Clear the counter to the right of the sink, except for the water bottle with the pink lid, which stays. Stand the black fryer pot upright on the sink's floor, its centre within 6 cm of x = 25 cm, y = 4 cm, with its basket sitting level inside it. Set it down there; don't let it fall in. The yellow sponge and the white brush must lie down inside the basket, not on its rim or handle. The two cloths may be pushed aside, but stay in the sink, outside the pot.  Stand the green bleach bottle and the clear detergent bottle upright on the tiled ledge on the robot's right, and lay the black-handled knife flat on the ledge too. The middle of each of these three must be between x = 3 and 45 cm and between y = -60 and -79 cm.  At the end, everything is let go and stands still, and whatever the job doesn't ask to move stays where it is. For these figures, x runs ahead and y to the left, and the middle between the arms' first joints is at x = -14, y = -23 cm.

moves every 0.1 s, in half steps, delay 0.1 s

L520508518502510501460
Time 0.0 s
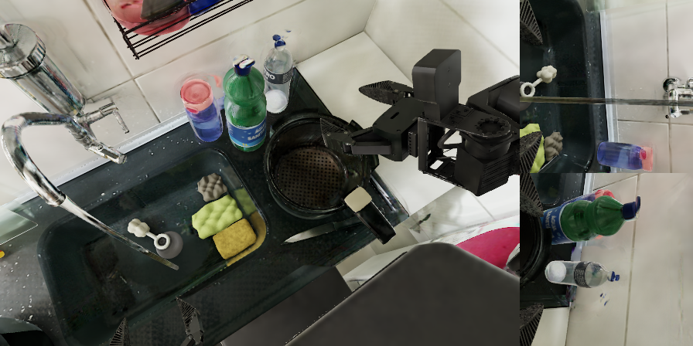C570 R528619326445552565576499565095e625625270 L443657244462529588592503539095e504602118

L541516536503522499460
L569530562505538498460e399546491
L586538581507548499460e376566503
L598540588507554499465
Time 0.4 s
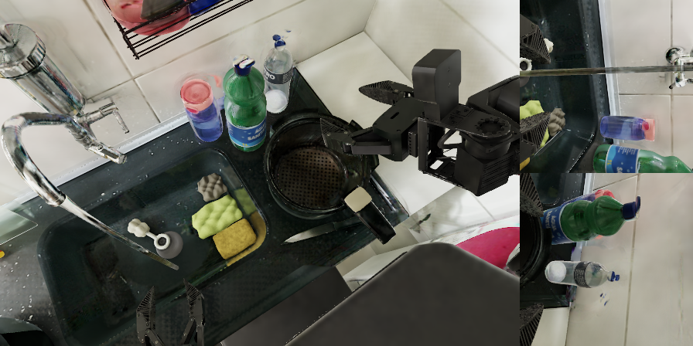C570 R528619326445552565576499565095e625625270 L456663254485526595599501515049e492610120

L598538590507552499475
L580538580503550503486
L569540571498548505495
L550540555489544510500
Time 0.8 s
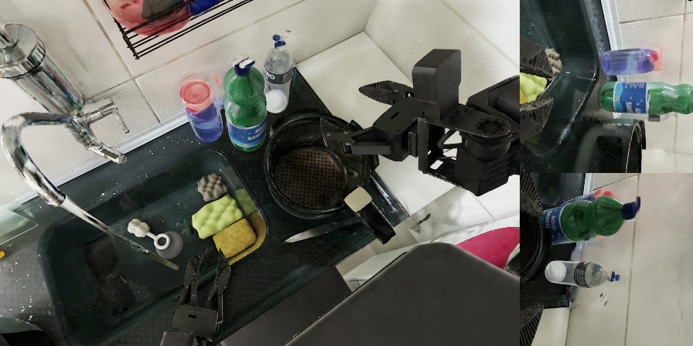C570 R528619326445552565576499565095e625625270 L474672270520526594598501479024e474624128

L541540545485544513500
L528536535481542518500
L520540529478540521500
L513538524475540522500
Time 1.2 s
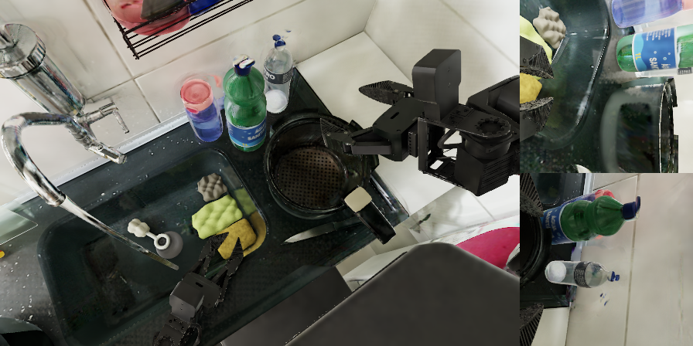C570 R528619326445552565576499565095e625625270 L481680276544542580586505450024e458632141

L509548515470538524500
L507554510469536525500
L509552509470538524500
L512546512473536521500
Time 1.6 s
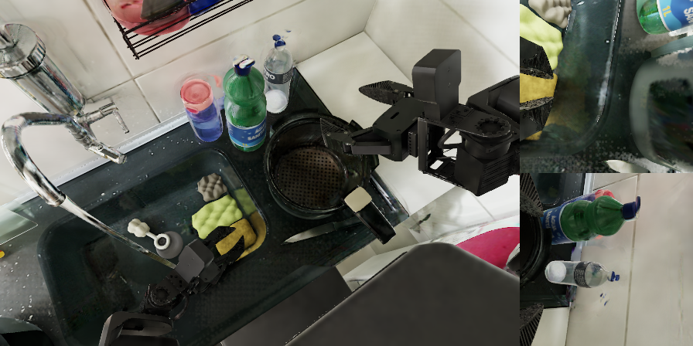C570 R528619326445552565576499565095e625625270 L484691277553566553569503427023e444636159

L507542519478532521500
L510544518485520513500
L511544518494510508500
L512536508497504503500
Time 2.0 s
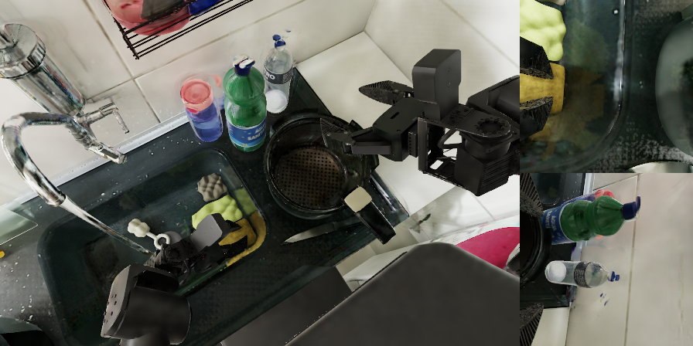C570 R528619326445552565576499565095e625625270 L485700281553576537556501417023e439637174

L509526504
L504518500
L502514496
L501514494
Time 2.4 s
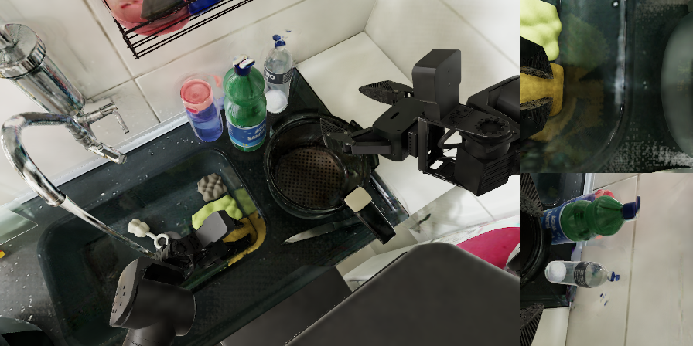C570 R528619326445552565576499565095e625625270 L487702282554576537556501417024e439638175

L501514494
L501512494
L501512494
L501514494
L501514494
R486510520 L480514482
R474518543500498500500 L460514471
R455532574499496502500 L424514450495494502500
R446540596501496503500 L398516439495490502500
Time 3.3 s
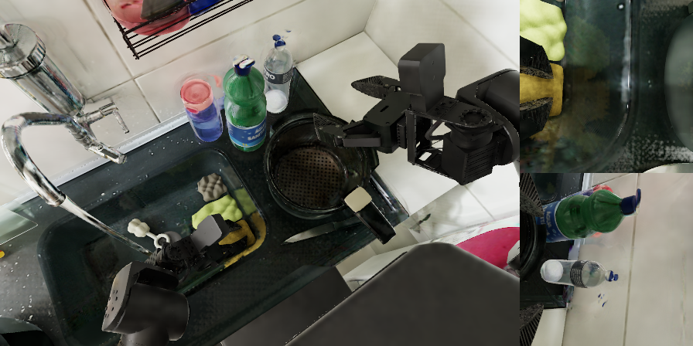C570 R523623335444552565575499566095e621626273 L481701279555575538556501417024e437635171

R452546597499496502500 L386520431496490505500
R463544591497496501500e477498531 L386522431494490504500
R479532565e502482525 L393522450494488504500
R494524543499498497500 L400522468494486504500
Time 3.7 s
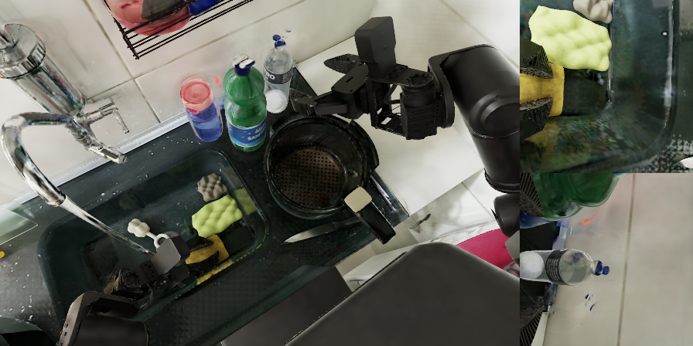C570 R516632353442552563574500568095e614629279 L463700269553574541560502420024e432629162

R498512519 L419522499494486504500
R501504507 L431520522494486504500
L451514526496488505500
L462514516496490505500
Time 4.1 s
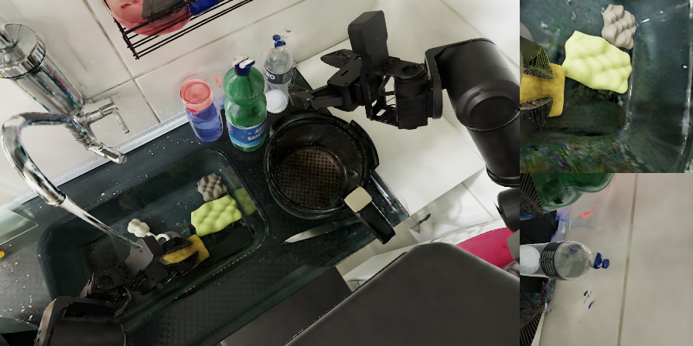C570 R515633355442552562573500568095e615627280 L452701272550575543565500424024e430627162

L477502503497494503540
L484488497498498504540
L500478489498512504540
Re508492501 L521472488500528500535
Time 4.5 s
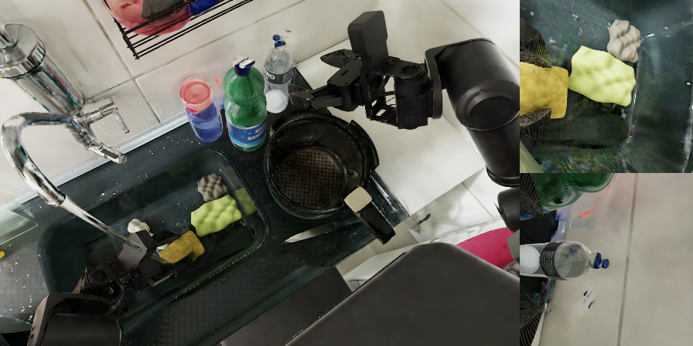C570 R515633355442552562573500568095e615627280 L450700271549577541564500423062e429627164

Re508492501 L520476494500526500523
L510488498499516502514
L504496500502508501505
hold
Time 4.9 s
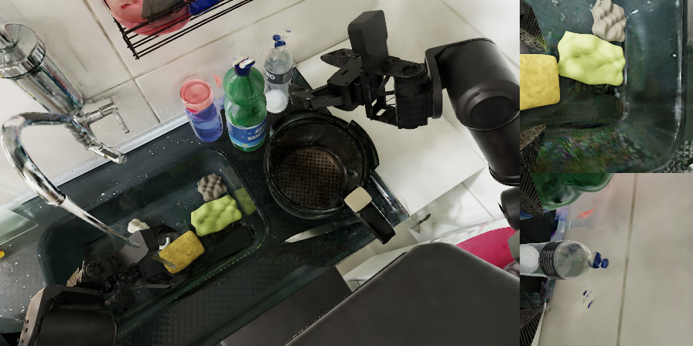C570 R515633355442552563573499568095e616626281 L453696271555576535553501415085e427626165

hold
hold
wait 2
R491508511 L490514498496490505500
R481516522 L479528497494480508500
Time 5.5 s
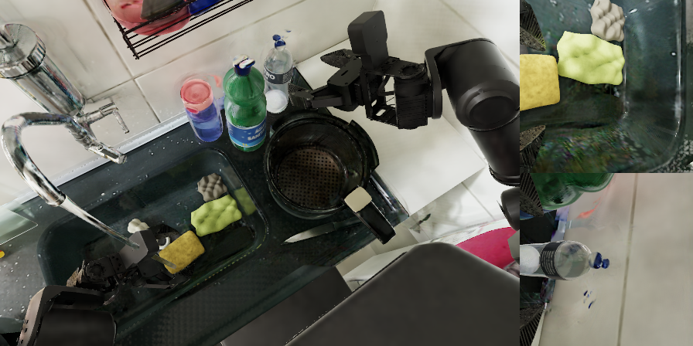C570 R515634356442552562573499568095e615626281 L452698271552578535556500417085e428626165

R464526536 L487540501494482508500
R453534547 L494548504495486506500
R450536543 L506532505497494503472
R453532540 L511514505498498499472
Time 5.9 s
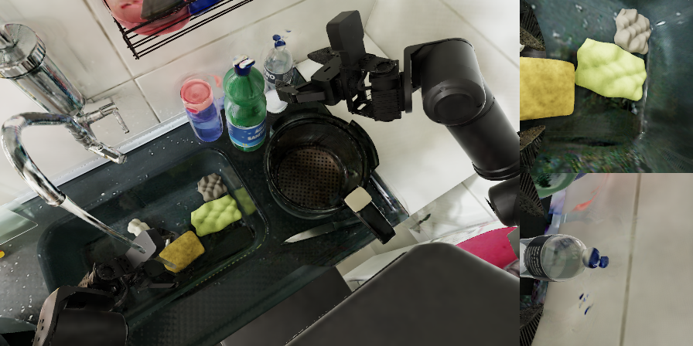C570 R508642365442553563573499568095e610627284 L450705271545581538564501423081e429628165

R464520530499500502460 L506502507500500500477
R476510520499500502460 L501502503500500500490
R487500509501500503460 L502502501500500500494
R494496504502500501463 L502500501500500500494
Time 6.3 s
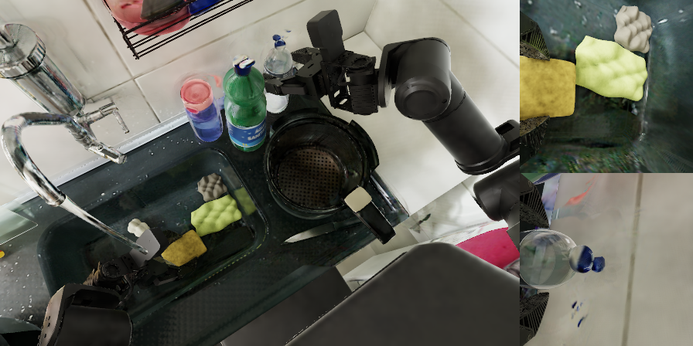C570 R503645369442552562573500568063e606628287 L450706272545581538564501423063e430628165

R497496501500498500476 L505482504501498498494
R497496501500498500476 L506462505503496497504
R499486502502500501477 L509436509507494494500
R499476502 L510424511508494493500
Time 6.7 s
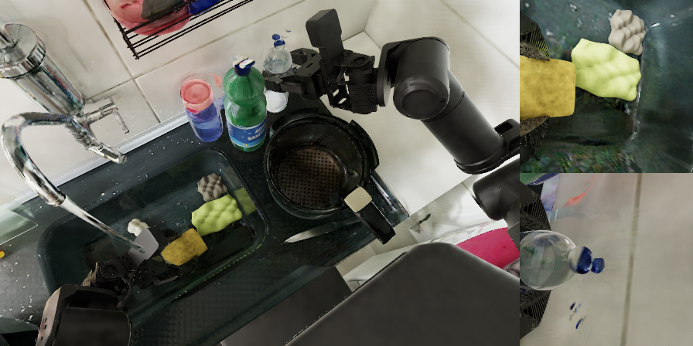C570 R503645369442553562573500568063e606627288 L452699272546579540566500425063e430628164

R497460501 L507438510505496494500
R497448503 L504460506503496497500
R497454503 L504482502
R497464503 L502492501
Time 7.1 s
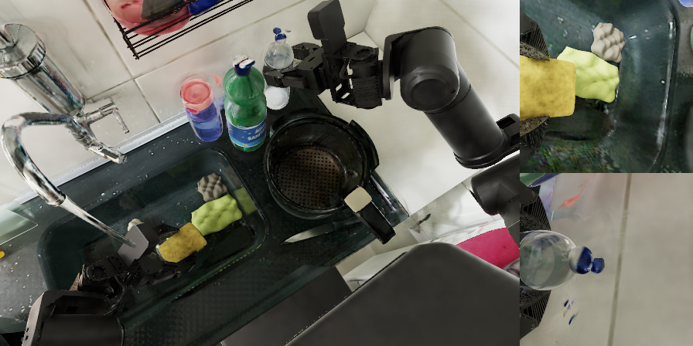C570 R503639369442553562573500568063e605626289 L453690274547577544568500427063e429627162

R496480500
R495486502
R496490500
R497492501
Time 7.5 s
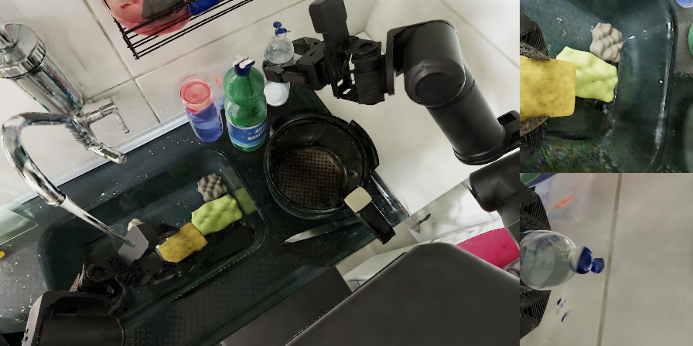C570 R503637369442552563573500568063e604626290 L453690274547577544568500427063e429626162

R498494499
R498494499
R498494499
hold
hold
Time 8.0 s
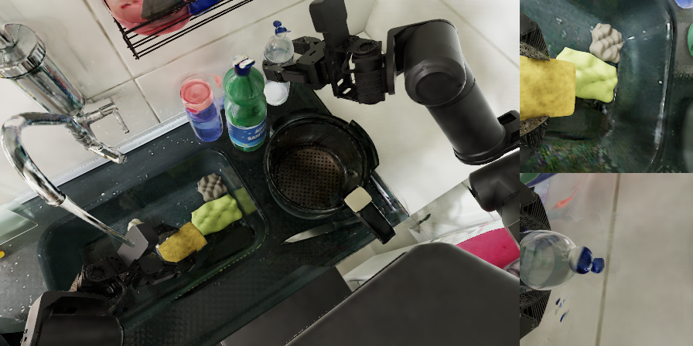C570 R503636369442552563573500568063e604626290 L453690274547577544568501427063e429626162

hold
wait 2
R520500514500506500490 L518480508505500494500
R542500528500512500490 L534460517512498488500
R576502550498522499490 L558430533522496481500
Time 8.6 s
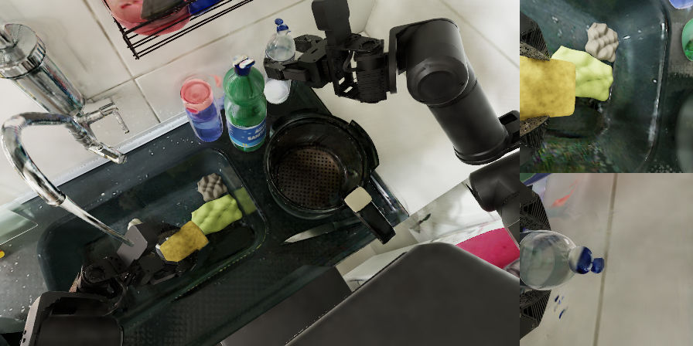C570 R506635371444551565575500566063e605626290 L456686275550573547569500427063e431628161

R600506565498530499490 L573410542527494475500
R612506573499532497490 L581402545528494471500
R609508569498532499490 L581404543528494471500
R612506568500534500490 L584408542524498476500
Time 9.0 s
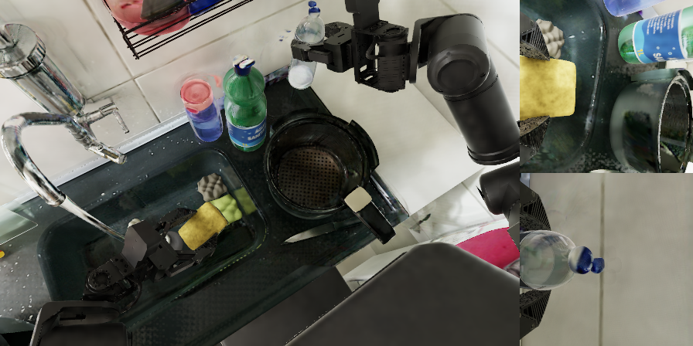C570 R526635385458552575587500549063e608626288 L472667284559552562572500430063e438633161

R613506566498534499490 L589410540520502480500
R614508564498534499490 L596412541515508487500
R613506562500536500490 L603416540510512492500
R608510558499536497490 L606418541507516494500
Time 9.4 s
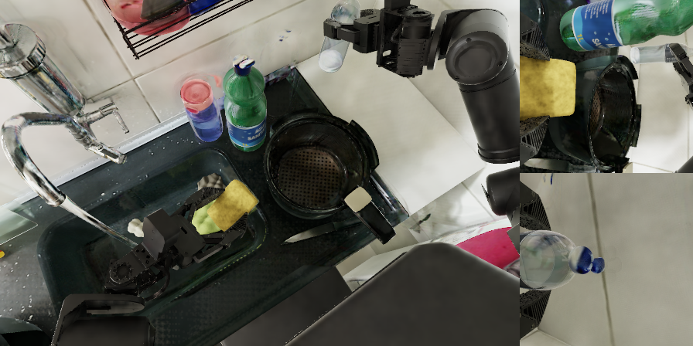C570 R548635398478551583597500526063e610626287 L490651292566539563569500428063e443639170

R600514552498532499490 L610420539505520498500
R561518534500520500490 L609432545504518502500
R528526515500510500490 L609444549503516503500
R506530501 L607480555496512509500
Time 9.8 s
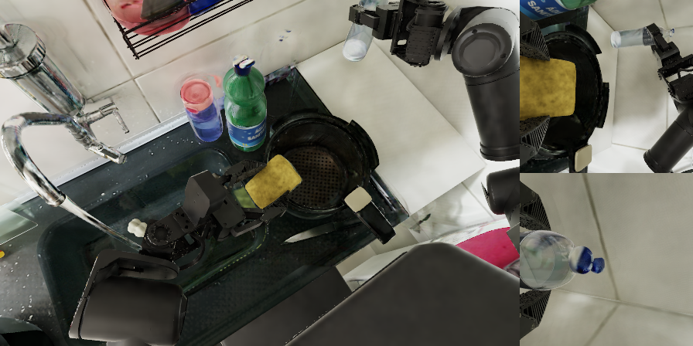C570 R561637405490551585599500511063e610626286 L512639300574539555560499420063e446642191

R503526497 L602510561492506514500
R503516499498500499524 L586542552489504519500
R503510499498500499524 L569564542487504525500
R504506500498500499521 L544586529482502529500
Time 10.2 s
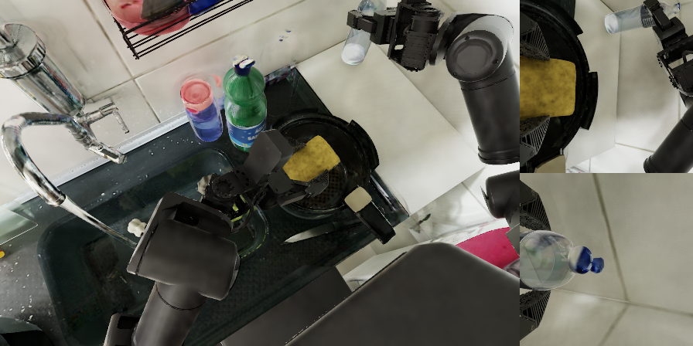C570 R561640405490552585599500511076e610627285 L528647310569553550559500419063e452640212

R504506500498500499509 L529592518481502529500
R508492477 L517594512481502529500
R510478454 L511590509483502528500e510468555
R510458430 L507562508488500521500e503474541
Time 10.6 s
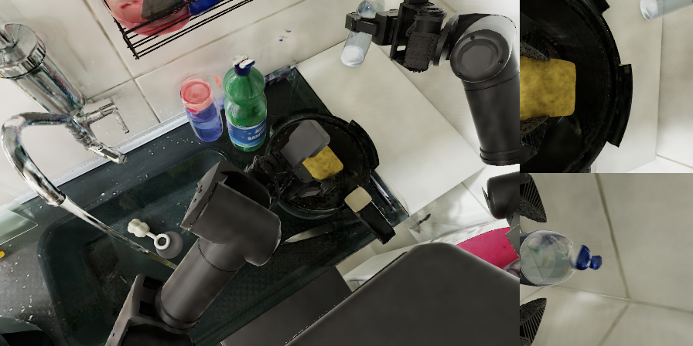C570 R562637400490552585599500511086e611627284 L533665313558571541558500418063e456635223

R511452413 L502540505492500514500
R509460432 L503516503498502505519
R506478457e514504480 L500506500499500502519
R505494480e514498489 L498476499504500495515
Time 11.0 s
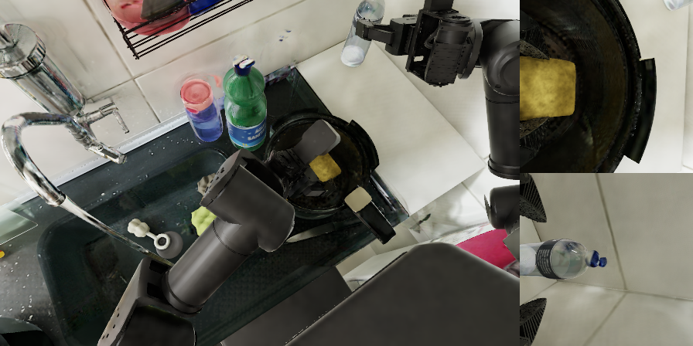C570 R563629387490552585599501511086e612629280 L533670313553576538558500418075e455633227

R505500494 L496450498509500491507
L483420490516500479500e455504464
L471400481520500470500e441512436
L449404481526496468500
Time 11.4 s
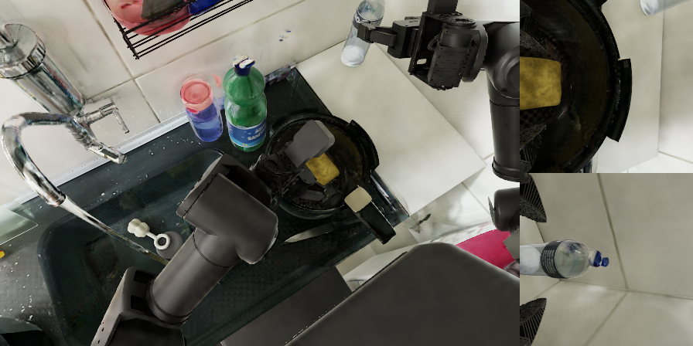C570 R564629386490552585599501511086e613629279 L530655311563563545558500418081e450634220

L455412473524498467500
L465446475515500476500
L477466487511500485500
L491488491503500493500
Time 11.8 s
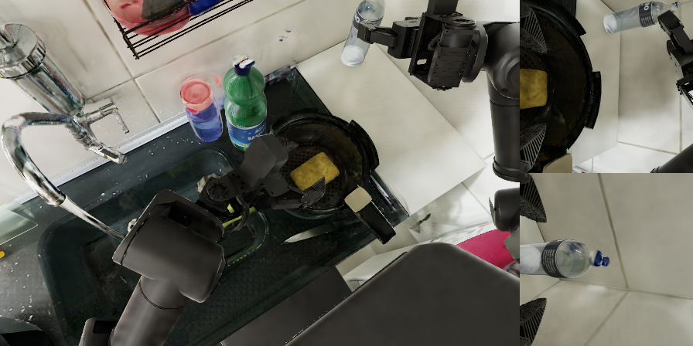C570 R564629386490552585599500511086e613629279 L523642307573545552557501418081e443637207

L497498497
hold
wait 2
R479496484502496501510 L474504495503490499491
R460492467503492499510 L447508491503478499491
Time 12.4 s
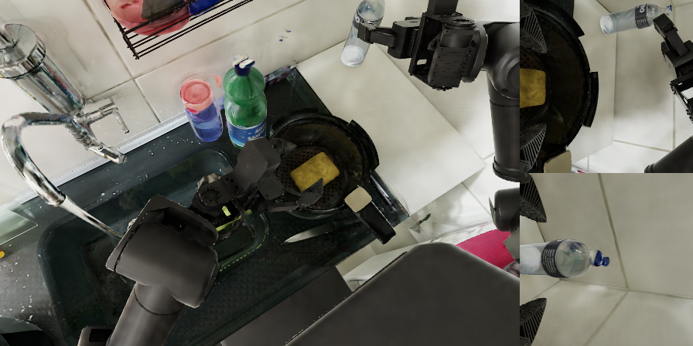C570 R563629385490552585599500512087e613630278 L521642306572543554560501420080e443639201

R426492440502484501508 L404518483501464498493
R406490422502480501500 L381522477502456496500
R396488414504478502500 L368530471502450496500
R396486416504476502500 L369530469502450496500
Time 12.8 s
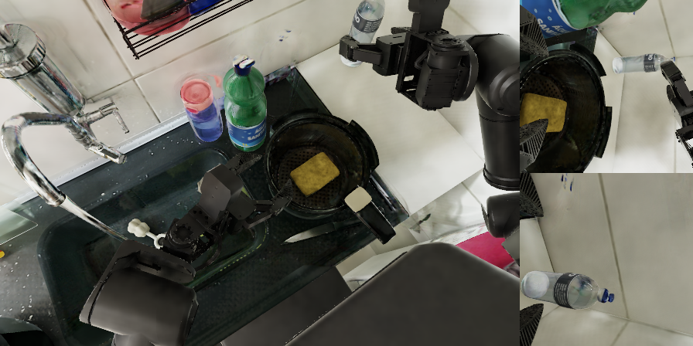C570 R546626371480550584597500523095e611632277 L499645303553541574581501441073e444641182

R398486415502476501500e489504504 L369530469501452498500
R397482416504476502500e490498513 L366530470501450498500
R397482416506474501500 L372538467496450498500
R398484415505472502500 L376546464493452497500
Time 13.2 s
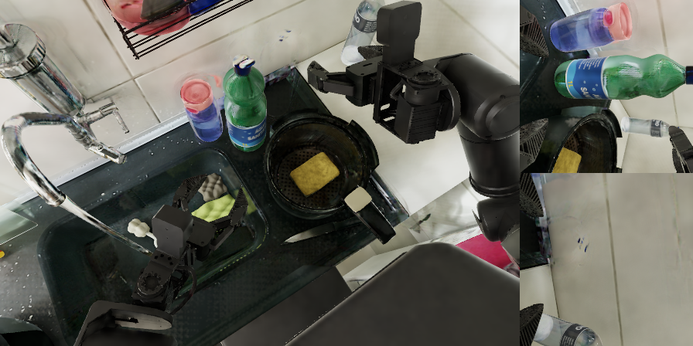C570 R526623354466548581592499539095e608634277 L472650298525540588596501473073e452642163

R398488410505468504500 L383554463488454497500
R401492409505466504500e486506502 L386562462484454497500
R409496415506466505500e493506497 L394572459476454496500
R417500421509464504500 L397580456472454494500
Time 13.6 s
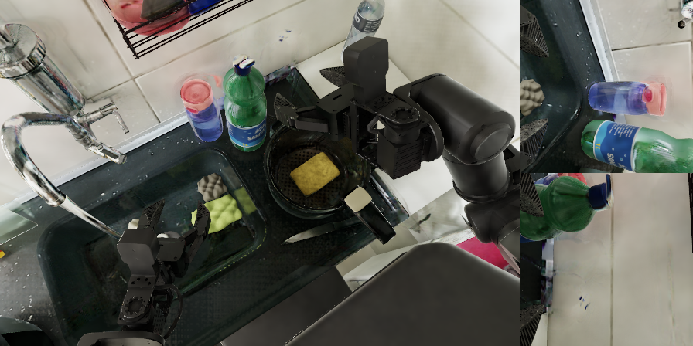C570 R507621337446543572581501559095e604635278 L449663290496551586600498506073e463643157

R443504441505474502500 L402578460472456494500
R463504459502484501500 L400578459472456494500
R482502481500492500500 L405570463474458495500
R493500492 L410566466474460495500
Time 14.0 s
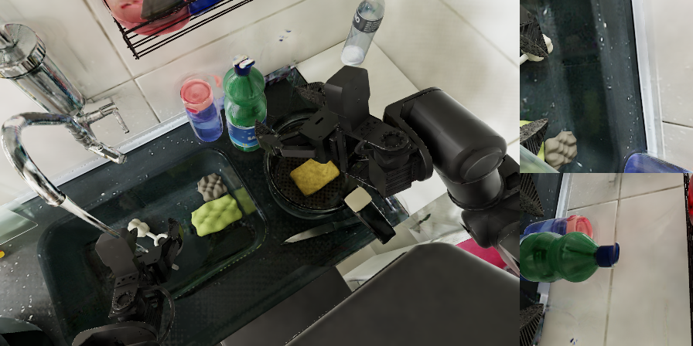C570 R498622328437541566572500570095e603636277 L429680280474568569593498537073e471647165

L437544480484472497500e494508543
L460524491492484499500e482502520
L475514491494492499500
L491504500
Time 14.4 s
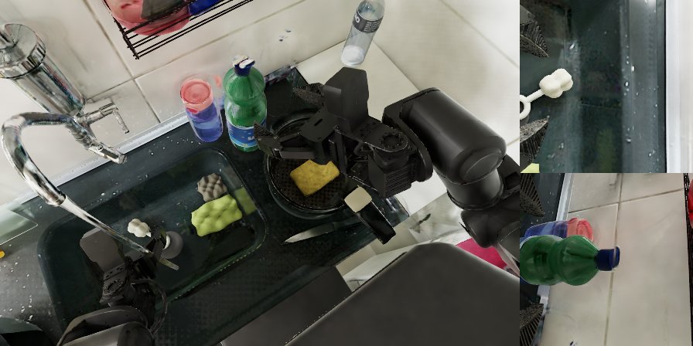C570 R498622328437541566572500570095e603636277 L420687276467575558587500550073e471649172

L498498504
hold
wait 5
R490506513 L492528512
R479514523 L487554525
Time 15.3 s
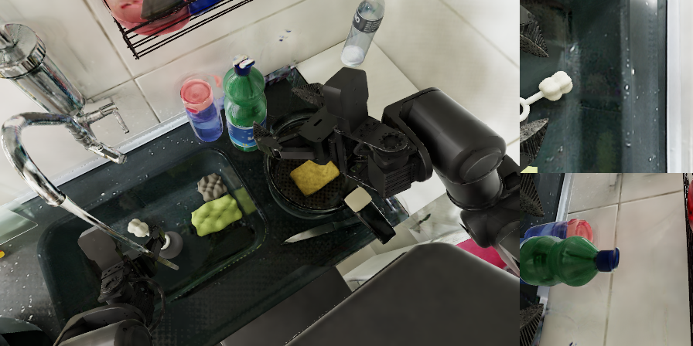C570 R497622329436541565571500570095e602636277 L419688278466574558586500550073e470649173

R463524538 L484576530
R452532548 L484582535e461494500
R452532548 L489560524499502502460e463492499
R455528546 L492538512497502501460
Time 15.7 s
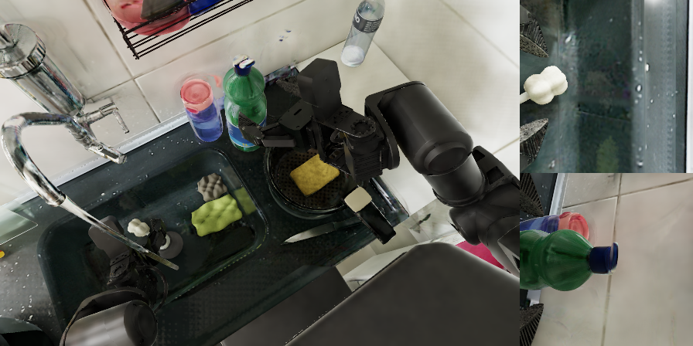C570 R489628338436541565572499570095e597637279 L416702284466574558587500550066e466649173

R468520532499500502460 L497516507500502500460
R479512521500502500460 L498504504500500500472
R490506508500502500460 L501502498499500502476
R497500503500500500463 L503502499499500502476e489496495
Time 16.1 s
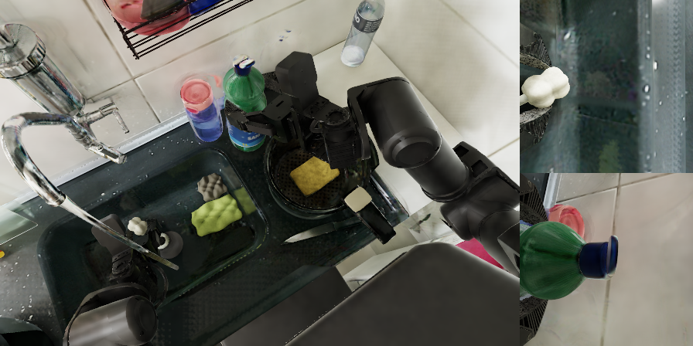C570 R484630342437541566572500569071e594637281 L415704285466574558587500550044e464648173

R500502500500500500469 L503482499500502500476e485496495
R499502502500500500469 L501462498
R500502500500500500469 L497432503
R502502501 L496416505
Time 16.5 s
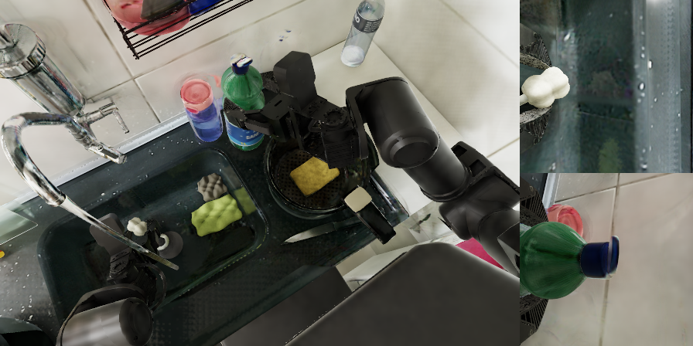C570 R484630342437540566572500570070e594637281 L416698284468575557587500549044e462648174

R502490501 L495430506
R501478503 L495452506e477496507
R495462511 L498478504e471492496
R488446521 L493490501
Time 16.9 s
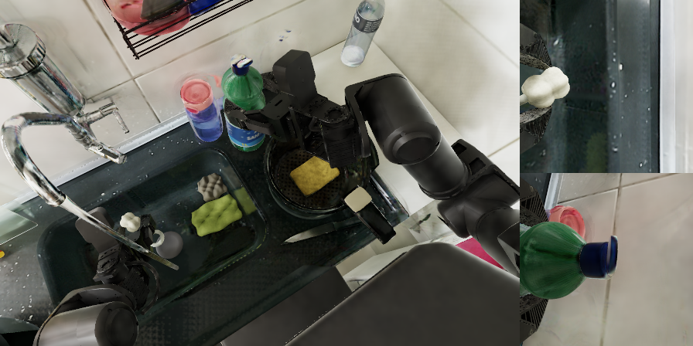C570 R484630342437543564571499570069e592636283 L416688285467574558587500549044e461648176

R488444526502502505490
R490454522504502506490
R496472514 Le481494494
R499480508 Le481494494
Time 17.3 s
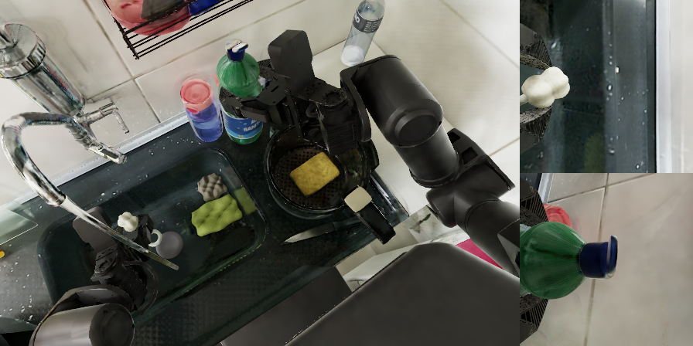C570 R482624345437542565572499570069e588635286 L416688285467574559587500549044e459647175

R498484504 L496502498
R498484504
R498484504
R498484504
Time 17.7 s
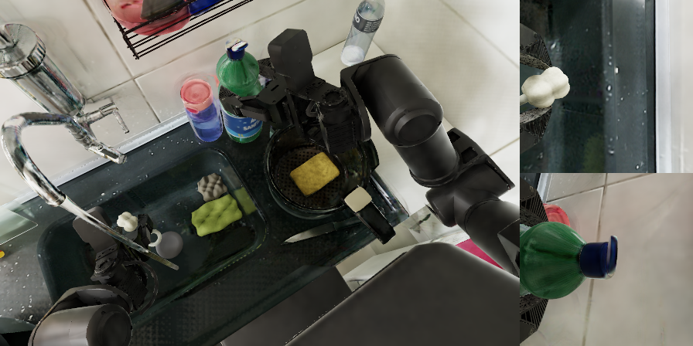C570 R482624345437542565571499570069e588635286 L416688285467574558587500549044e458647175

R500486504
R501488503
R499492502
hold
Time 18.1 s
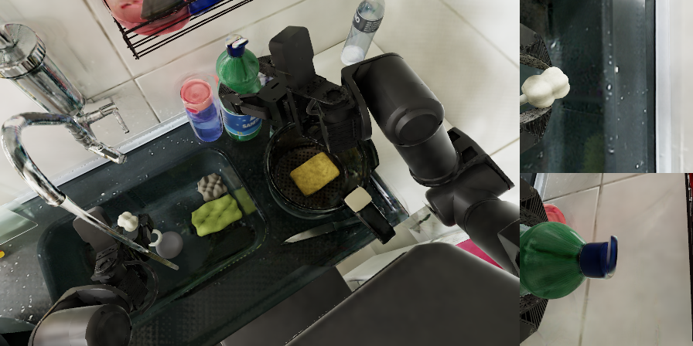C570 R482623346437541566572500570069e587635287 L415688285467574558587500549044e457647174

hold
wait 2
R521500516500504500490 L524484504505508502490
R544500533500506500490 L547470508512518503490
R582502561499512497490 L585452512520534505490
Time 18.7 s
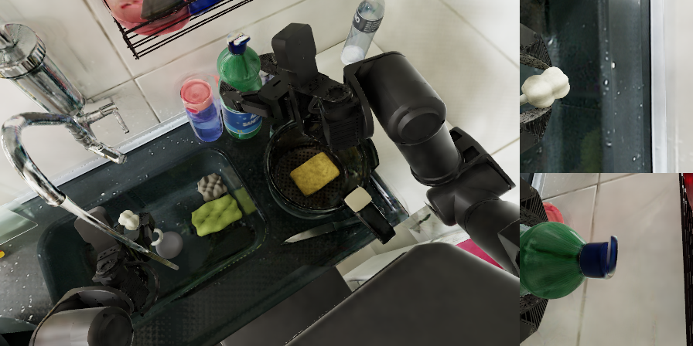C570 R485621348437540567573500568069e591634286 L420684287470571564590499544044e456645170

R603504577499518497490 L606438513526544505490
R618504584501520498490 L620434510526548505490
R623510578499518497490 L619438510526546505490
R628512567499518497490 L620438510526546505490
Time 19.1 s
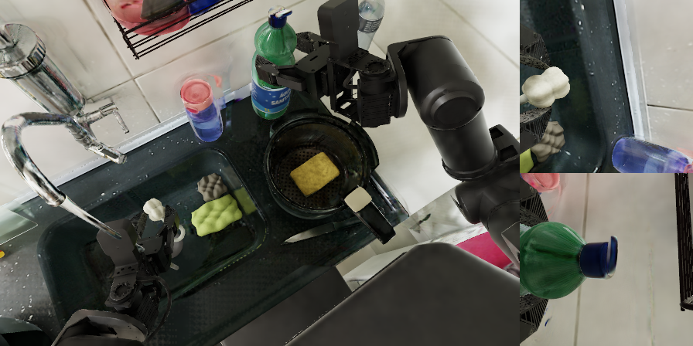C570 R506620363445540573580500560069e603631285 L442669291491554583599497513044e449638157

R633510560499518497490 L623440509524546506490
R635512550497518497490 L624440508518546504490
R638510545499518497490 L624438508513546501490
R633512540498516499490 L623434509507546503490
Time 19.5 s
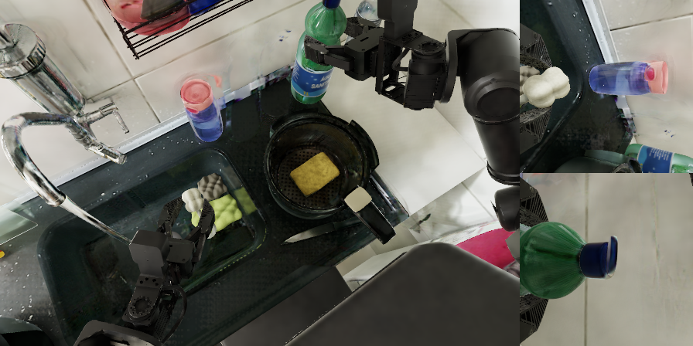C570 R531621373453540579586501551069e616627278 L467657293519543588598499479044e442633155

R631514540499516497490 L623434509505546504490
R587526526499510497490 L627432511504548502490
R546536514499506497490 L625432510501546503490
R512536499 L622434516501544503490
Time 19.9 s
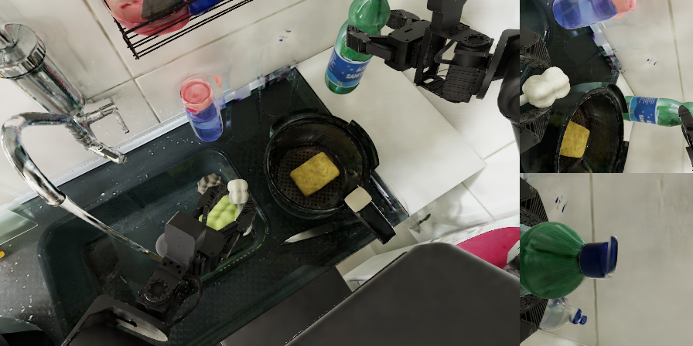C570 R548624379458540582589500545069e624626271 L492646294546544577586499449044e436634171

R509526500 L623436520501542503490
R504514502498502499527 L613464542498530505490
R504510502498502499527 L607482559497522507490
R502506501498500499524 L598510575494514508490
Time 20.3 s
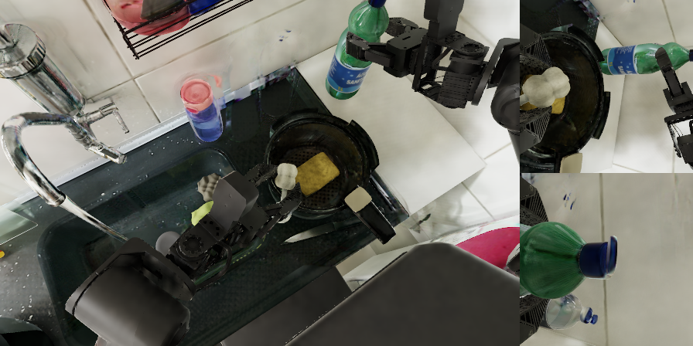C570 R549625379459539583590500544084e625626269 L516639301562547563572500430044e439636198

R503514497496500498512 L586530587493506510490
R513506475 L568556573487502514490
R526494452 L556572556484502515490
R539478428 L535582535484502517490
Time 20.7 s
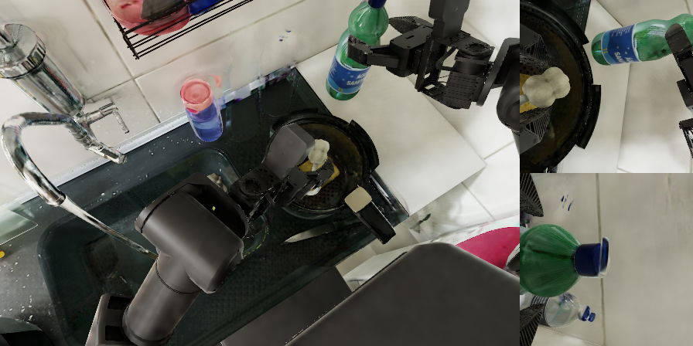C570 R551623375459539582589500545095e625627266 L530649316559557558570500429044e448635219

R548472414 L520588518484500517490e511478544
R541482433 L509566509487500514490e499478530
R530494459 L504542506493500510490
R515506481 L503516503498500504519
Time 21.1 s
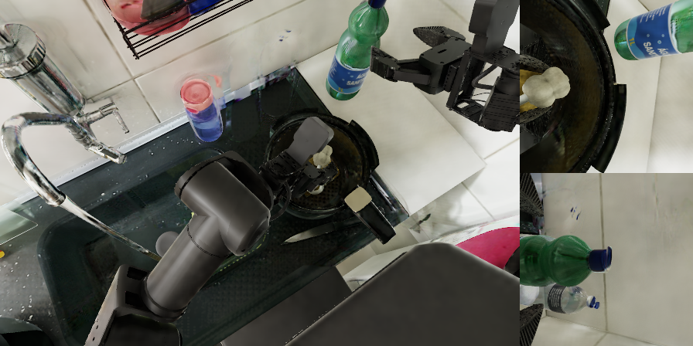C570 R557616362459539582590500544095e628627258 L533663318553567552570501429044e451632226

R508510493e510492492 L502506501499500502519
R503512497e509492495 L499500502500500500517
R502512496 L500500500500500500508
R501512498
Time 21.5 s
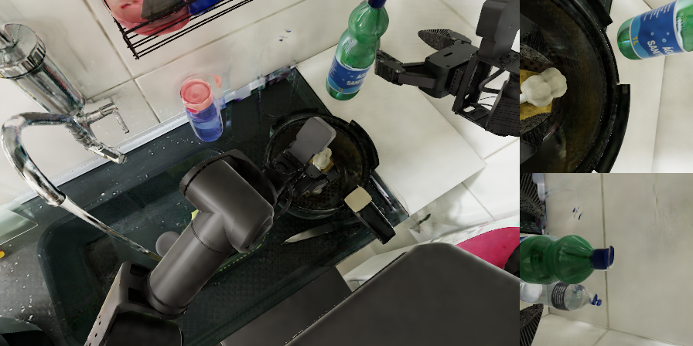C570 R558616361459539582590500544095e629627257 L533664318552567552570501429062e451631227

R501512498
R501510498
R503506499
R503504499 L499476497504500495500
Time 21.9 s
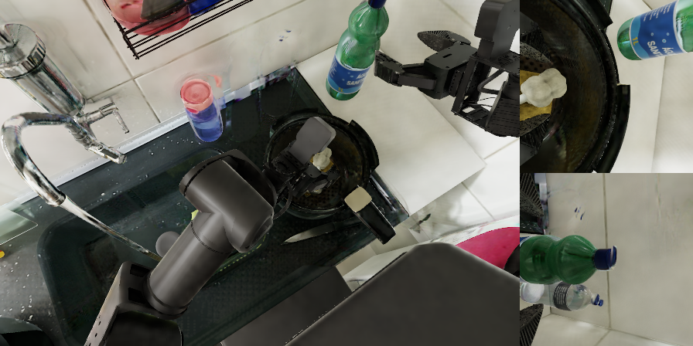C570 R558617361460540582590500544095e629626257 L533664319552567552570501429062e450631226

L497454497509500491500
L484430482514500484500e453496468
L475418469518500480500e437498445
L457426459521500483500
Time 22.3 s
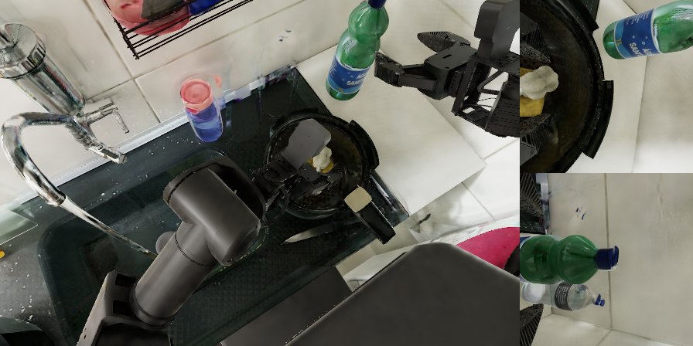C570 R558618361460541582590500544095e629626256 L531653316558559556570500428062e446632221

L457440445519500482500
L468462455513500486500
L478480470507500490500
L491490485
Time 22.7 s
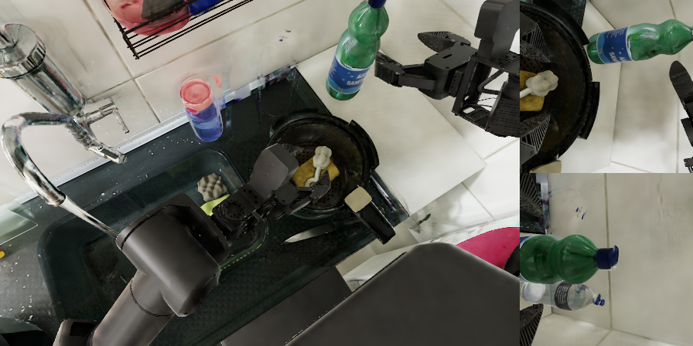C570 R558618361460541582590500544095e629626256 L524642307564544562570500428062e435632206

L495498496
hold
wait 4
L493496492498504510491
L484492482495510520491
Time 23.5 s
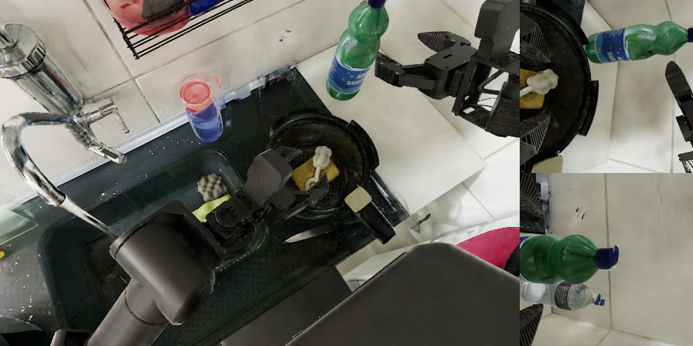C570 R558618361460541582590500544095e629626256 L523643305564547561569500428061e433630207

L475478473494518532492
L465476465492524542500
L462470467493524545500
L460472467492524547500
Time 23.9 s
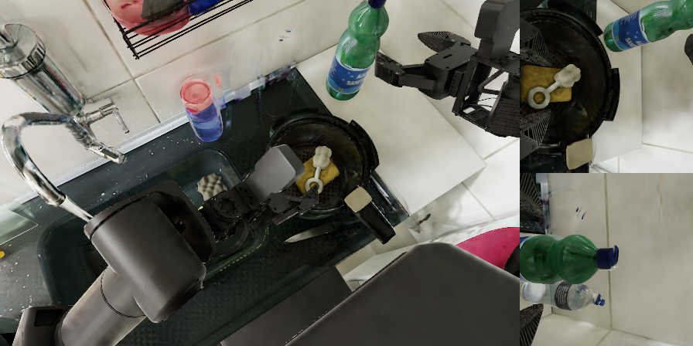C570 R558618361460541582590500544095e629626256 L517640297557567547556511418053e429618219

L463474466491524544500e475376581
L461476469492522542500e466344566
L454482479493514541500
L459484484493508534500
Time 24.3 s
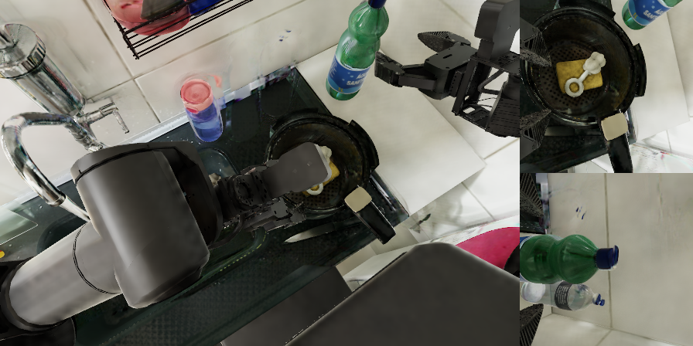C570 R558618361460541582590500544095e629626256 L510637289542585533538517409053e425595232

L469490486493500525500
L471492491495492522500e506412520
L474498495495486515500e504420511
L475498502495482511500
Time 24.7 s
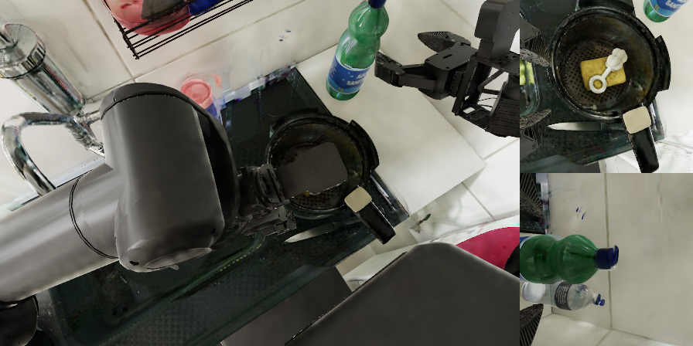C570 R558618361460541582590500544095e629626256 L506635285529591530538518409053e425577237

L475504502495476506500
L480504506497472503500
L481510507498468499500e489442480
L482510510500464496500e488454477
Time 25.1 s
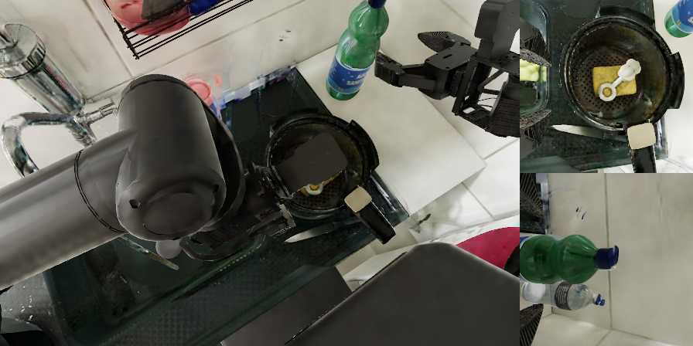C570 R558618361460541582590500544095e629626256 L504636286523592532555515418053e424568235

L480512511501460494500
L486514511500458491500
L491518511499456487500
L492518512500454485500
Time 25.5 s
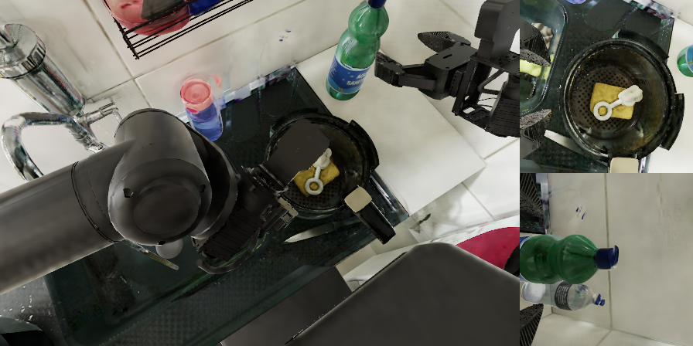C570 R558618361460541582590500544095e629626256 L501637289518590540578511439053e421566231

L495522511501452483500
L497522512501452483500
L499522508501452483500
L499522508502452481500e490564484
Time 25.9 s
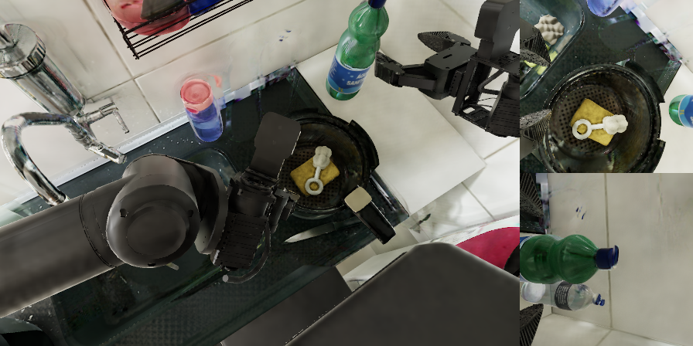C570 R558618361460541582590500544095e629626256 L500640293513586549596501471053e418573227

L499524506500454480500e492566488
L502522510502452481500
L502518510503456484500
L506520505501460483500
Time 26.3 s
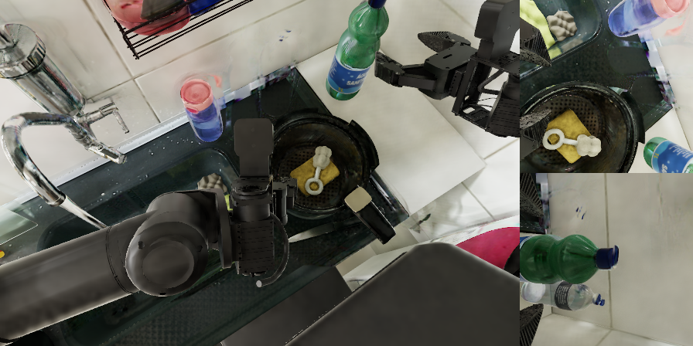C570 R558618361460541582590500544095e629626256 L500643297506583555599489506053e417584226

L504516502499472487500
L505514498499484493500e506502507
L502506501499492497500e501488507
hold
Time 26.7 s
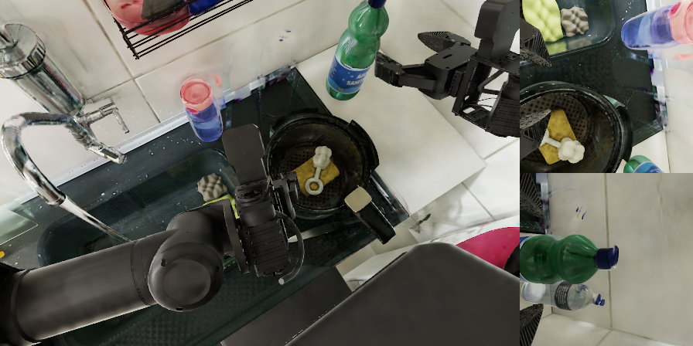C570 R558618361460541582590500544095e629626256 L500645297504583556596482521053e418589227

hold
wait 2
L500516509
L501530518
L499554530
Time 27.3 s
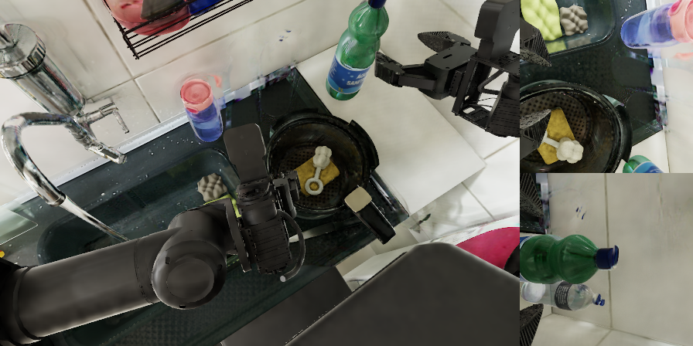C570 R558618361460541582590500544095e629626256 L500648299504583556596482521053e420589228

L502570540
L502574540e521520521
L501568536e520518520
L499548526499500502460
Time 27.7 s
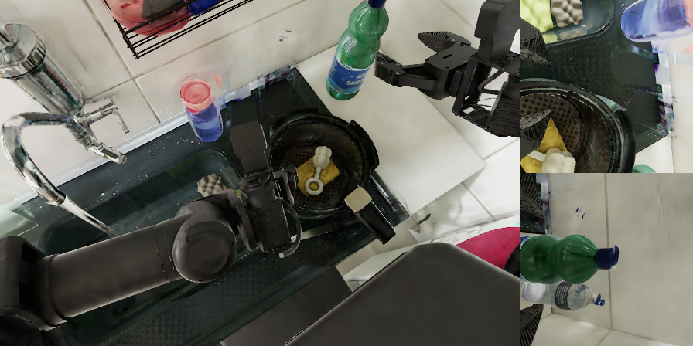C570 R558618361460541582590500544095e629626256 L501660308504583556596482520053e423593231

L498532514499500502460
L499516506500500500460
L499508502500500500474
L498506499499500502486
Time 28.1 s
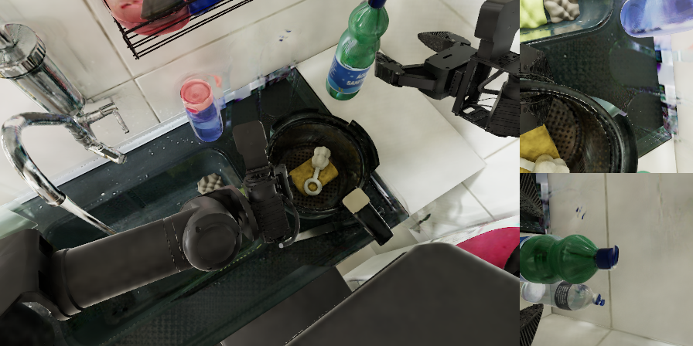C570 R558618361460541582590500544095e629626256 L501664310504583556596482520013e424594232

L499506497497500501488
L499506497497500501488
L497506497500500500488
L497494497
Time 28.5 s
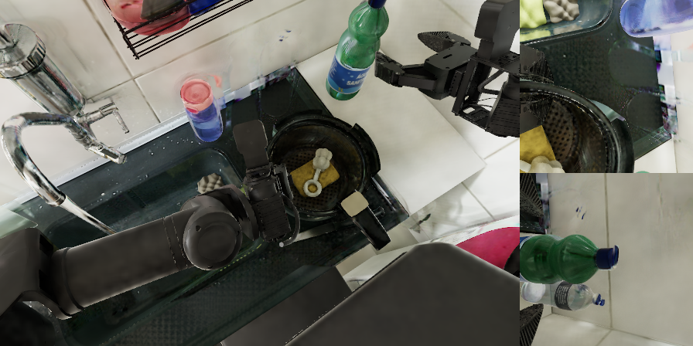C570 R558618361460541582590500544095e629626256 L501664310504583556596482520013e424594232

L497482497
L499464497
L502446505
L504450511
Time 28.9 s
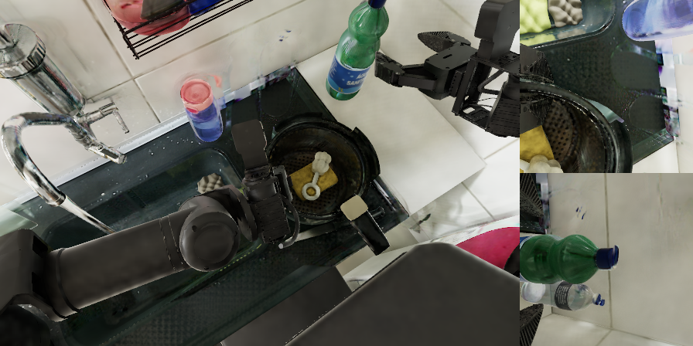C570 R558618361460541582590500544095e629626256 L500661308503584554596483521013e424592232

L502456514
L503470512
L504478511
L504482511
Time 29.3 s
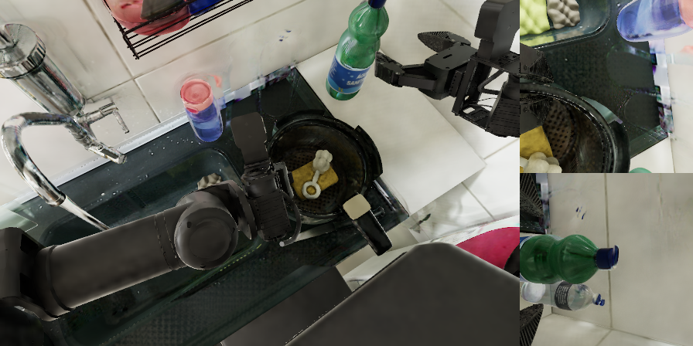C570 R558618361460541582590500544095e629626256 L500657308503584554596483521013e423590232

L504482511
L504482511
L504482511
L503486508
L502492505
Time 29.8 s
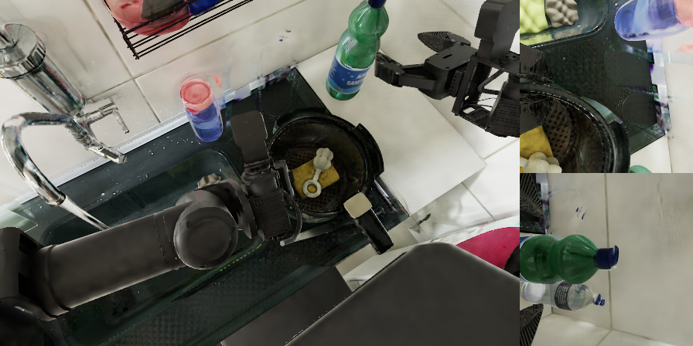C570 R558618361460541582590500544095e629626256 L501656309503583555596483520013e423590232

L501496503
hold
hold
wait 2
R477510483498488499460 L475500487500496500490
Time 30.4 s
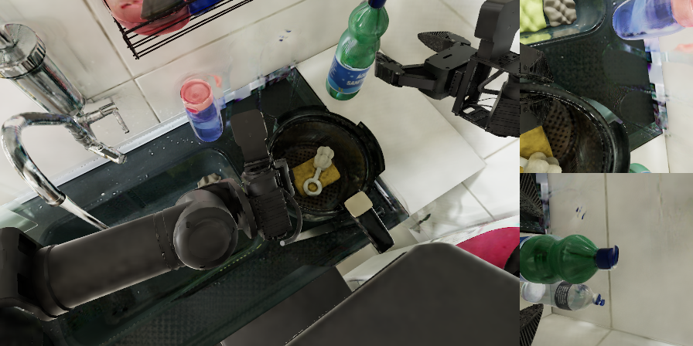C570 R558618361460541582590500544095e630626256 L501655309504583556596482520013e422590231

R456520467496476498460 L452500474500490500490
R429536444494462495462 L415502451497482501490
R408546426490452493476 L393504432497478501490
R408546417488452497492 L382508427497478501490
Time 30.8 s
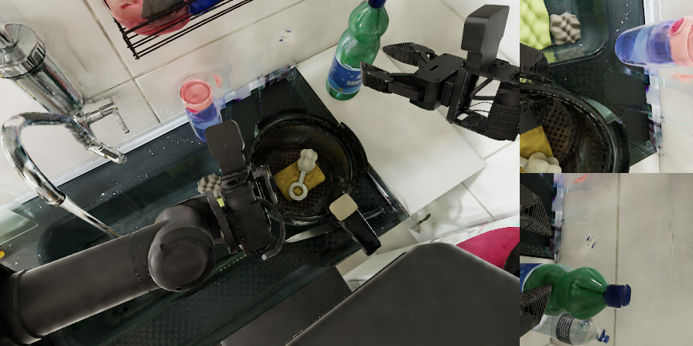C570 R544624350441545567575501566054e631625255 L486654302497583556594482530013e415589219

R417542416489454500500 L382508427498478499490
R440536414485460509500 L383510429498482499490
R458530409481466518500 L381512433497484501490e473494365
R486524410477476527500 L378512436497486501490e485490364
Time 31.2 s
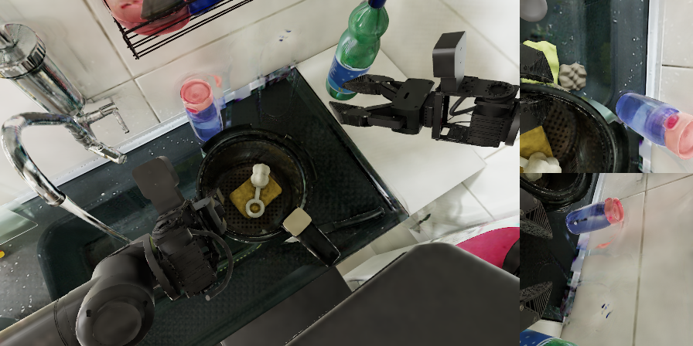C570 R530630333421545541552514585053e634622249 L461655288490583555589482542013e407587194

R501518406473482532500 L375510441498486499490
R520520412474486528500 L379516437497482501490
R528524418478486525500 L383522434497478501490
R536536426485482513500 L396538424498472499490
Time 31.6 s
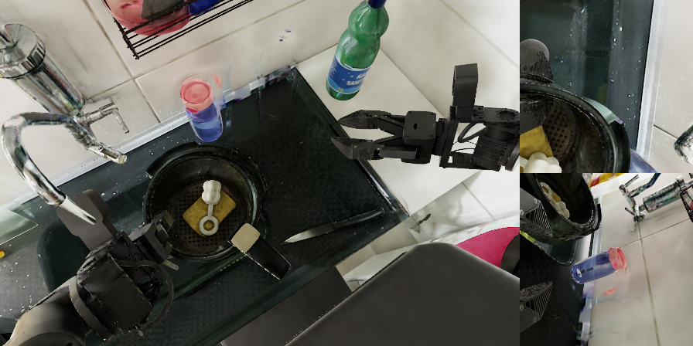C570 R532633314408532522533537587053e635620232 L437656277483582555583482552013e407583170

R539546432493480506500e518454440 L408554412496464498490
R538554436504474495500 L422570401495456498490
R541566437509470489500 L433578395495454496490
R541568444519466482500 L441584397495456496490
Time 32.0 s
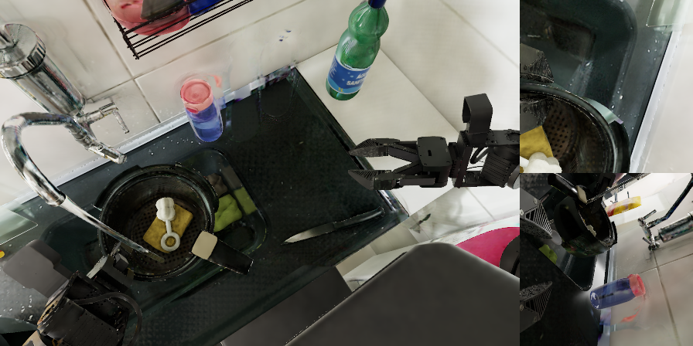C570 R539642301405532505516534593053e638613222 L418666261468582548564481574013e411582155

R543572449525466478500 L445586403495460498490
R543572449528464477500 L467596432495476498490
R542574451526464477500 L483604455495488498490
R540570455526466477500 L499586473495496498490
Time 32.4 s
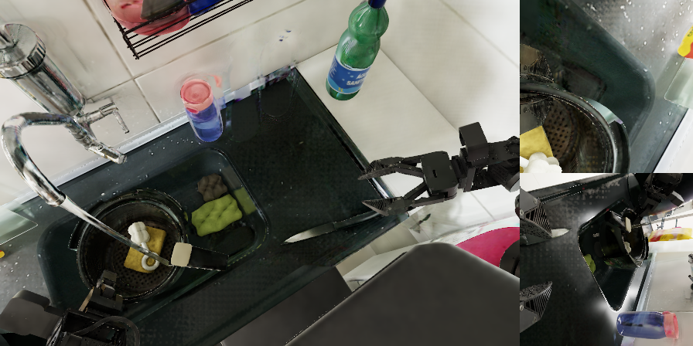C570 R548656291413548490495512599053e641607221 L409683249460582541548481586013e412584153

R537562457525468478500 L501564478
R526544468517478486500 L502538486
R516528479509486491500 L504526486
R509514491504494495500e507488508 L503520484496500498530
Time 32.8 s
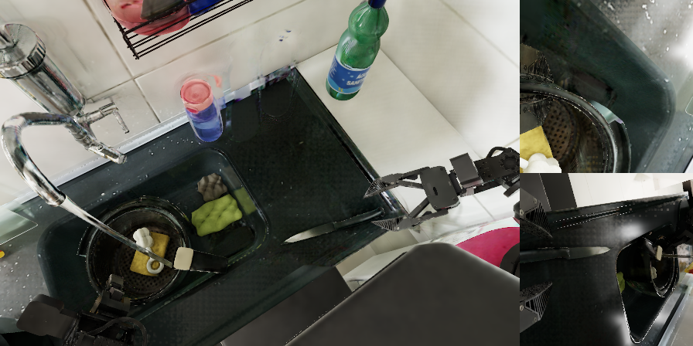C570 R554666285421559484480500598053e643603222 L408690248459582540547481586013e411587156

R502504496 L505516485496500498530
L506514483495500498526
L506516481495500498511
L506516481495500498500
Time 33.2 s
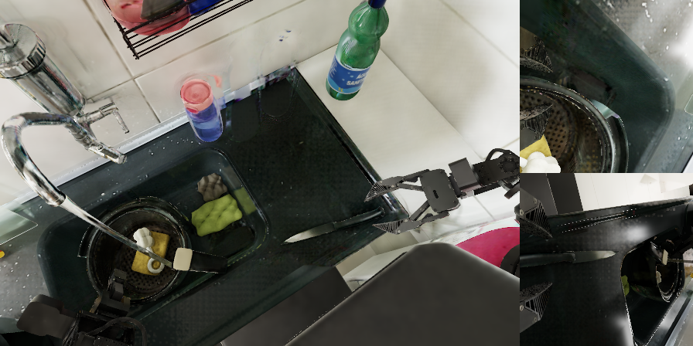C570 R554666285422560484479500598053e644602222 L408690249460582542548480585041e411587156

L505518478494500499500
L505516480494500499500
L503510488
L502504495
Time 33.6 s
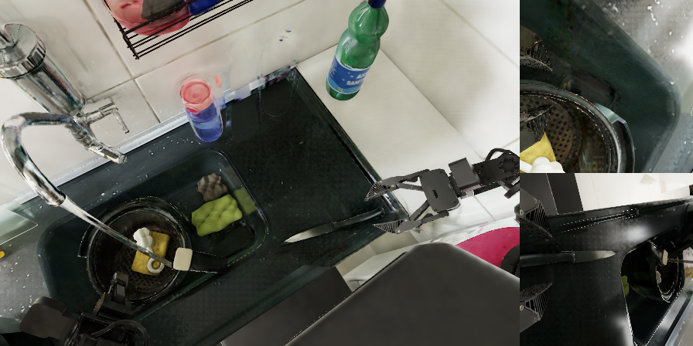C570 R554666285422560483479499598053e644602222 L408691247460583540548482586042e411587156

L502504496
L509484489
L517464481
L529432474
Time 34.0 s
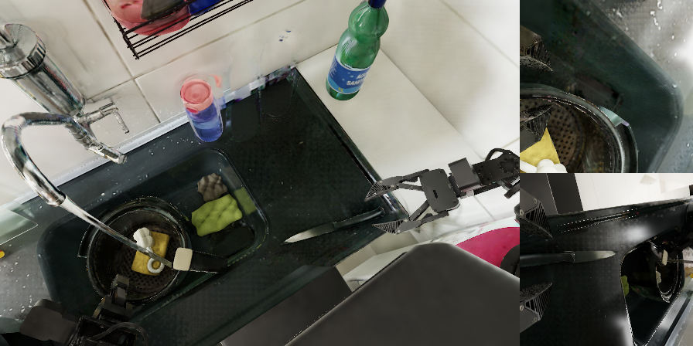C570 R554666285422560483479499598053e644602222 L410689244460583538548483586042e413585152

L537412471
L531406490
L519408511e512456479
L508428521e502466496
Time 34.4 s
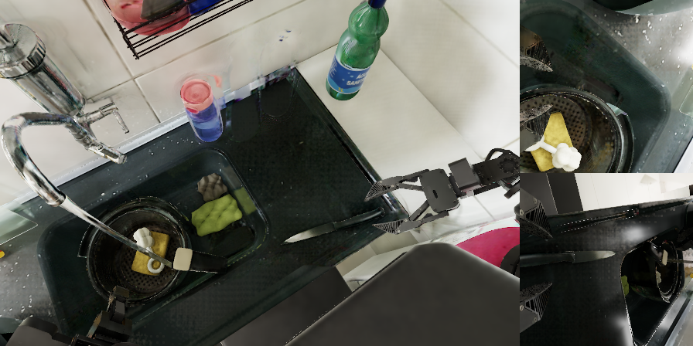C570 R554666285422560483479499598053e644602222 L416672240460583539547482586042e416578145

L507456514
L504480506
L500490504
L499496502
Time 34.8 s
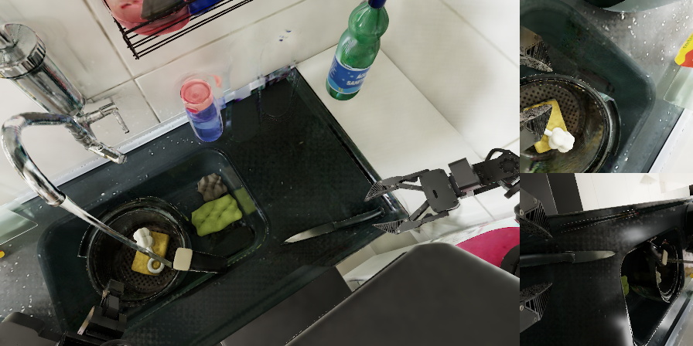C570 R554666285422560483479499598053e644602222 L417667242460583539548482586042e416575144

L499496502
L501496503
L501496503
L499496502
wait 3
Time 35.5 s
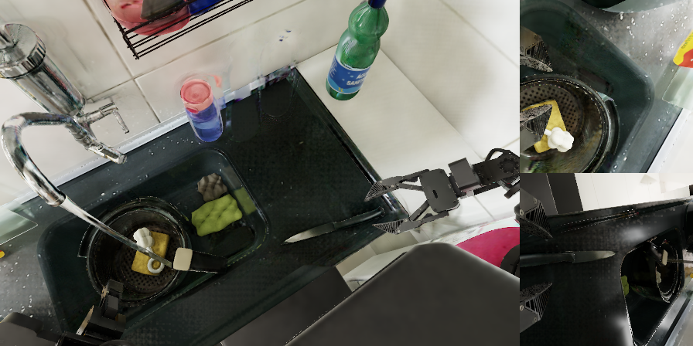C570 R554666285422560483479499598053e644602222 L417666242460583539548482586042e416574144

hold
R493508497
R486516496
R476528494
R469536495
R468536492
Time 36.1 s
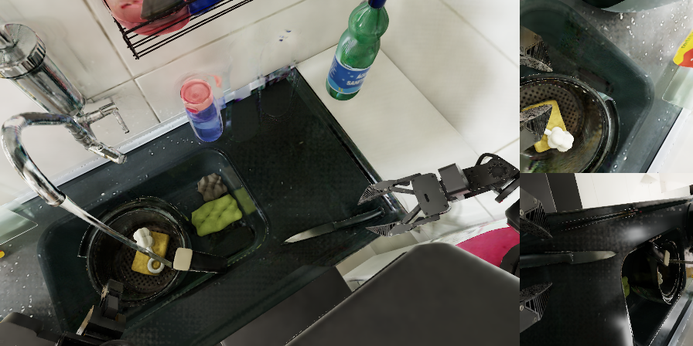C570 R550671283422560483479499598053e643604224 L417666242460583539548482586042e416574144

R470534493
R479524497500500500460
R487516499498500499460
R495510502500500500460
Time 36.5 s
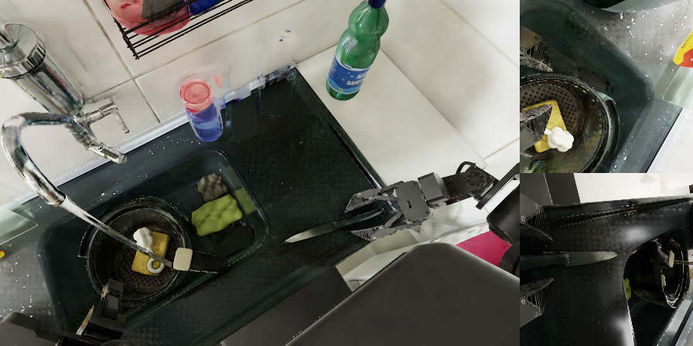C570 R545676282421559483479500598026e643607226 L417666242460583539548482586042e416574144

R499504502500500500475
R503504503501500498480
R503504503501502498480
R503478503501502498480
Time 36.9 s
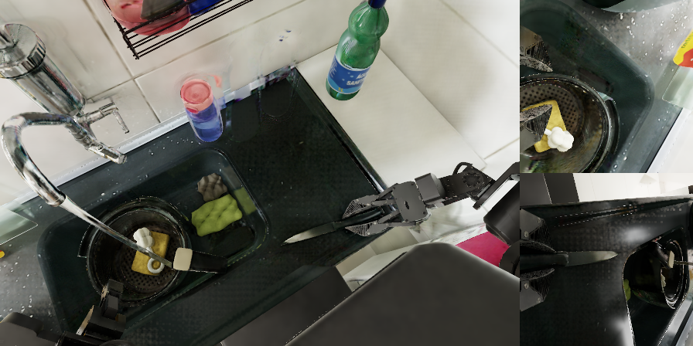C570 R544676282421559483478499598021e643606226 L417666242460583539548482586042e416574144

R503452503
R500444500e512474499
R500454500e511476500
R503478499
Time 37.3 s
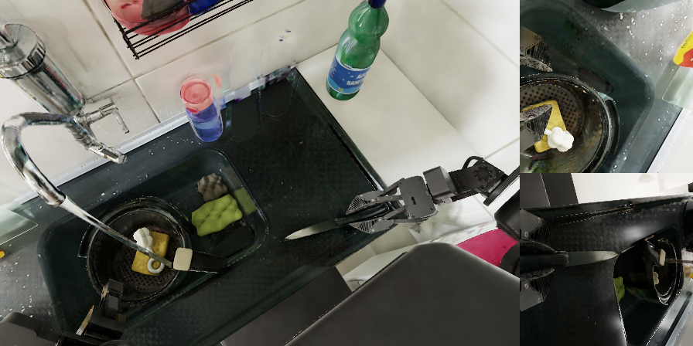C570 R545667282421560484480500598021e644604225 L417666242460583539548482586042e416574144

R501492498
hold
hold
hold
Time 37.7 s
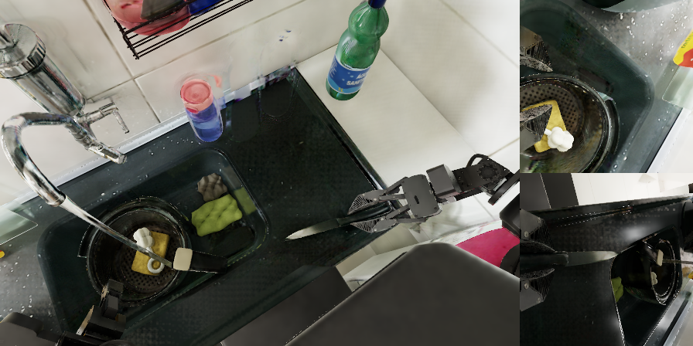C570 R545666282422560484479499598021e644602224 L417666242460583539548482586042e416574144

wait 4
R502498516500510500490
R505496533499522502490
R508494556499538502490
R512494571500550500490
R525494575500552500490
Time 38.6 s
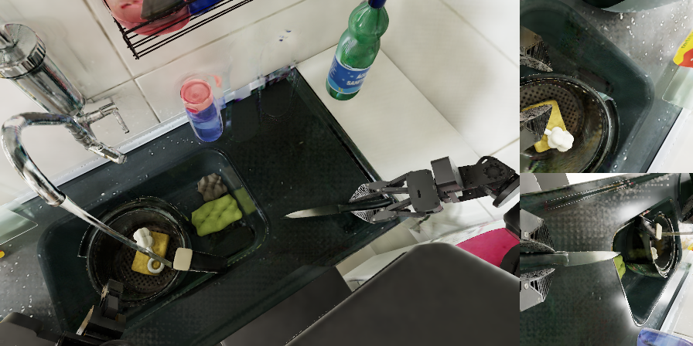C570 R547666293420560503504500600021e641604218 L417666242460583539548482586042e416574144

R539494575502552501490
R564498577502554501490
R579500573499552502490e480496458
R600506574500552500490e486490467
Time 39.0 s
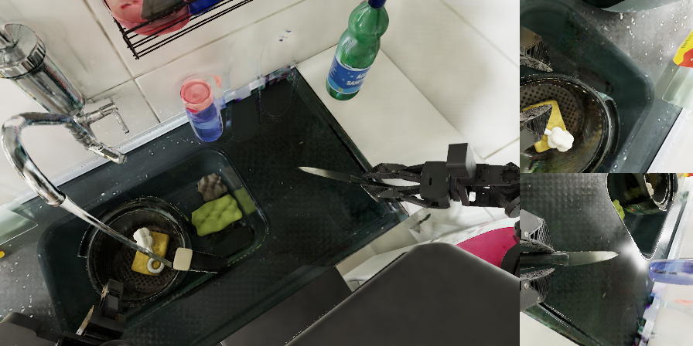C570 R558665308426559533541500591021e636606208 L417666242460583539548482586042e416574144

R616514570499550497490
R619516567498550499490
R614512569500550500490e492502490
R575522547502532501490e505494502
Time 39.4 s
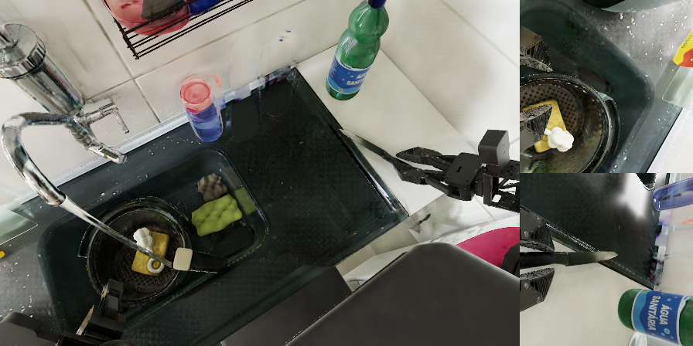C570 R581667322443559557570500571021e633606204 L417666242460583539548482586042e416574144

R540536518501512498490
R514534504
R503522503
R499510502500502500528e513490510
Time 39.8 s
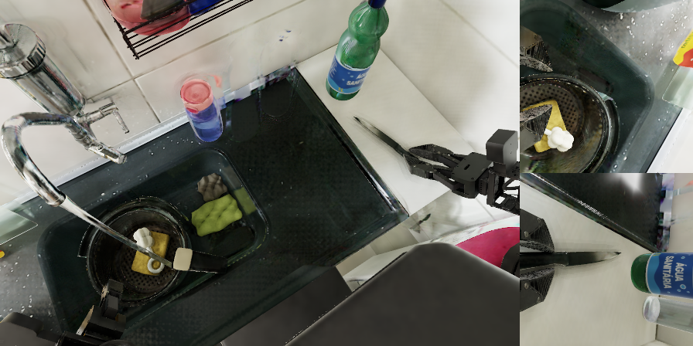C570 R586672324446559560574500567021e633605205 L417666242460583539548482586042e416574144

R501504503500502500528e514486508
R502506496498498499524
R501506498498500499510
R503504499
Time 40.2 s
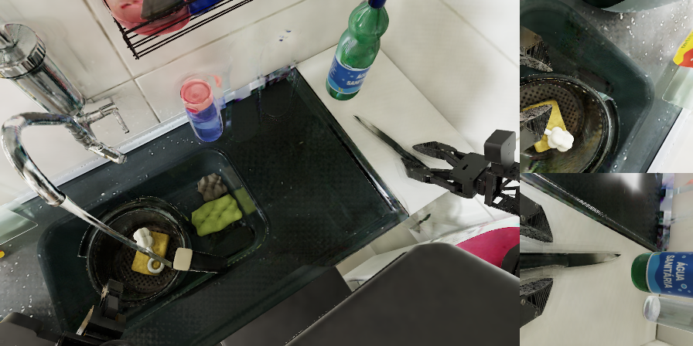C570 R586673325446559560574500567047e635604205 L417666242460583539548482586042e416574144

hold
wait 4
R495482502503500503500
R489462506507500508500
R484438510513500510500
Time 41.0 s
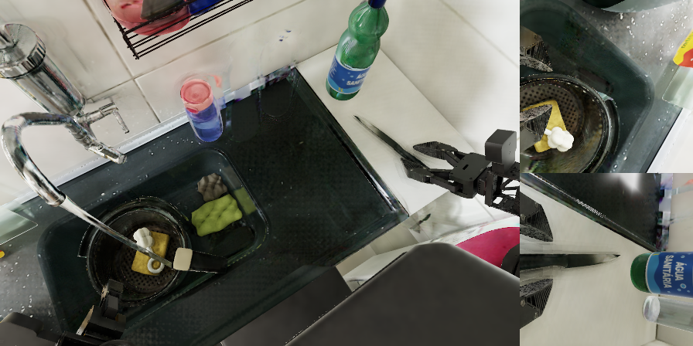C570 R584669325445557561574500567047e635603205 L417666242460583539548482586042e416574144

R482426510515500511500e506474487
R488442508511500509500e513468495
R495468502507500503500
R497486501
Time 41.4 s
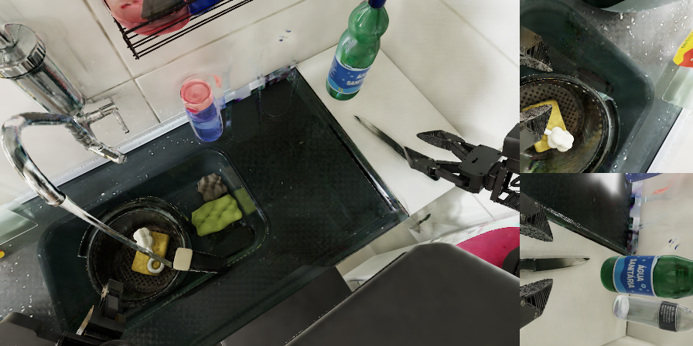C570 R582659327441548565574500567047e635600203 L417666242460583539548482586042e416574144

R499492502e504492502
Re505492502
hold
hold
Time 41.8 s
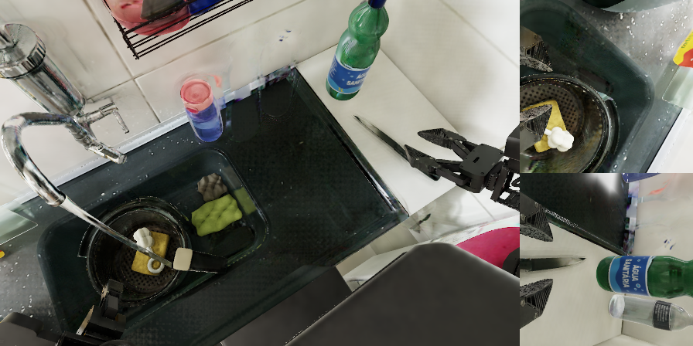C570 R581658327441548566574500567047e636599203 L417666242460583539548482586042e416574144

hold
hold
hold
hold
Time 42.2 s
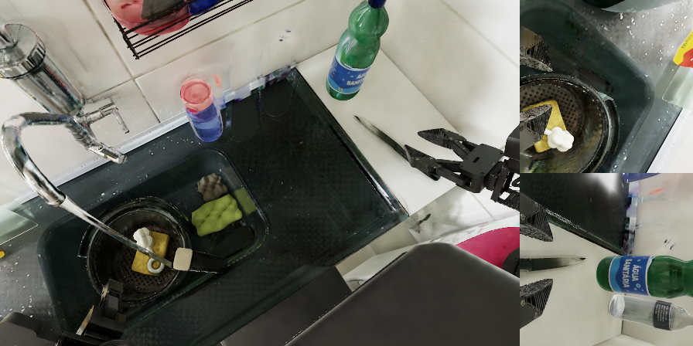C570 R582658327441548566574499567047e636599203 L417666242460583539548482586042e416574144

hold
hold
hold
hold
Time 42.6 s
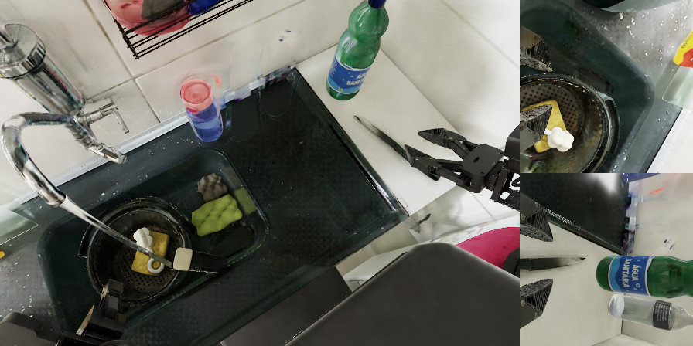C570 R582657327442548566575499567047e636599203 L417666242460583539548482586042e416574144

hold
hold
hold
hold
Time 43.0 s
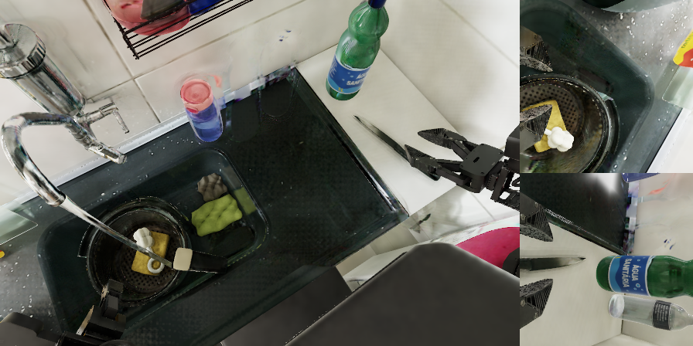C570 R582657327442548566575499567047e636599203 L417666242460583539548482586042e416574144

done
